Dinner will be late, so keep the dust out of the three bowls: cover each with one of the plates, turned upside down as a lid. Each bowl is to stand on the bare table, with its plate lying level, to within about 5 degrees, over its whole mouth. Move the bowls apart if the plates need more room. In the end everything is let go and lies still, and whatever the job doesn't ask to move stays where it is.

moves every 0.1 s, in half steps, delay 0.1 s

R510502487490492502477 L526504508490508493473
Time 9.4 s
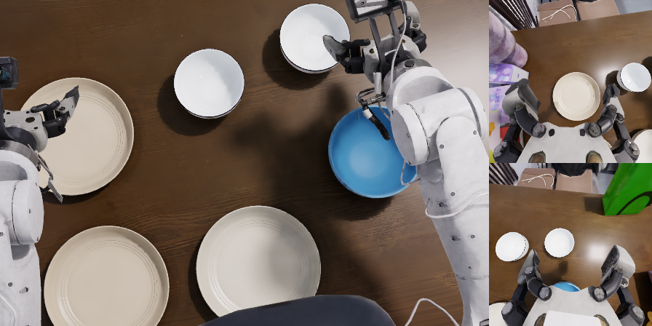C579 R543769357473558577594499533121e589759240 L424767331496561579600498506120e429755208

R517504475479484507478 L551508517480518485473
R533502475480488504464 L564508526483518486460
R534504474483490501476 L563512529485514491471
R529508472486490502486 L565516524485514491483
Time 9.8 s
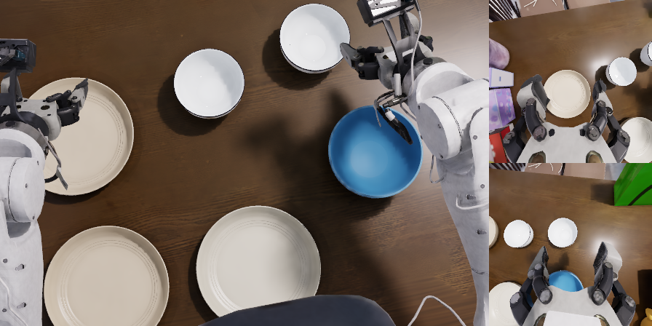C579 R547771350464567564590508543078e593757240 L435770334510570570599490496072e430753216

R534514468485490500474 L563518524486512493474
R538520461482488499476e551482493 L565524524485512496477
R538518463484490498486e558476492 L565524524485512496486e506480543
R542526462485490496477 L563526523487510495483e503478542
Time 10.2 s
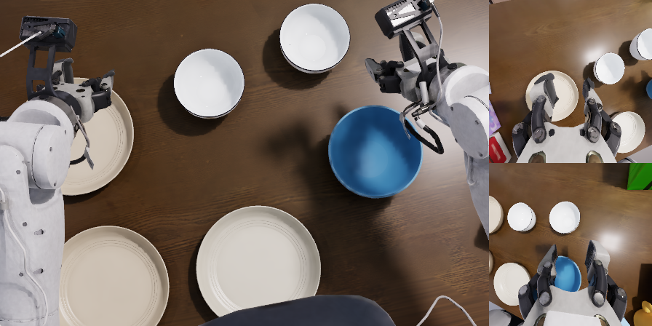C579 R553774343458574553586514548054e600755239 L448775339519577561598484489046e433750225

R538532457483490497478 L558532522486510498485
R539532459483492497487e554472489 L559532520486510498491
R538534461482490495500e562464492 L557534521486510498500
R540542462483490490500 L555540520487510499500
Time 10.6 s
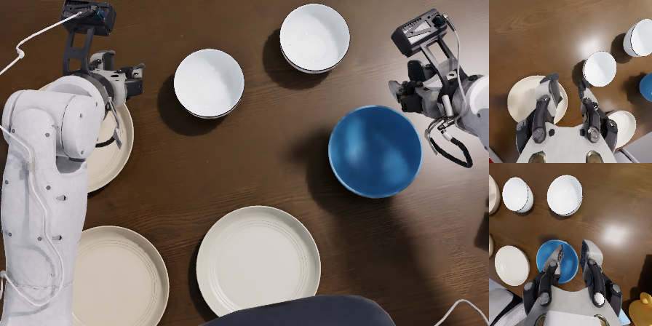C579 R560780335456580540583519553032e609750237 L459782343524582552597481485032e436745233

R530540465485490491500 L549540518487510499500
R518526477489494496500e539468498 L531524510491506500500
R513524485492496497500e541464504 L521522508494504501500
R518528487492496492500 L520526506494506501500e503482521
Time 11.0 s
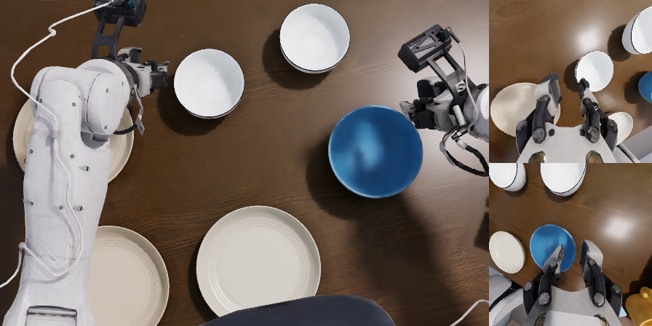C579 R564786330457585531581520556032e616745237 L466788346527585545596480482032e440741239

R512526488493494494500 L519528504494506501500e501482522
R509518491494496496500e521476508 L511520504495504502500
R508514492495498498500e526470508 L510518502494504501500
R510512493496498495500 L512512503
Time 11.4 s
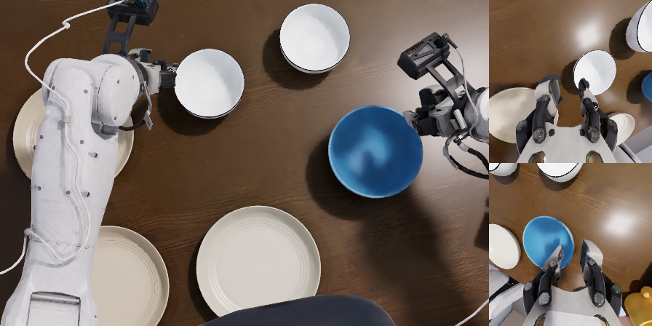C579 R566790327459587526580521557032e620741238 L469793346528587540596479479032e441739243

R507512495 L511512504498502501500
R505510496497498499500 L511512504496502502500
R507512495497496497500e515478509 L510512502
R507510495e518474512 L508508503498502501500
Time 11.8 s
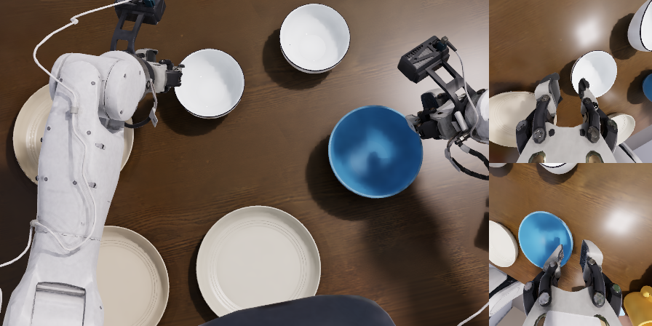C579 R566793326459588523579521558032e622739238 L471796347528588538596479479032e443737245

R508504499 L504506500
hold
hold
hold
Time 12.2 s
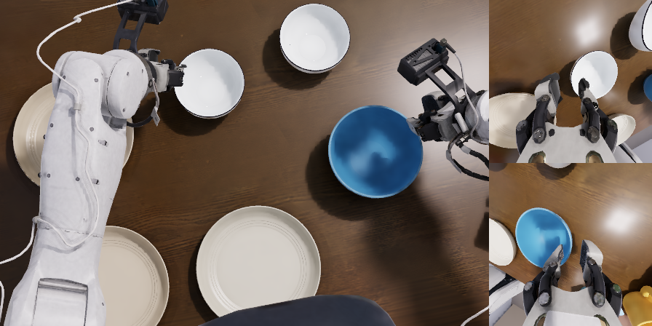C579 R567793326460589523579520558032e623737239 L471796347528589537595479478032e443736245

R497506497 L504508500
R491514495 L506516499
R490526493 L507528497
R490534491 L509536496
R494536492e500500500 L508536494
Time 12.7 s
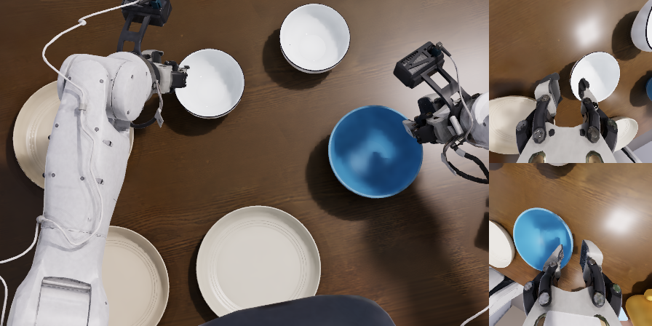C579 R566797325460589524579520558032e623738239 L472801347528588538595479478032e444736246

R492534492e498500501 L507534495
R498522496 L505524496
R497512499 L503512497
R497504499500500500468 L502504499500502500468
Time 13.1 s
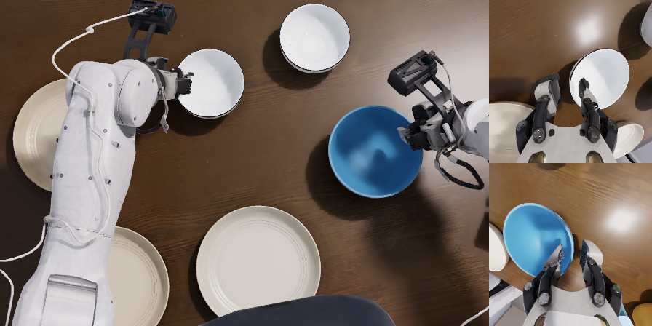C579 R565802324460589523579520558032e622738239 L473806347528588537595479478032e446736246

R497502499498500501468 L500502500500502500468
R499502498498500501482 L500500500500500500481
L501500502499500498495
L501498502499500498495
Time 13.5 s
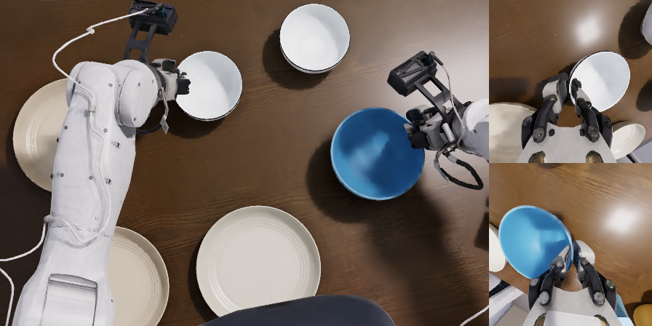C579 R565803324460589523579521558004e622738239 L473806346528589537595479478005e446736246

L500498500500500500495
R498488501 L500486500
R498476501 L500476500
R474468496 L492464497
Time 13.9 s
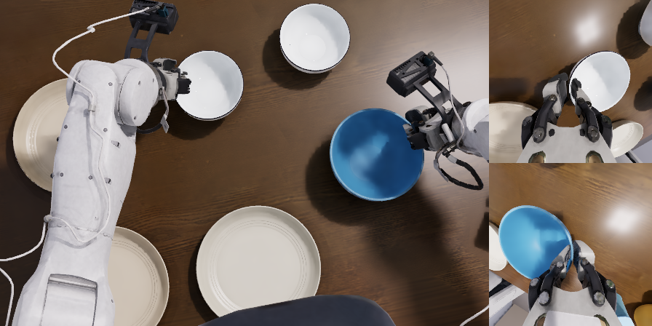C579 R565801324460589522579522558004e622738239 L474804346528589537595479477005e445736245

R449468490 L484456489
R454480490 L486468493
R451494489 L480488485
R446502487e488508512 L473500475
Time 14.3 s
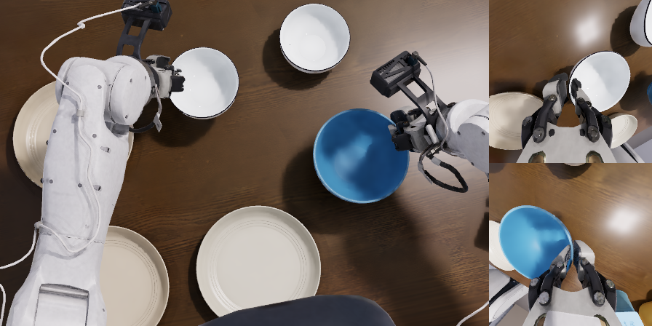C579 R557797322460589523579521557004e621739240 L471797344528588537595479477005e442739243

R448500486e490504511 L472504477
R461506491 L485512487
R466512493 L490520493
R467514490 L490524493
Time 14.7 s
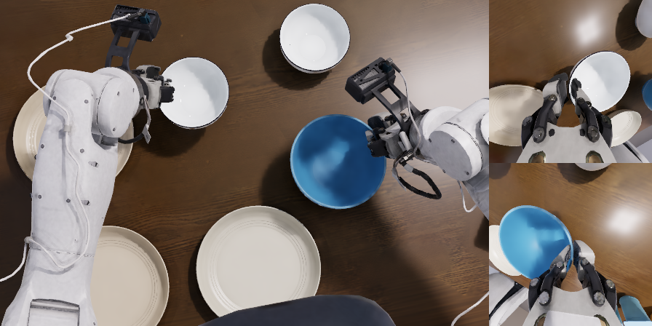C579 R547799319460589522579521558004e618741241 L468800341528588537595479477005e440741239

R476510495 L490520493
R481508496 L493516494
R484506498 L494514496
R491508500 L495514498
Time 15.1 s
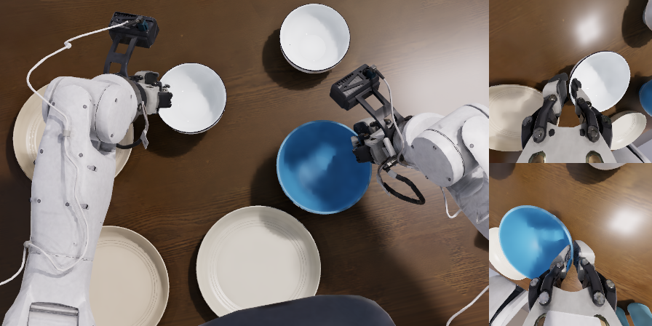C579 R543801318460589522579521558004e616743242 L467803340528588537595479478005e440742238

R498512501e504494505 L495516498
R501514502e504494505 L497516499
R505510502 L497512499
R503506503 L500508500
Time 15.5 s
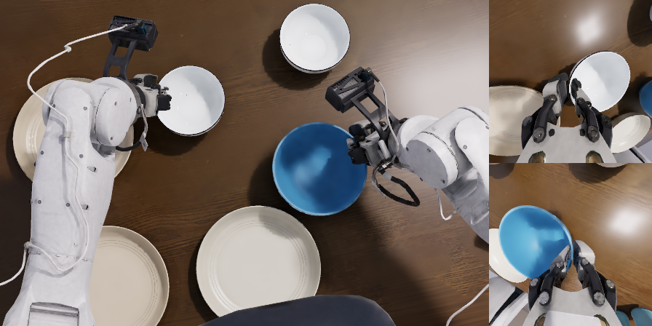C579 R543803318460589522579521558004e616743242 L466805340528589537595479478005e440742238

R501506502 L501506502
R500504500
R502504499
R502504499
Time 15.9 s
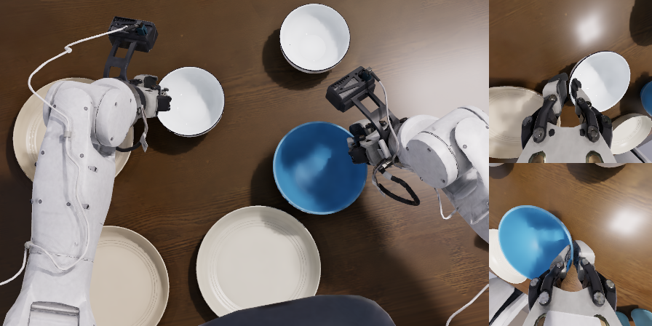C579 R543803318460589523579521558004e616743242 L466806340528589537595479478005e440742238

R502504499
R502504499
R502504499
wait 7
R501502497500500500526 L499500498500500500525
R501502497500500500526 L499500498500500500525
R500498500500500500519 L499500498500498500519
R499496503
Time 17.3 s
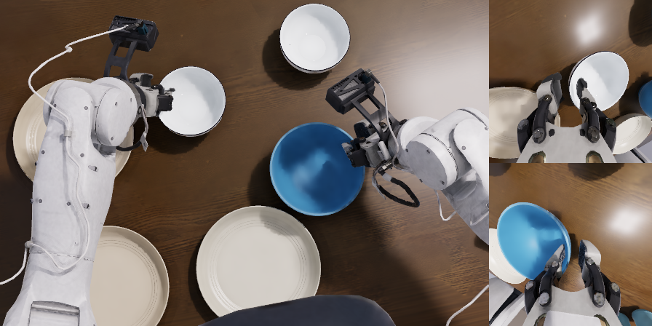C579 R543804318460589522579521558029e616743242 L466806340528588537595479478028e440742238

R499496503
R499496503
hold
R504468505 L492472501
R510440509 L486442504
R502440486505488498500 L487444501503504503500
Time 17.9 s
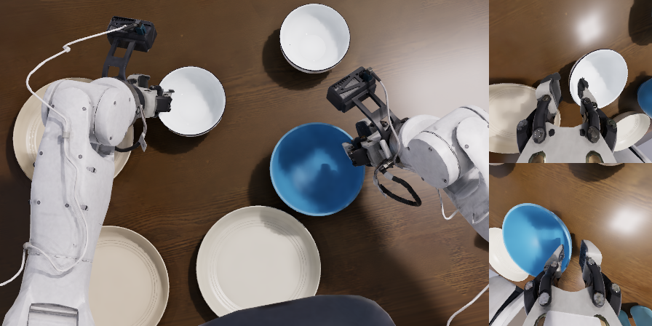C579 R544798318460589522579521558029e618741242 L465801339528589536595479478029e439743237

R491454454509478496500 L490464491508510508500
R486468438507474495500 L491482484506510508500
R487482436508474494500 L490488478506510508500
R485490432508474494500e532468484 L487486475507512510500
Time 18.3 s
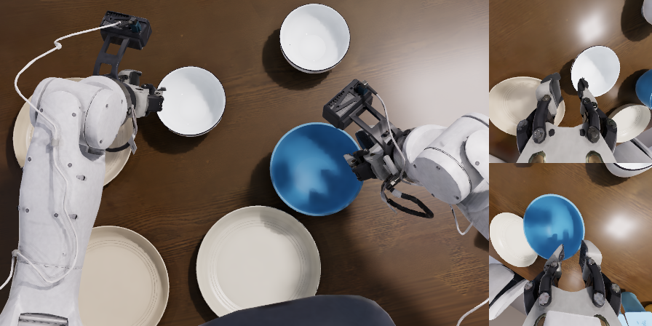C579 R541790309459589522569514571029e623737240 L463795337525589539595485472029e434744235

R485496432507476495500e529470487 L487492475506510508500e466506478
R488500433508474494500 L486492473507512510500e461504476
R485504428510470493500 L481492467506514513500
R488506444507476495500 L488494473504510509500
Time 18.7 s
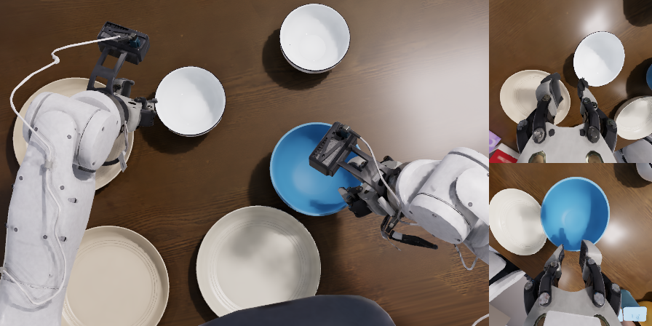C579 R538790296459589520554506584029e628732238 L459793331522589541593494463029e428745229

R488510444507474495500 L484496470504510509500
R488512438511468495500 L480496459506514513500
R485514432510464493496 L473500455506516515500e449496459
R488516438512464493500 L475502454505516515500e445492461
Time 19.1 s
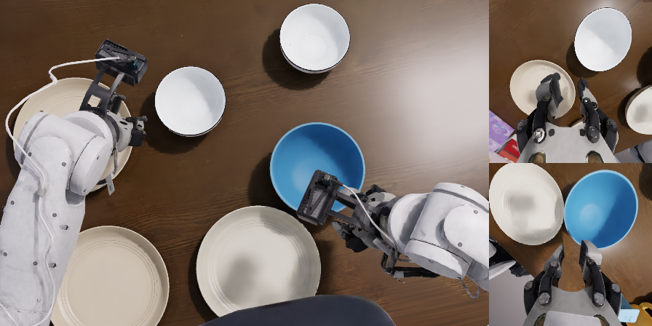C579 R536791284458589518535497594028e630729235 L455792324518589542589503455029e422746222

R489516446513464494500 L473504455505514515500
R492518447512464493500 L478504455505516515500
R493520455512464493500 L479508457505516515500
R490518458511464495500 L480510459505516515500
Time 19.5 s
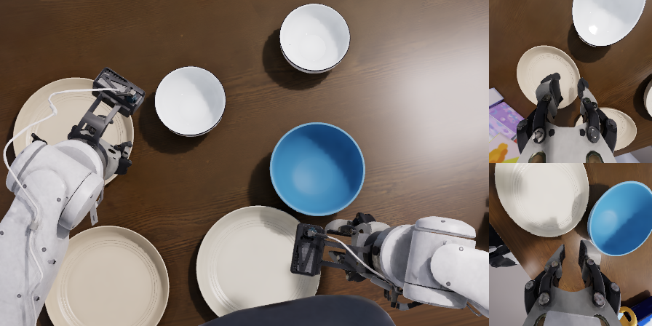C579 R533794275458589517509486599026e631727234 L449793315512589544583515447029e413745215

R494518466513466494500 L482512460502516514496e461482471
R494518467513466494500 L483512462502516514500e461478476
R496518471513464494500 L483512466503516516500
R498516475513464494500 L485514467500516515500
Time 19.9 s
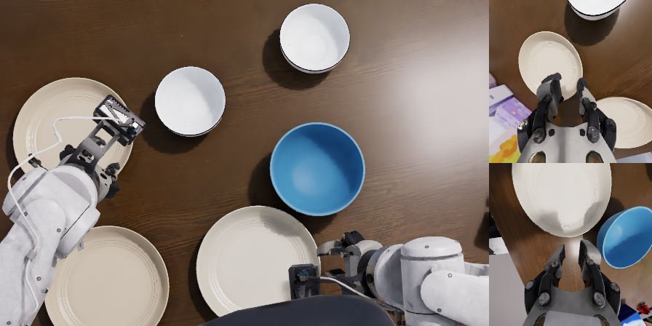C579 R532798269457589515482475595026e632727234 L445795308507589545574525438025e407742209

R497516479513466494500 L487516471500516515500
R496516482513466494500 L487514475500516515500
R497514484513466494500 L491516475500516515500
R498512486513466494500 L492516477500516515500
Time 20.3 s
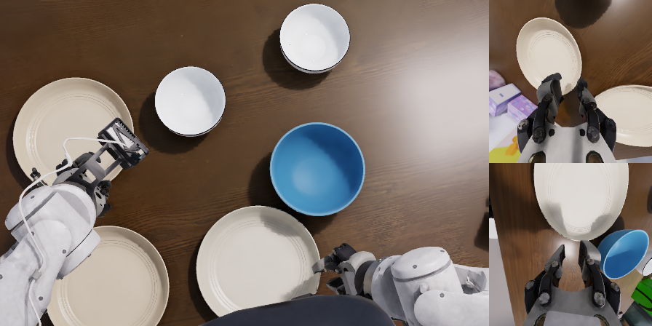C579 R531800266457589514458467585026e632727234 L442798303501589545564534431025e403740206

R500512489515464494500 L495516478498516514500
R500512491515464495500 L495516483498516514500
R500512491514466496500 L494514487500516515500
R501512493513468494500 L496512491499514513500
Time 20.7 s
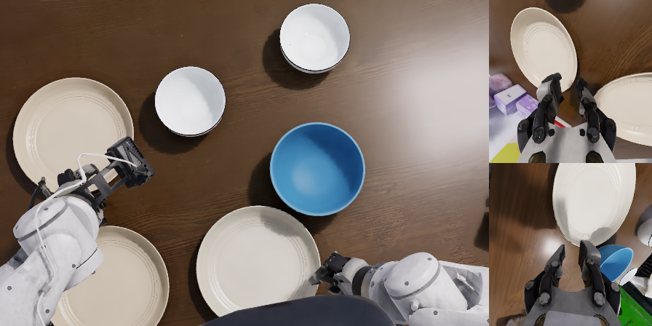C579 R530802264456589512437460566026e632727235 L440801299496589544552540424025e402738204

R503508497507480497500 L499506494499510507500e492490506
R501506497507480497500 L498506496498510510500e491490510
R503508497513470494500 L496508495498514514500
R503508497515466494500e500484524 L498510495496516515500
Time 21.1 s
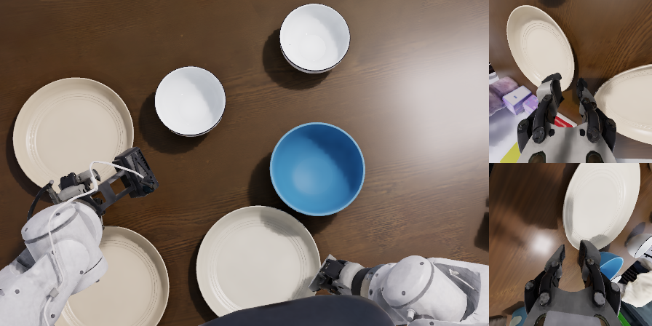C579 R530803263456589511424457549026e631726237 L439803298493590544541542420025e400737205

R503508497515466494500e501482526 L498508495496514515500
R503504501515464495500 L499506498498514514500
R503504501515464495500 L504504498495516513500
R505504502509482496500 L502502499497510508500
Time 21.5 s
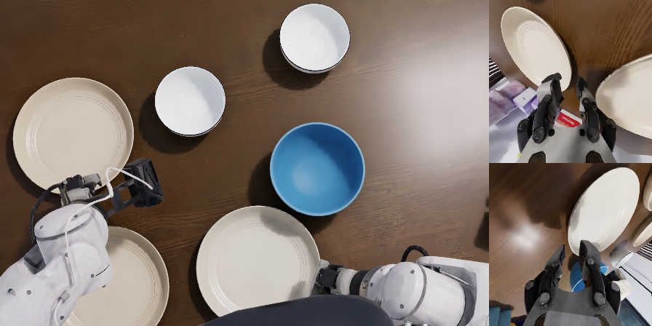C579 R530804263456589510413455522026e631723241 L438804297488590542528543414025e400737207

R504502500 L503500503
R504502498
hold
hold
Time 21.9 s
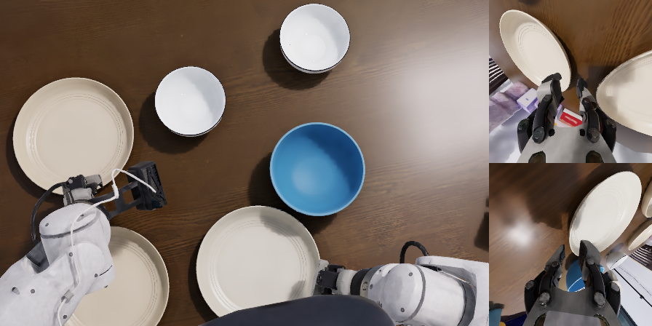C579 R530805263457590510413456521026e631723242 L439804297487590542526544414025e401737208

hold
R500508500 L495508504
R496516502 L491516509
R488526503 L490526511
R484532503 L495532513
R483532501 L497532512
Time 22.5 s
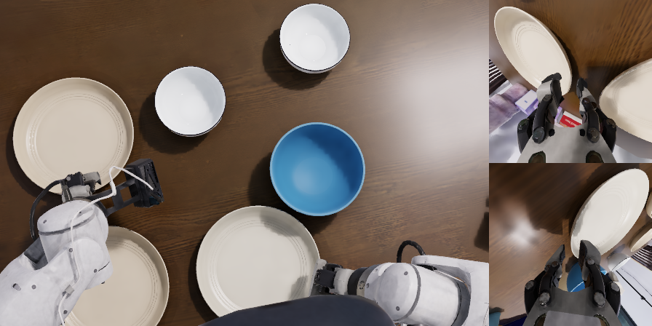C579 R529809263457590511413456521026e630726242 L437809299488590542526544414025e401737209

R485528500 L496528511
R489518500e488508516 L497518508
R493512499e492500517 L498510505
R495504504500498500474 L500504504500500500474
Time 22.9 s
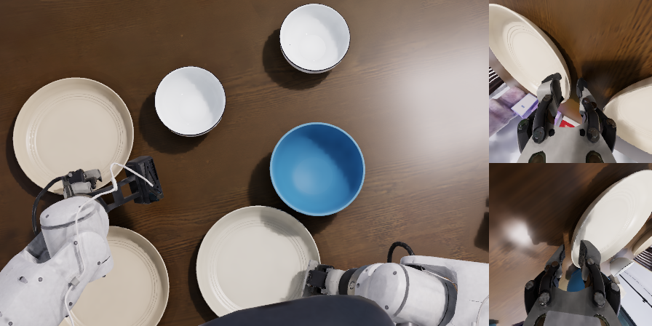C579 R527813263457590510413456521026e627728244 L436813301487590542526544414025e403738210

R496500502500498500474 L501500502500500500474
R499500503500500500487 L500500500500500500487
R498500501500500500493 L502500499500500500493
R498500501500500500493 L502500499500500500493
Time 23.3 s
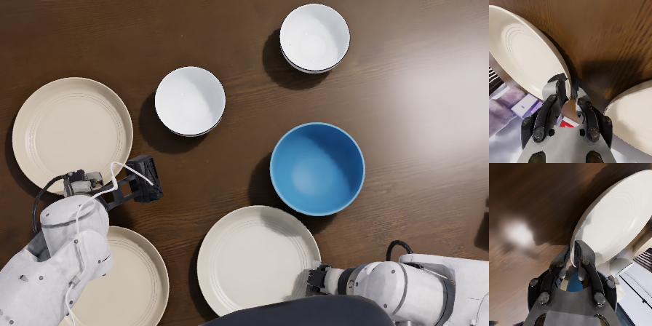C579 R527813263457590510413456521007e628727245 L436813301487590542526544414007e403738210

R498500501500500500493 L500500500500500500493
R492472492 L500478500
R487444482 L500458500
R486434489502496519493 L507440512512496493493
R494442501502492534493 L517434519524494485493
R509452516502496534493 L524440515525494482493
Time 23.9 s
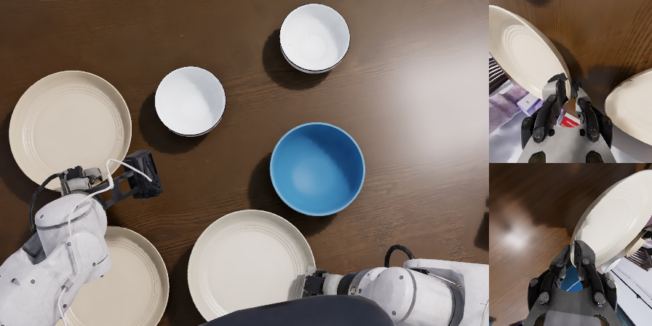C579 R524802261446584508419445519007e631722243 L439803303491587549531549418007e401737208

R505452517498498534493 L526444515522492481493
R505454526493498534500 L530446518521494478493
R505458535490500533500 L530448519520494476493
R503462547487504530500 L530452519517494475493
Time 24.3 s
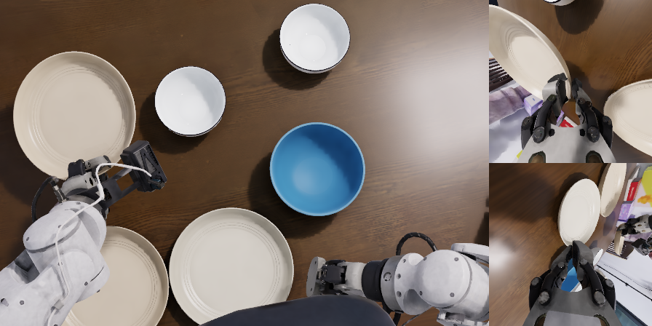C579 R523791265425566503436426521000e636712240 L445792307502579561543555428007e399736204

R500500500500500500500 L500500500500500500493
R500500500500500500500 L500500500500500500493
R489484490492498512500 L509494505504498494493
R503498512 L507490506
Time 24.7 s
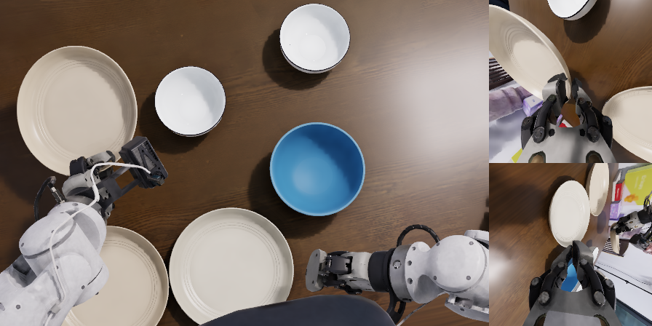C579 R522789266421561501441423524000e637711240 L447790308505577564547555431007e399736203

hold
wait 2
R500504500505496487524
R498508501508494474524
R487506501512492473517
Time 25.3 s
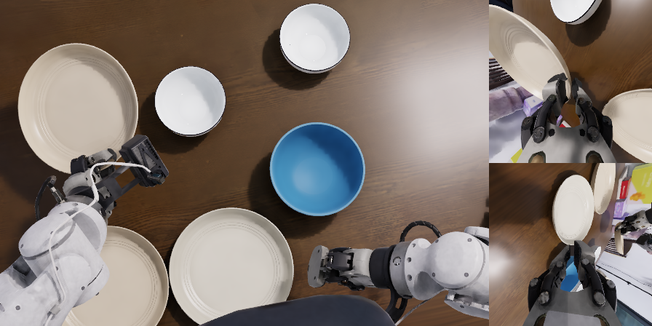C579 R524791267428570501432430521021e635713241 L447790308505577564547555431007e399736203

R485514500512490473500
R484526498509490472500
R486530498507490475500
R488520497504492485500
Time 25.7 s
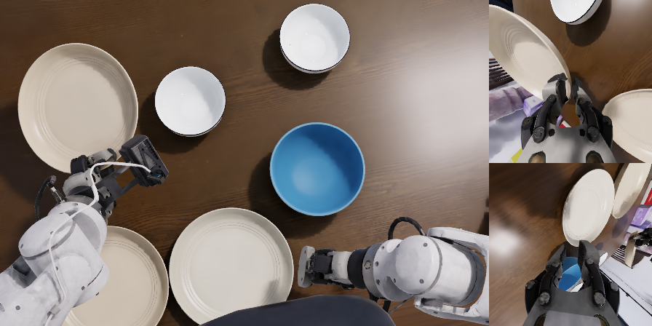C579 R522797266444583502418444512023e631719245 L447790308505577564547555431007e399736203

R494520501504496489500
R497522499502496490500
R497520499500496491500
R497516499501496493500
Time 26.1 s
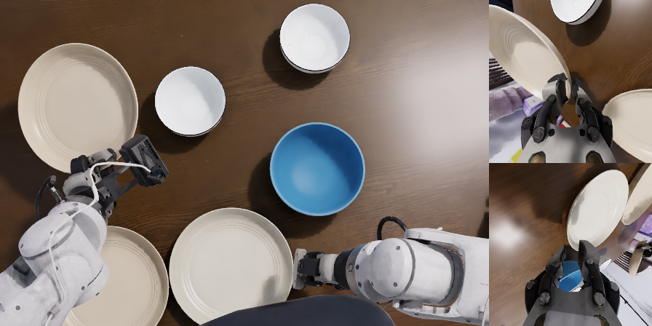C579 R521801267451587503413451508023e627724248 L447790308505577564547555431007e399736203

R497514499501496493500
R499514498501498493500
R497514499501498493500e486500522
R497512499499498494500e488496523
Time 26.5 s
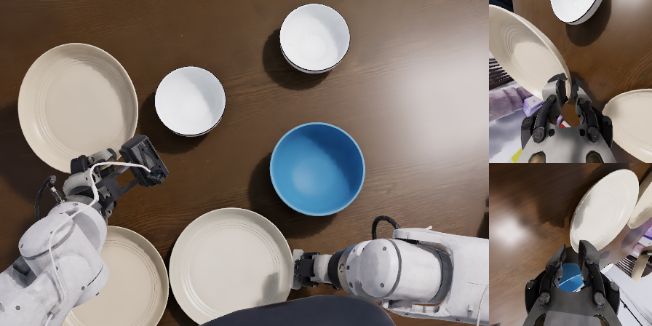C579 R521804266455589503411455506023e625726250 L447790308505577564547555431007e399736203

R498506501
hold
hold
hold
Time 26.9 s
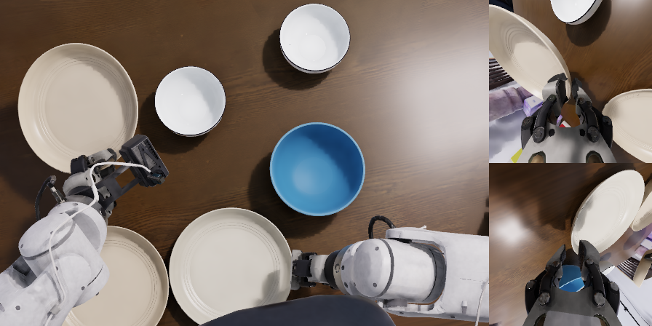C579 R521805266456590502410456506023e623727253 L447790308505577564547555431007e399736203

hold
R490520498
R479540498
R484532494
R489524496
R488524499e485504515
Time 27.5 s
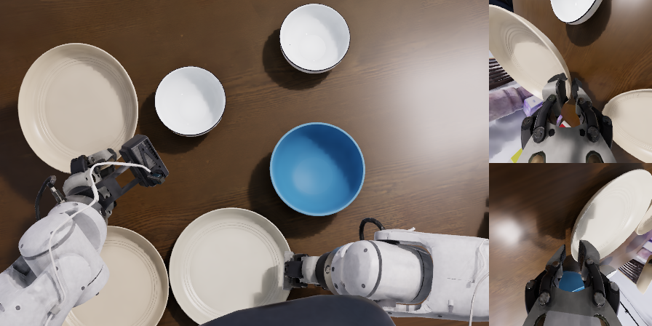C579 R518811266456590502410456506023e620730254 L447790308505577564547555431007e399736203

R490518498e488500516
R496510500
R496504502501500502477
R498500501501500502477
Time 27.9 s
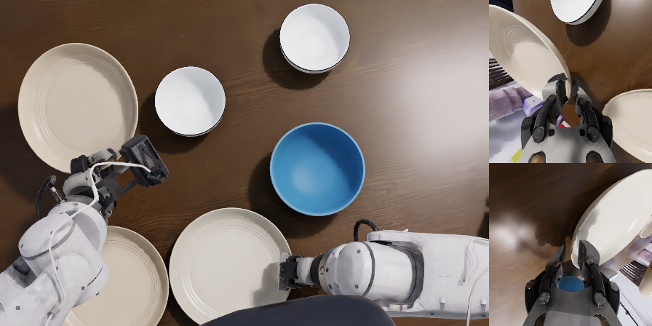C579 R516813266456590502410456506011e619730256 L447790308505577564547555431007e399736203

R500500500500500500489
R500500500500500500493
R500500500500500500493
R500500500500500500493
R504472500
R509444500
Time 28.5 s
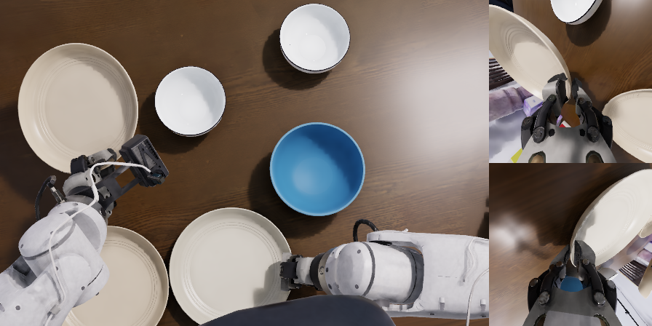C579 R517812266457590502410457506007e619729256 L447790308505577564547555431007e399736203

R502456505
R498482505e502486510
Re500492509
hold
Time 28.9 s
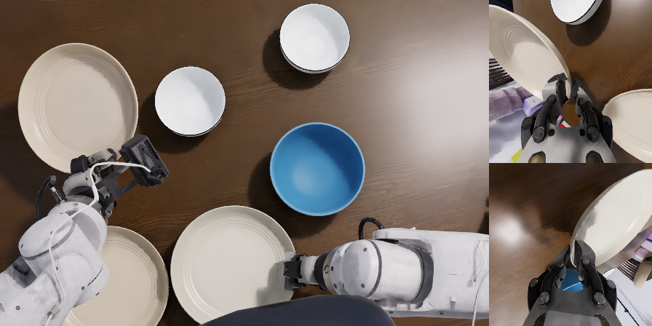C579 R517807266456590502410456506007e621726256 L447790308505577564547555431007e399736203

hold
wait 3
R500468509495506513493 L507482506507500490493
R499436518491514528493 L516464511515500480493
R504430533489518529493 L515462513516498477493
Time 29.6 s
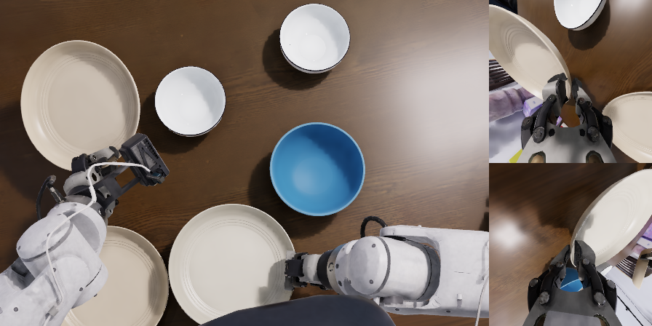C579 R517800268447585501416447512007e624723254 L449785310511572569551555434007e398736202

R505436537485516526493 L514468511514498476493
R504460529492510517493 L508482508507498486493
R505464537491512515493 L509484509505498487493
R503454542481516521493 L519476513509500481493
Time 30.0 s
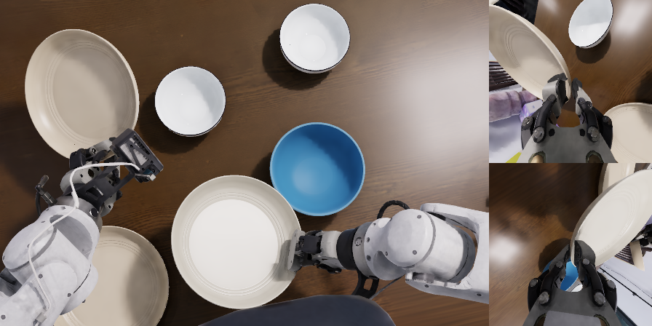C579 R517789272434575498427436525007e630716250 L453780312519565574559553439007e397735199

R506466543489512516493 L511482510509500485493
R505470546490512513493 L511486510506500484493
R500460550482514519493 L515482513506498478493
R503468551489512514493 L510484513505498482493
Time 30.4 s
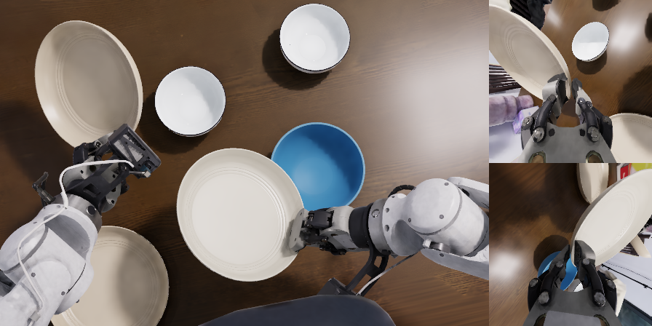C579 R517781281424565496439431539007e632714249 L456775315528557578566548442007e398736198

R504472553487512515493 L512486512503500483493
R501466556479514518493 L517484514504500479493
R502472554486512513493 L512486512503500483493
R501474552486512513493 L511488510503500483493
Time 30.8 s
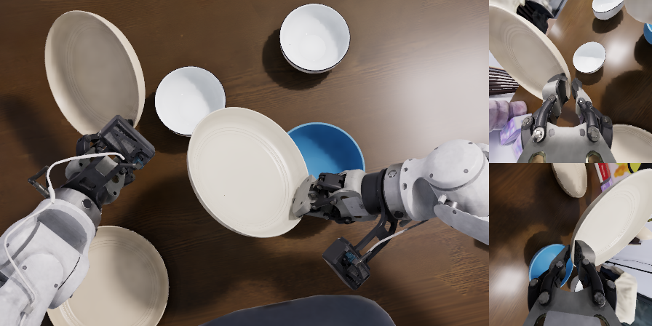C579 R518775292418557497450430552007e631713250 L459772317535550579571541443007e399737198

R500470559479514518493 L515484513503500477493
R500476550484510514493 L511490510503500481493
R503478551483512512493 L511490510503500481493
R500472559476514515493 L516486511500500476493
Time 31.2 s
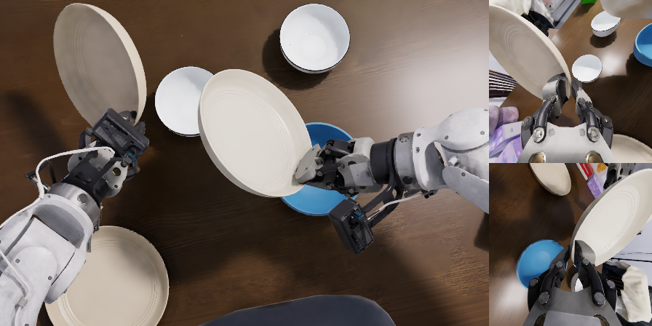C579 R518770301412547497462434565007e629715252 L462768320542542580577531444007e401739198

R501480548483510512493 L510490509500500485493
R501480548482512513493 L510490509501500482493
R504476557474514516493 L516486511501500473493
R507472569472516517493 L514486511498500470493
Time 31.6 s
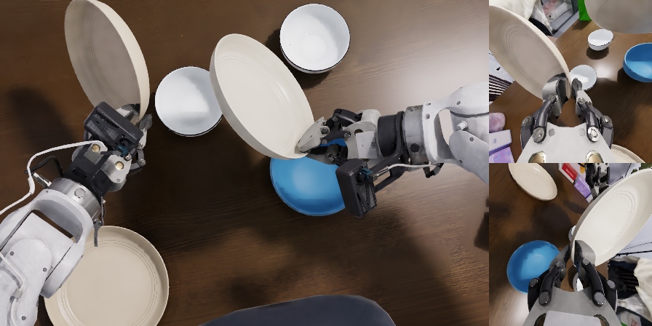C579 R519765312407537498475443578007e627717255 L466765322548534581581519444007e403741198

R506474567471518517493 L514488511498500470493
R505476561471518517493 L514486511499500472493
R507480556471516517493 L513488510496500471493
R508482553471516517493 L510488509496500471493
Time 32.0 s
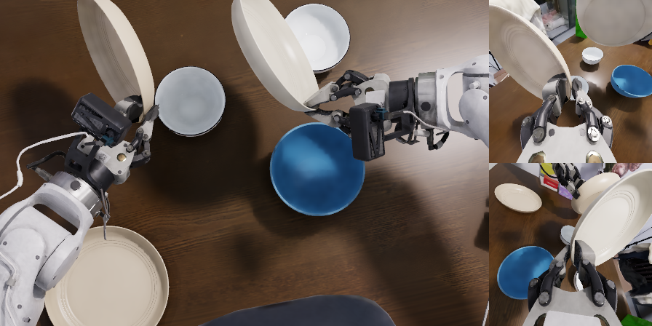C579 R520760324403525503492460591007e623720259 L469761324555524580583500444007e406744199

R509482551469518518493 L510490507496500471493
R509486544469516518493 L510492507494500472493
R509490540471516517493 L510492507494500472493
R510492537468516516493 L509490505493500470493
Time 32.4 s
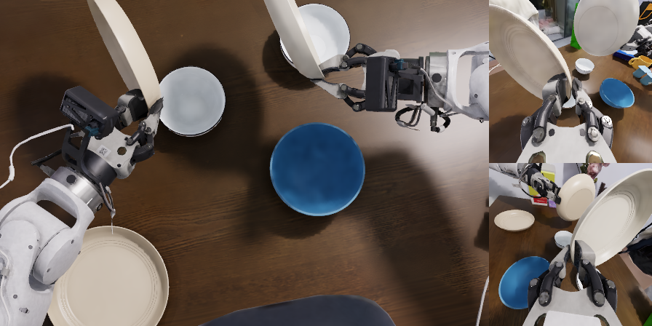C579 R522757334402514511508482598007e620722261 L471759325559515580581481444007e410746199

R510492533468514516493 L509492505493500470493
R509494531471514517493e493496510 L507494506494500472493
R508496529470516520493e495496509 L506494504492500471493
R510500526471514517493 L505494502492500471493
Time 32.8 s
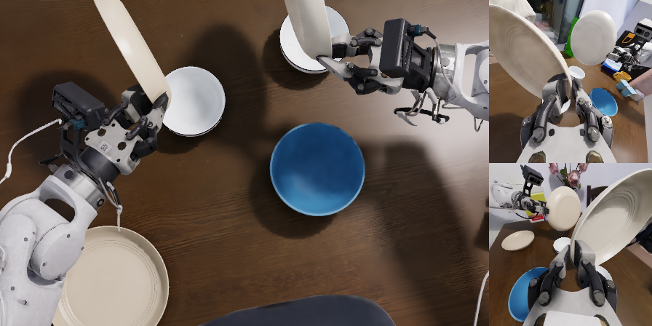C579 R525755341402504520520507598007e619723262 L472757326561506579574461446007e413749200

R508502523471514517493 L505496502492500473493
R508502518470514520493 L505498502492500473493
R507504516470514520493 L505496502492500471493
R507506516470512520493 L503498503492500471493
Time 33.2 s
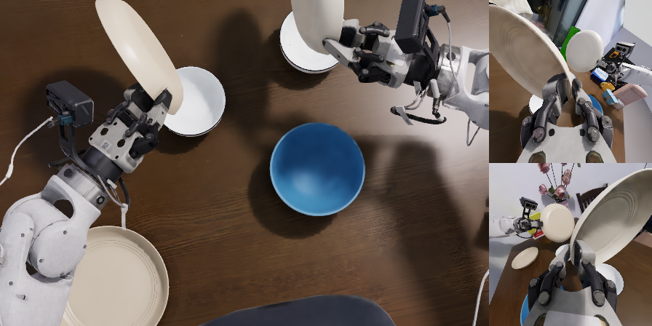C579 R527755346405495531528531591007e618723262 L474755327561498579565443449007e417751200

R505506515470512522493 L505500502490500472493
R504506514472512521493 L505500502490500472493e527514497
R506506513472514521493 L504500500492500471493e529514496
R503506512471512524493 L503502501492500471493
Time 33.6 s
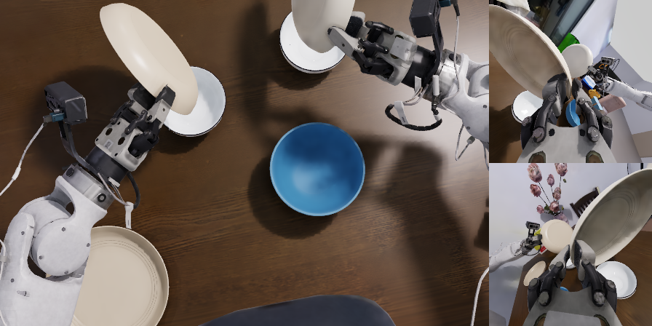C579 R529755350410488543530554579007e618725261 L474755327560490580551428453007e421753199

R503508507472512526493 L503504501490500474493
R501508508474512525493 L503502501490500474493
R501508506474510525493 L504502500492500471493
R499508507475510527493 L504504500492500471493
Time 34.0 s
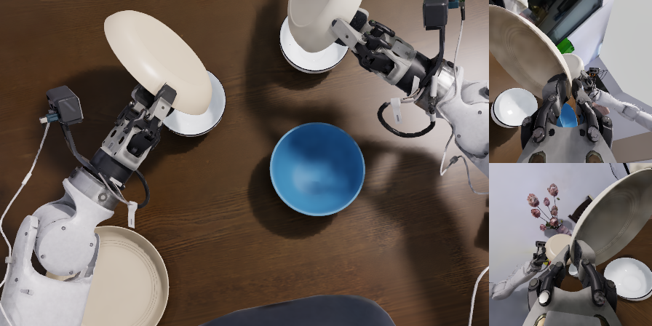C579 R531756353418481554525573563007e618727260 L475755328557484581535416458007e426755199

R499508507475512528493 L504506500492500471493
R498508505475510528493 L503506501492500471493
R498508505476510530493 L504506500492502473493
R498506505479510531493e486534484 L503506501492502473493
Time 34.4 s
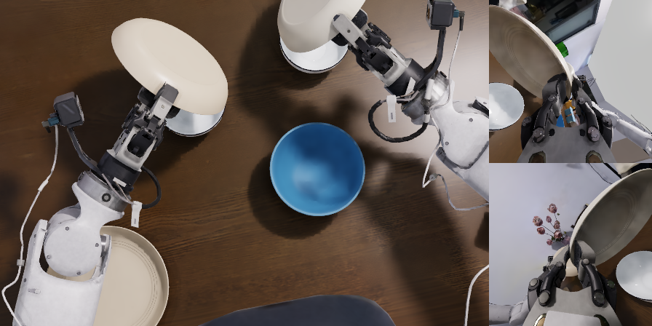C579 R532757355428476565513587547007e616731258 L475756328553477582517408464007e430757199

R497506503479510531493e485538480 L503508501492500471493
R502508504480510533493 L503510501493500470493
R499510503481510532493 L504510500494502472493
R496510502482510534493 L503510501494502472493
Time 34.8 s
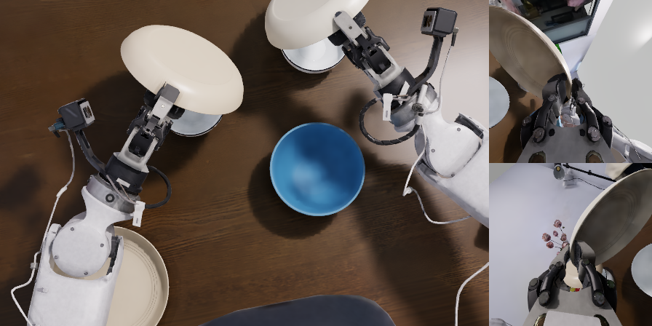C579 R532759356439471574495594533007e613737255 L476757329548471583496405469007e434758200

R498508501483508536493 L500510500494502472493
R497506499491504519493e484528483 L500508500497502484493
Re492518486
hold
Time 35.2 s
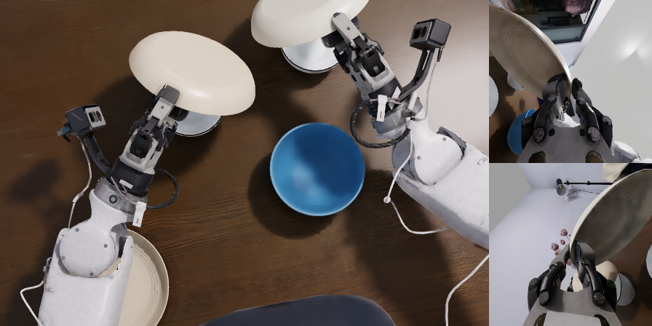C579 R532760356446468578483595527007e610741254 L476759329545468583485405472007e437758200

L500496500
L500496500
hold
hold
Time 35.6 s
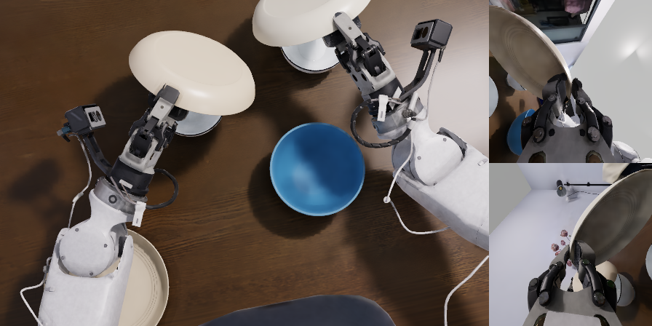C579 R532760356447468578482595527007e610742253 L476759329545467583484405471007e437758201

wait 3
R507528495 L500530496
R513558490499500498493 L498558490
R513566490 L496566491
R512552488e483528477 L493552490
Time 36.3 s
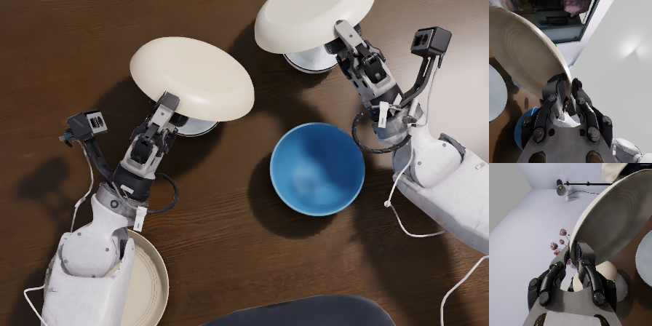C579 R534768355446468578483595527007e607744252 L475767327545467583484406471007e438758202

R511544486e483530471 L494542485
R512536488 L494534487
R509524491 L495526489
R508518488495500498514 L494522485493500503514
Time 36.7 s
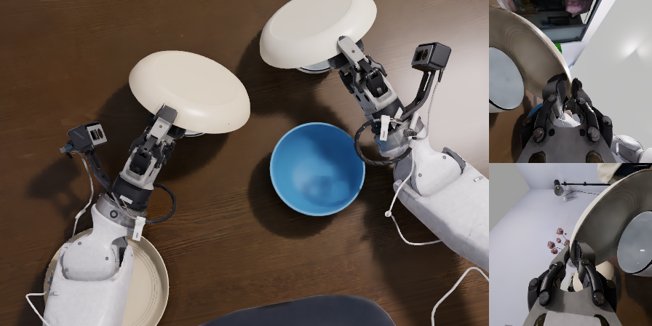C579 R535774352446469578483595527007e605748248 L473774325545467583484406471007e438758201

R512522484489500496506e515508469 L492522482487500506506
R516530482485500491509e523504463 L488530477484500509509e497504458
R520536480482502488500 L488536477481500511500e497502458
R516538482481502487509 L487540480479498512509
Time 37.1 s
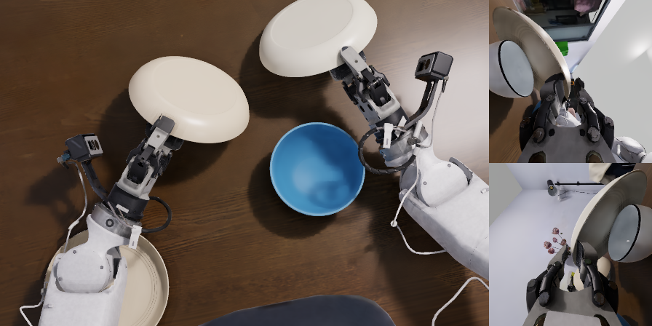C579 R537780349445480581488598517018e608748244 L472779321546479586489402482017e437758196

R512538484481500487507 L489540481479500512507
R509540485479498487510 L491542484479500512510
R509542490478500486507 L493542488480500513507
R506544493480500485509e512496488 L496544491479500512509
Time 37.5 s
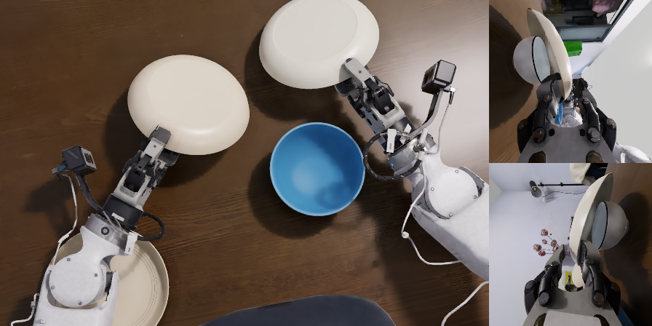C579 R539788346444497583498600502030e613746241 L470787319547496588498400497029e435758191

R504544494481500487506e507500490 L499546492479500512506
R504540498482500488508 L500544496481500511508
R500538500484500489505 L501540497481500511505
R499534503484500489506 L501538502483500510506
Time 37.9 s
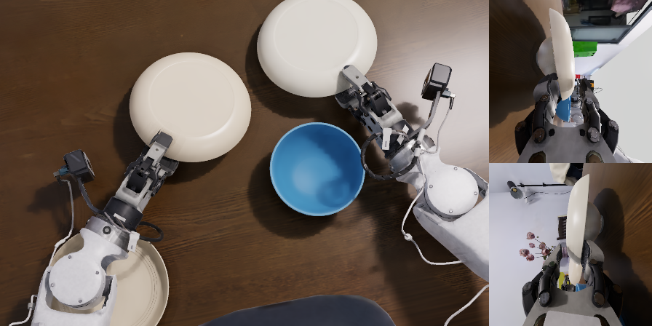C579 R540797346444513582507599490039e614745241 L470796318547513588505401512039e433758190

R498534505484500489500 L502532504485502511500
R496532506487500490500 L502536505485500511500
R497536508488500492500 L502538505486500508500
R501524497491500495500 L498526496491500504500
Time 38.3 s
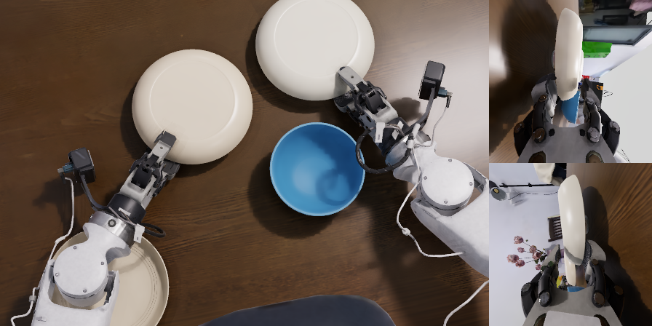C579 R539804347445525580514597479042e614745242 L471803319546524586511403522042e433758191

R509508490 L494512485
R519502474 L485504472
R525500467 L479502463
R521500473 L483502471
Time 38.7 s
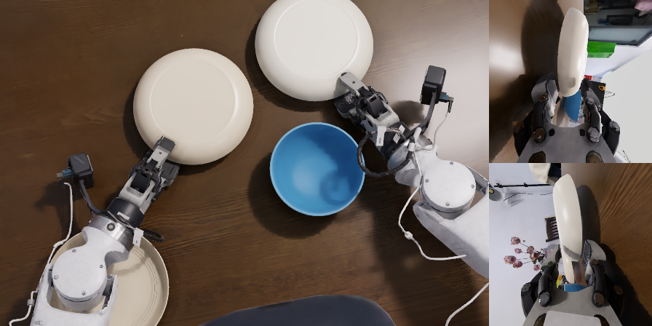C579 R542805343445526580515596478042e617743241 L469803315545525585512403523042e431757188

R516478477 L486480473
R518456477 L485456472
R513468485e525482482 L489470481e498496470
R506494493e506498489 L494494492e506500489
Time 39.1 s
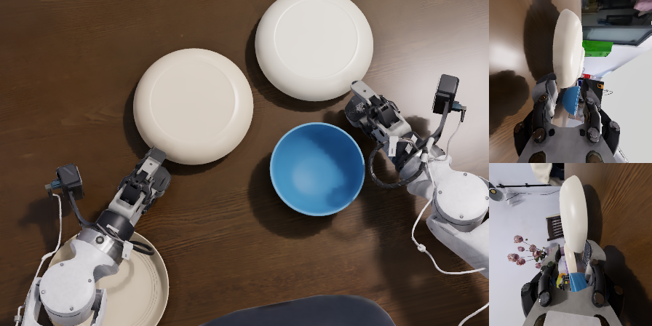C579 R544798339445526580515597479042e621739238 L466797311546525585512403522042e429756183

R502506495 L498504496
R499504498 L498504496
L498504496
L498506496
L499504498
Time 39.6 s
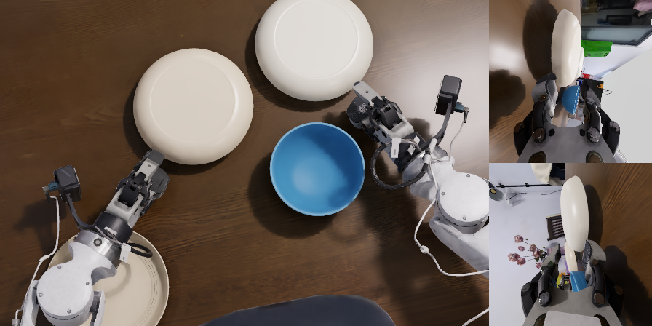C579 R544799339446527580515596478042e623738237 L466798311545526585512403523042e429756182

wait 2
R498482495504490489500 L484476509498500501505
R494464492507478477500 L471450517496500502505
R492454492511474471500 L456438530497500503507
R490458491512476473500 L453444532497500503505
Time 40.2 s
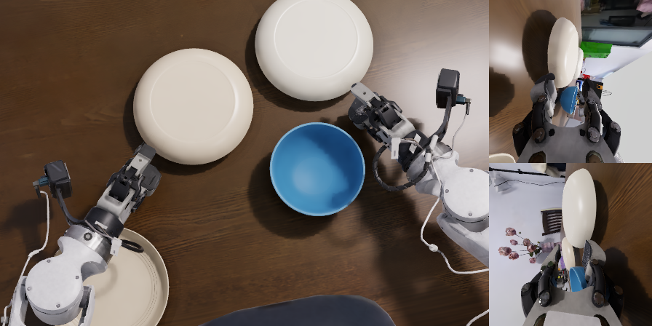C579 R543794337440531574531594485042e625734238 L461792313545530584513405527048e427755183

R492476492506486484500 L468464523
R491482491508486483495 L467470524501500502505
R485482485511478475495 L456470528496502502500
R490482491509486485500 L461472526
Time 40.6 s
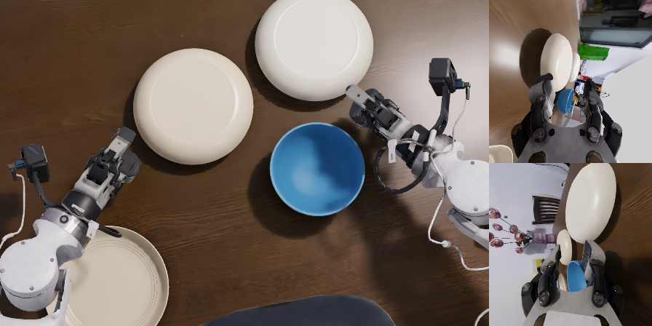C579 R541790335436537567546589496039e628729240 L453785318545532583514405529054e422754186

R489484490509486485500 L462476528
R483488481512478477500 L453478532496500502500
R487486490509486485500 L458480528
R486490489509486485500 L459478527499500503505
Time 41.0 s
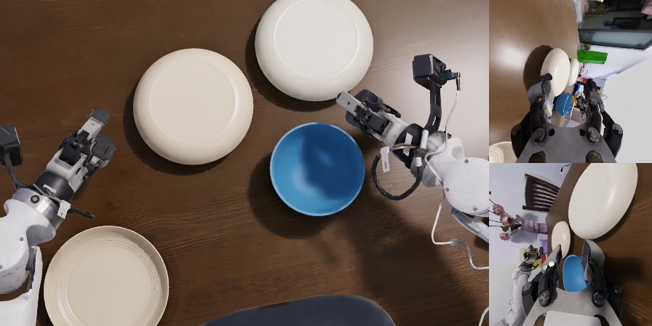C579 R538787333433540563556583507038e629727241 L445781323544534583516406530055e418752192

R480494478513478479500 L452484530496500502505
R485494485509486485500 L459482527e492494526
R485496485509486485495 L459486527496500502500
R477498477514478478495 L449490533493500503500
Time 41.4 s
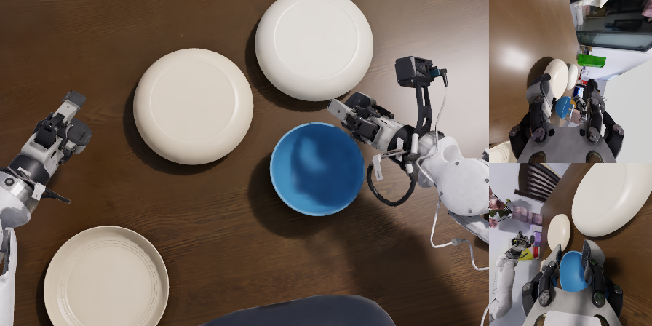C579 R534787329431544557564574520036e630725243 L438780328545537581517407533059e415750197

R483496486510484487500 L456486530
R481496482510484487500 L486492513
R473500475515478480500
R466498467516474477500
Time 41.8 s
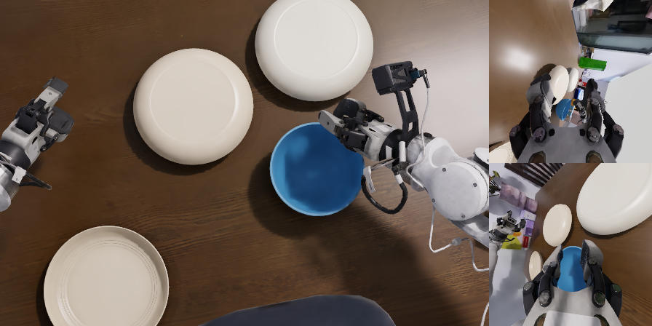C579 R530787325429549551569562536034e629725244 L432778331543539582518408534059e414749201

R463498466517474479500
R460498463518472481495
R459502461517472479495
R457502462517472479500
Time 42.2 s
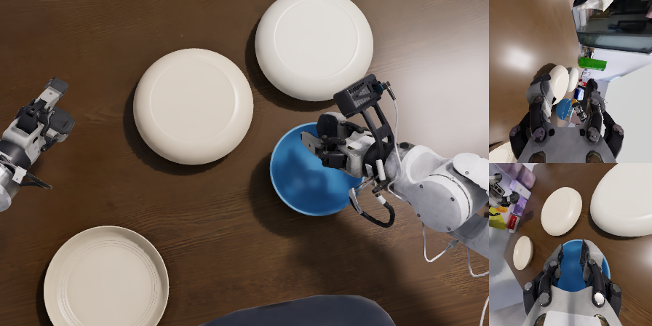C579 R523787317429554544569544557030e628725246 L432778331543539581518408534059e413749201

R456500460518472481500
R457500458519472483500
R456502456519472483500e484518507
R456504456518470481500e482520508
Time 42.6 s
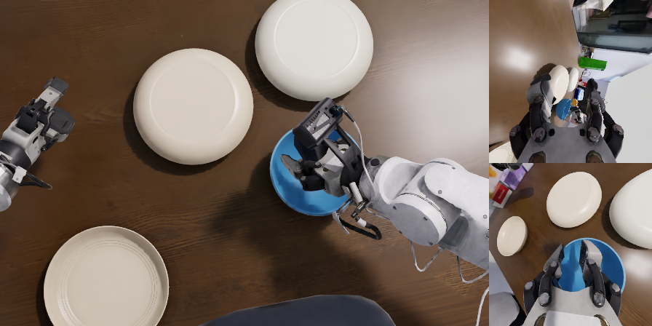C579 R514788309429559537560525576030e625727249 L433778331543539581518408534059e413749201

R456502454519470483500
R453502453520470485495
R454504450517470484495
R455504452517470484500
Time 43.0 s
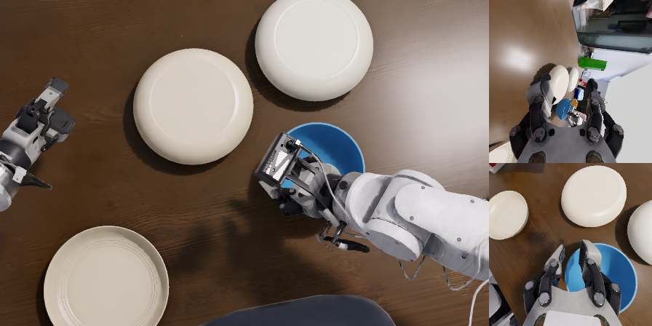C579 R506790300430565530545507589026e621731252 L433778331543539581518408534059e414749201

R456502454518468486500
R457504451518468486500
R457504453518470486500
R457504453518468487500
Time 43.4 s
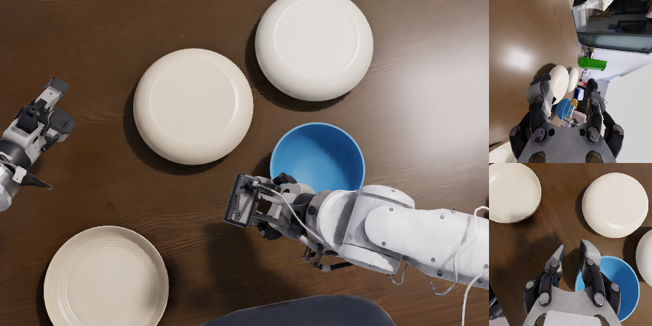C579 R498791291432569524524490597025e616733256 L433778331543539581518408534059e414749201

R460504454518468487500
R463506455518468486500
R461506456518466487500
R464506459518466487500
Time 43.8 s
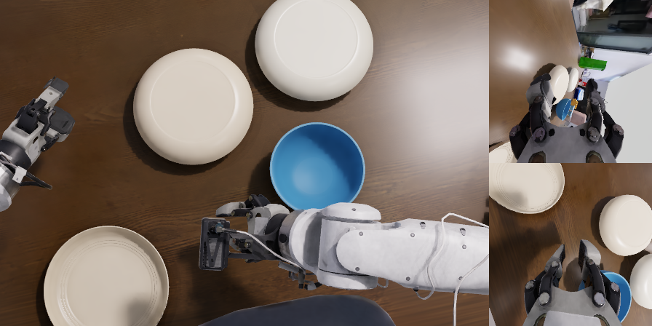C579 R490792282434573518499475597025e609736261 L433778331543539581518408534059e414749201

R468508462518468487500
R469508464518468487500
R469510464518468487500
R470508467517466488500e463510514
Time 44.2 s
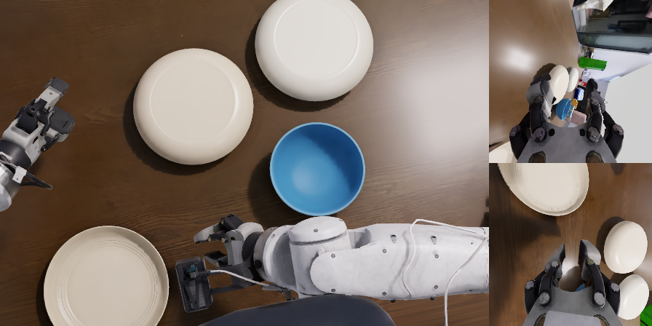C579 R484794275438577513474463589025e601737265 L433778331543539581518408534059e414749201

R473508468517466488500e464508514
R475508474517468490500
R477510473517466490500
R481510476517466490500
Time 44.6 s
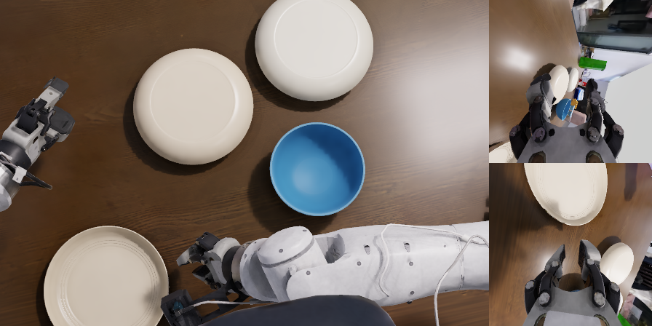C579 R479796269441581508450456575025e594738268 L433778331543539581518408534059e414749201

R481510478517466490500
R483510481517466490500
R484510483517466490500
R486512484516466491500
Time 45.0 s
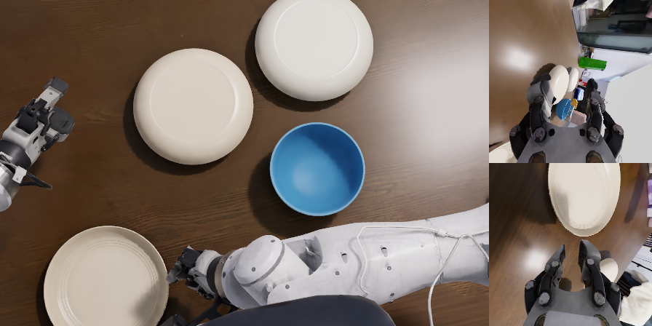C579 R475798264446584505430452553025e587736273 L433778331543539581518408534059e414749201

R487512486516466491500
R491512489516466491500
R491510491516466493500
R496506495511480495500
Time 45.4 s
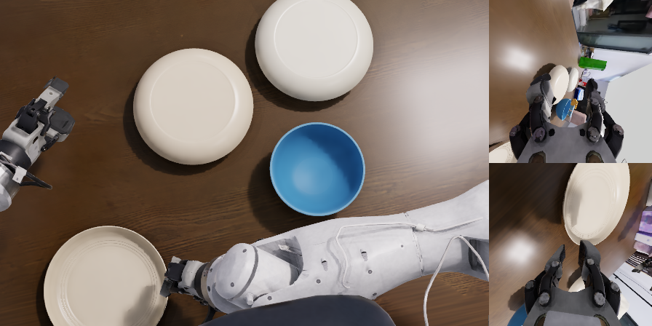C579 R473801262450587501417452529025e580732277 L433778331543539581518408534059e414749201

R496508495508478494500e474466525
R495510493512468493500e462452532
R499506503513480494500
R501508502511480495500
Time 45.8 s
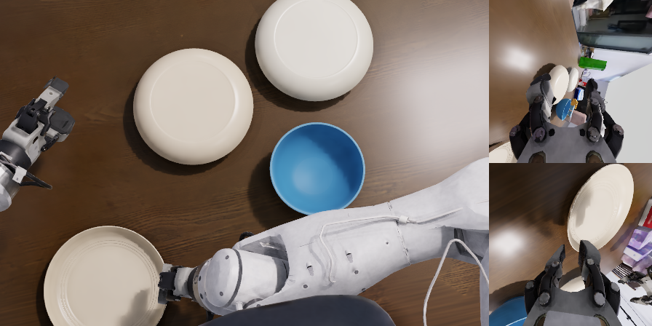C579 R472802261453588500412453512025e575726281 L433778331543539581518408534059e414749201

R500512496512468493500e464454522
R500508500508480494500e470460520
R501502506505494498500
hold
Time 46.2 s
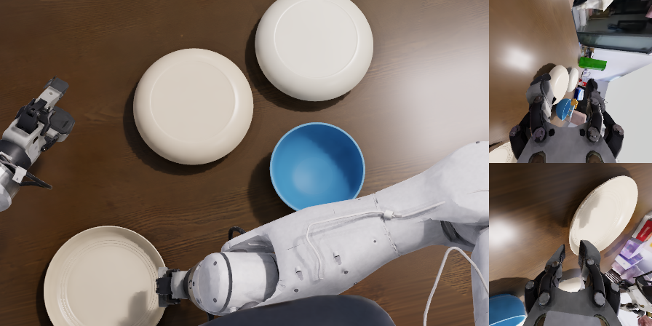C579 R472803260456590499410456497025e571721284 L433778331543539581518408534059e414749201

hold
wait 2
R493522503
R485542506
R487544501
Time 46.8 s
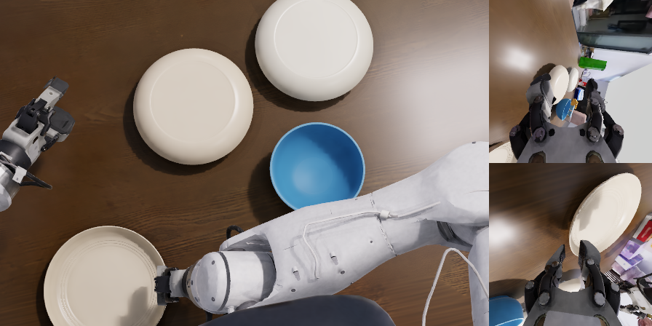C579 R470807261456590499410456497025e569721283 L433778331543539581518408534059e414749201

R488534497e473502499
R491520495e477494502
R497510499
R500504500500500500475
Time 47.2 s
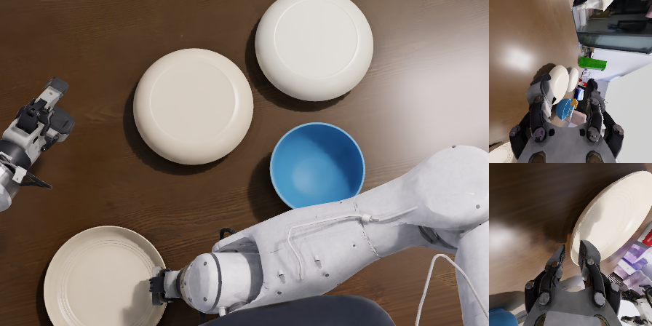C579 R468812261456590499410456497025e565722283 L433778331543539581518408534059e414749201

R500502500500500500475
R500502500500500500487
R500500500500500500494
R500500500500500500494
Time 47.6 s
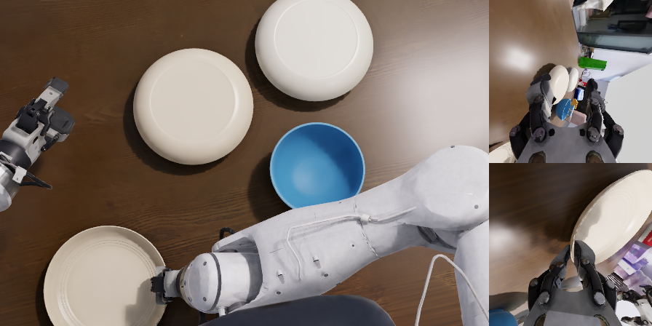C579 R468812261456590499410456497006e566721283 L433778331543539581518408534059e414749201

R500500500500500500494
R500480500
R500460500
R509446509493508514494
R521444517488516527494e582480507
R536448521484520529494
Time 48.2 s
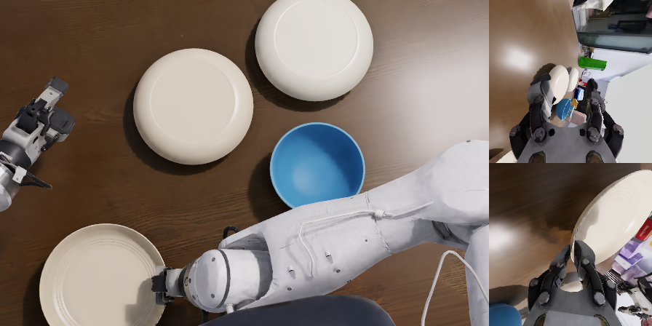C579 R470803262447585497415448504006e573719284 L433778331543539581518408534059e414749201

R539446518482518530494
R540448522482518528494
R541450523480518529494
R541452523477518528494
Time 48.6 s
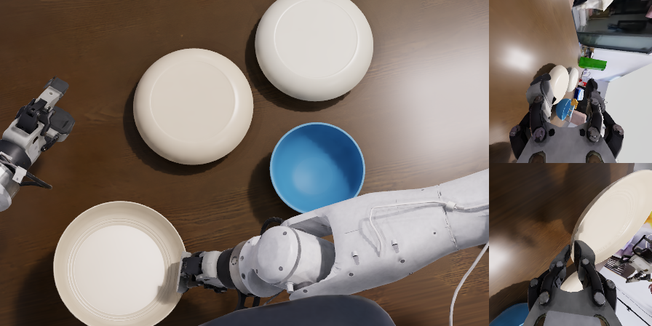C579 R477792265430571494430433523006e593716281 L433778331543539581518408534059e414749201

R544456524476518526494
R544456524476518524494
R545458524476518524494
R544458524474518525494
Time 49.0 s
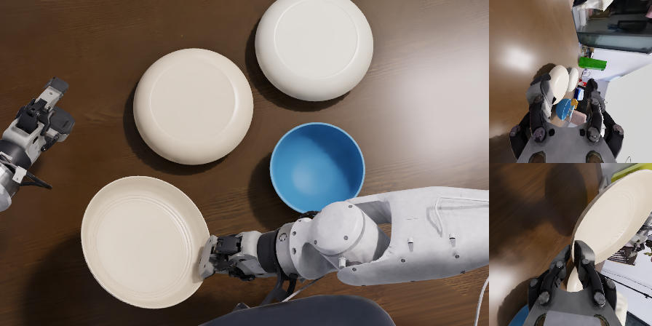C579 R486783270417555491447427543006e609714274 L433778331543539581518408534059e414749201

R544462524471516524494
R542464525472516521494
R543466529471516519494
R541466528472516521494
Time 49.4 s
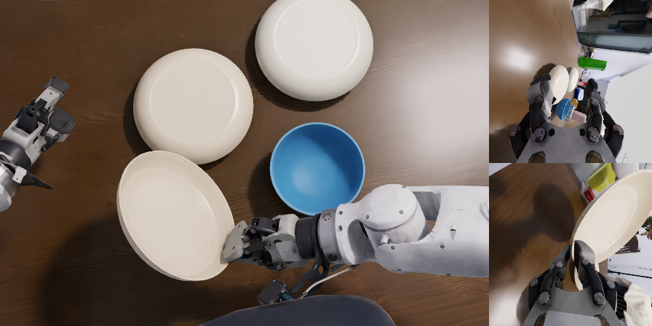C579 R494775273409539490464432563006e620712266 L433778331543539581518408534059e414749201

R541468528472516521494
R540472526469514518494
R538472527469514518494
R538474527469514518494
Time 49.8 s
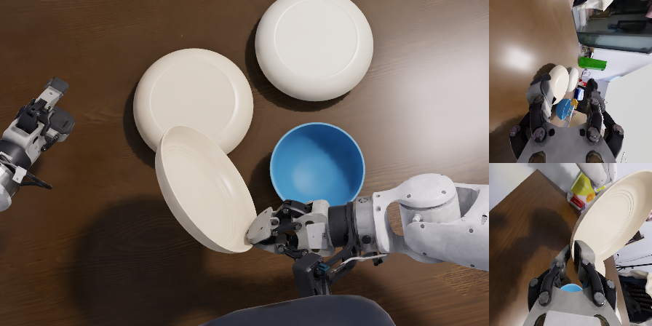C579 R502769278403523492480444580006e626711260 L433778331543539581518408534059e414749201

R537476523469512518494
R535478524469512518494
R533478525469512518494e514506476
R532480523468512516494e512506477
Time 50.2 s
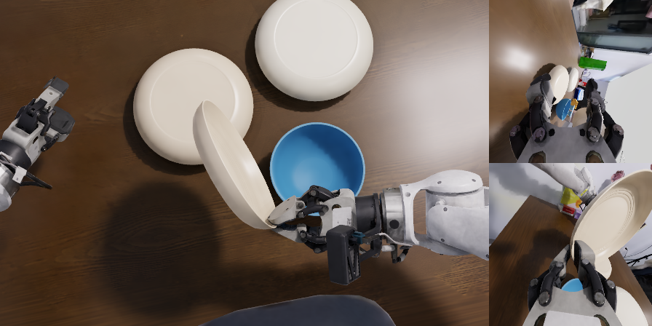C579 R509764283400508496494463593006e629711256 L433778331543539581518408534059e414749201

R532482523468512516494
R530484519468512516494
R529484520466512517494
R528486518466512517494
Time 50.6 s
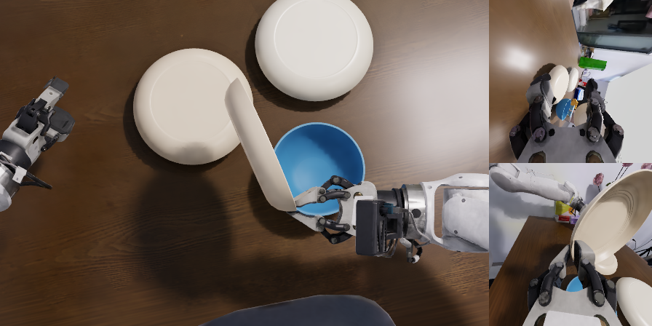C579 R515760287400495504505487599006e630711253 L433778331543539581518408534059e414749201

R526488519468512516494
R525490517469510518494
R524492515469510518494
R522496514467510519494
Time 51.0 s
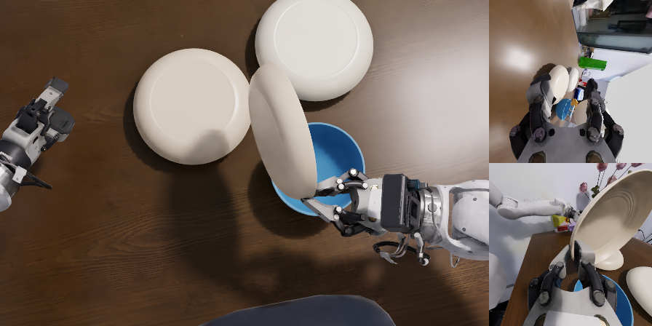C579 R520757291402484515513511599006e631712251 L433778331543539581518408534059e414749201

R521494513467510519494
R519498513467512519494
R518498512467512519494
R515500509470510520494
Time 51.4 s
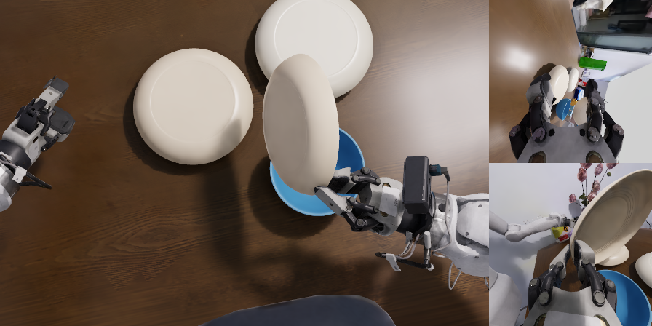C579 R524756294407476528518537591006e631714251 L433778331543539581518408534059e414749201

R515498509470510522494
R513502510468510523494
R513504510468510523494
R511504506470510522494
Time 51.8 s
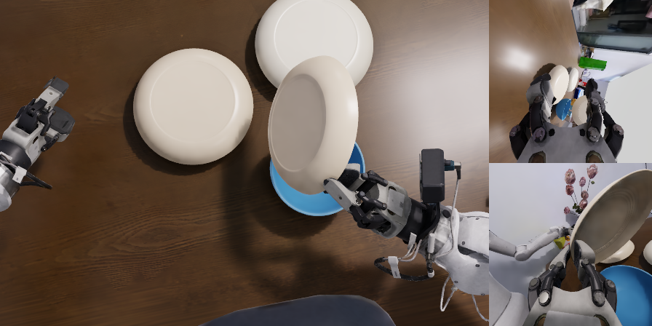C579 R527756297414469541516559579006e630716251 L433778331543539581518408534059e414749201

R511504506471512524494
R509504505472512526494
R508506503472510526494
R507506501473510527494e491528491
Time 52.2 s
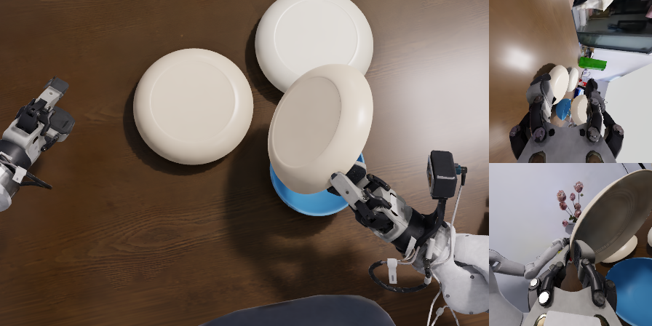C579 R530757298425464555511576564006e628720251 L433778331543539581518408534059e414749201

R505508502475512527494e491532489
R506508504475512528494
R506508504476512530494
R504510505476512530494
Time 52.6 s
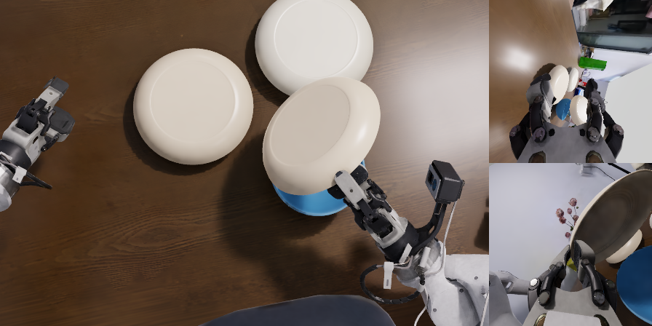C579 R532759299438461568499587549006e626726249 L433778331543539581518408534059e414749201

R503512503478512529494
R503512501481512530494e482544475
R503512501480512533494e483548466
R503510501487508519494
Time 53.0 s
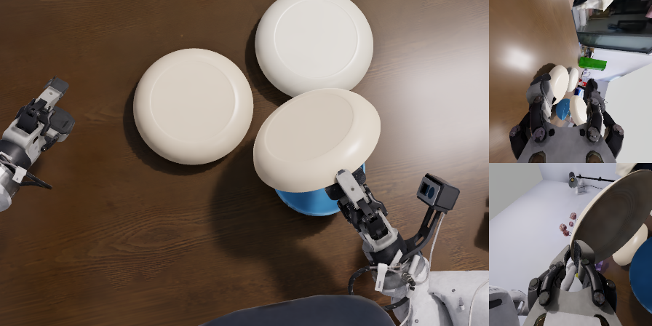C579 R533761300453460579482592536006e622733248 L433778331543539581518408534059e414749201

R499504498496502506494
hold
hold
hold
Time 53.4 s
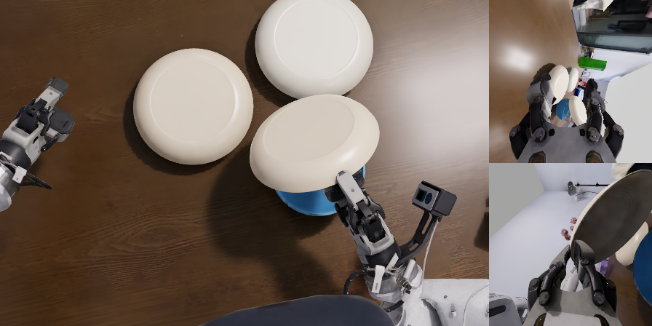C579 R533762300455460580480592534006e621736245 L433778331543539581518408534059e414749201

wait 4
R502524495501500497494
R503548488
R508554483
R510548483e494530457
R508534488e499526452
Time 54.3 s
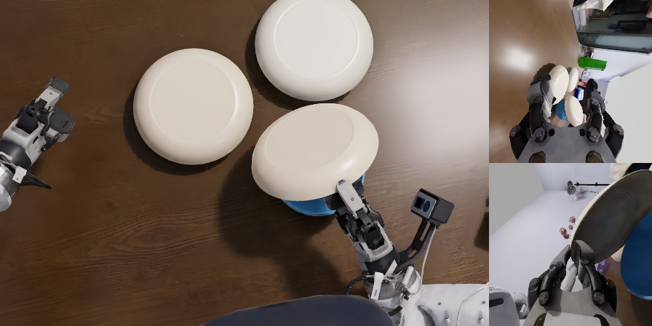C579 R533770297454459579480591535006e619740243 L433778331543539581518408534059e414749201

R511528491
R510522487495500498514
R510522483489502496507
R511528480483502492508e518494470
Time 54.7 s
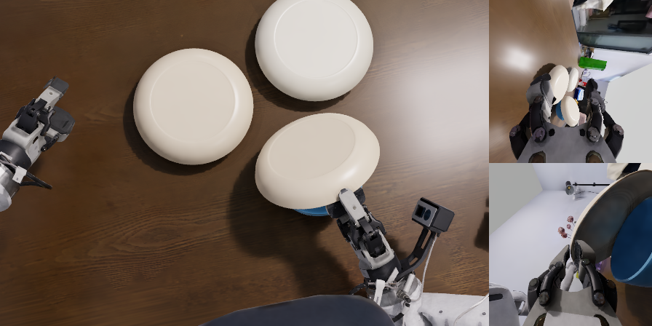C579 R535775295455463581482593532015e620742237 L433778331543539581518408534059e414749201

R511536480482500488500e521490469
R515538485482500488505
R513538485483500490500
R509538485485500491500
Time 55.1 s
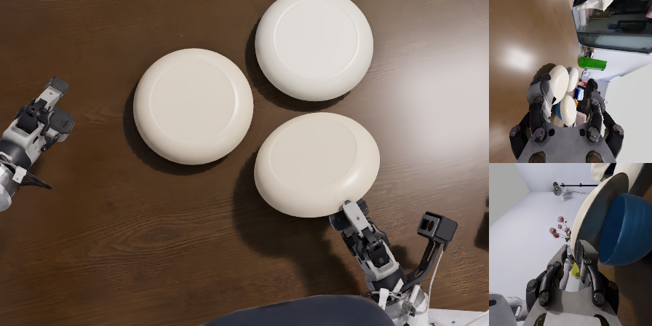C579 R537782292453477585488597520019e622740234 L433778331543539581518408534059e414749201

R508540483484500489500
R508540488485500491500
R506540489486500493500e505498487
R504538494487500490506e503500488
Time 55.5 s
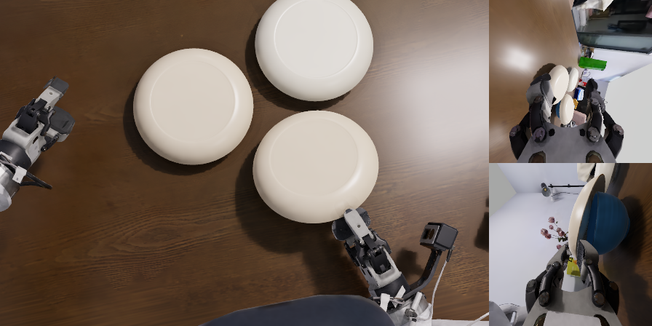C579 R538790289452488587494599510019e623739233 L433778331543539581518408534059e414749201

R503536497487500490506
R503530501489500494506
R501526502489500494500
R500524504490500491500
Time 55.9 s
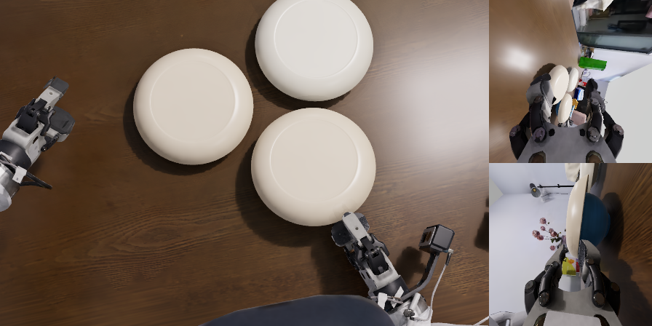C579 R538797289452499588499600501027e623739232 L433778331543539581518408534059e414749201

R499520503490498493500
R505512496494498496500
R510506487
R516502473
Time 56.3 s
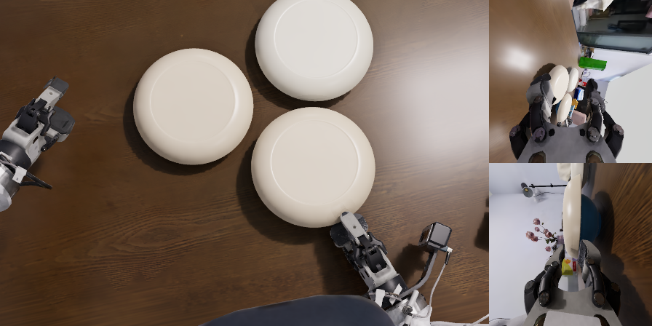C579 R539799289451503587501600497027e624738232 L433778331543539581518408534059e414749201

R521500464
R519502470e512492477
R515480474e519480479
R517456475
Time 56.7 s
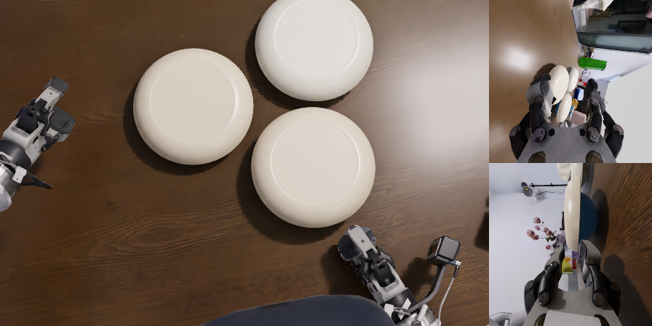C579 R542797283451503587501600497027e627736230 L433778331543539581518408534059e414749201

R512470484
R506492493
hold
hold
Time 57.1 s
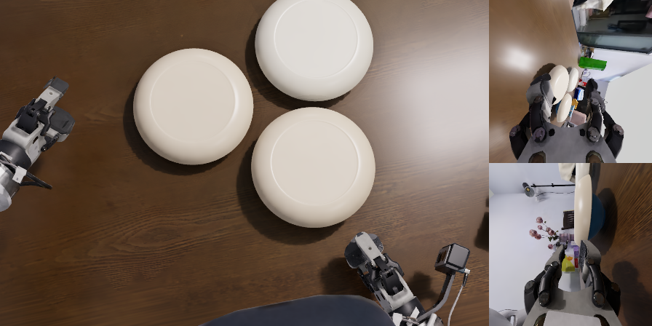C579 R543793281451504587501600496027e630732229 L433778331543539581518408534059e414749201

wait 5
R506468493
R511436486
R519424474500500500515
R525428467500500500515
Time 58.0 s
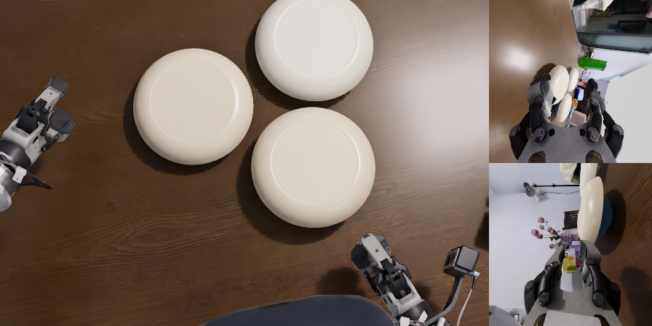C579 R545782278451504587502600497033e633725229 L433778331543539581518408534059e414749201

R533442455498500501521
R538454448498500501513
R524478465498500501507
R507496486
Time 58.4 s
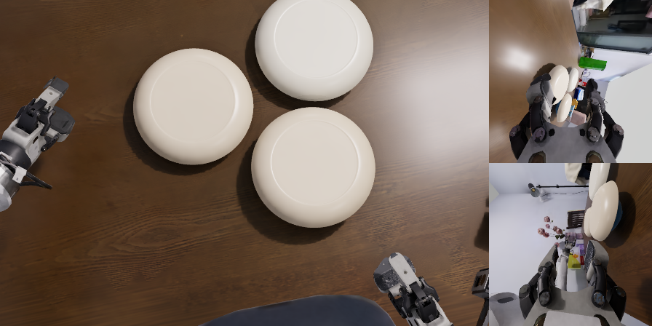C579 R552773270451504587502600497053e638716229 L433778331543539581518408534059e414749201

hold
hold
hold
hold
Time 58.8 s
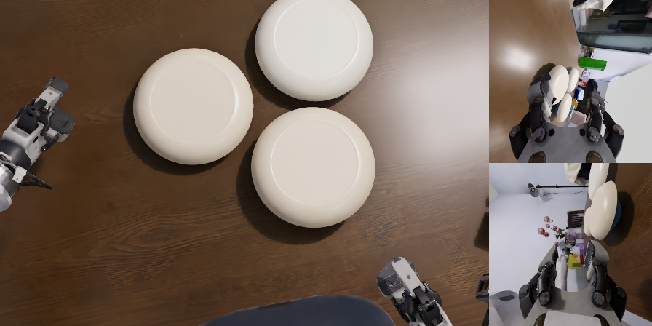C579 R552773270451504587502600497053e638715228 L433778331543539581518408534059e414749201

hold
hold
hold
hold
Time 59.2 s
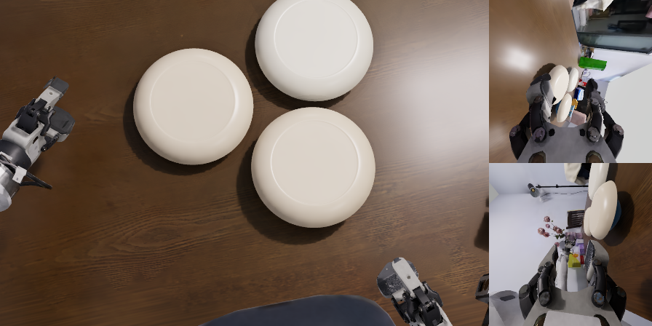C579 R552773270451504587502600497053e638715228 L433778331543539581518408534059e414749201

hold
hold
hold
hold
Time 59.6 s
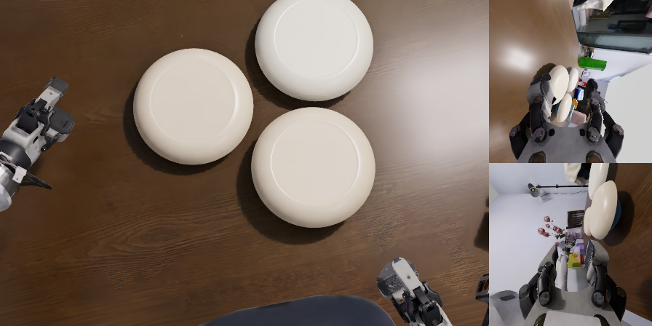C579 R552773270451504587502600497053e638715228 L433778331543539581518408534059e414749201

hold
hold
hold
hold
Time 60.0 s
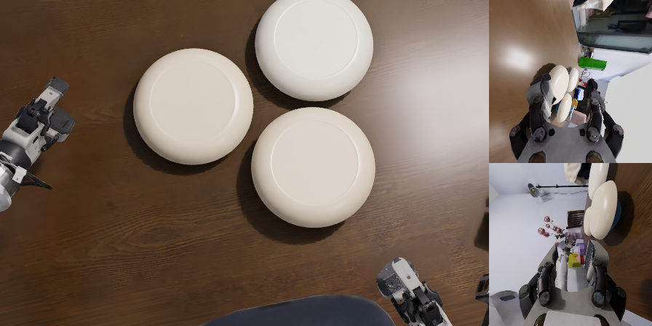C579 R552773270451504587502600497053e638715228 L433778331543539581518408534059e414749201

done
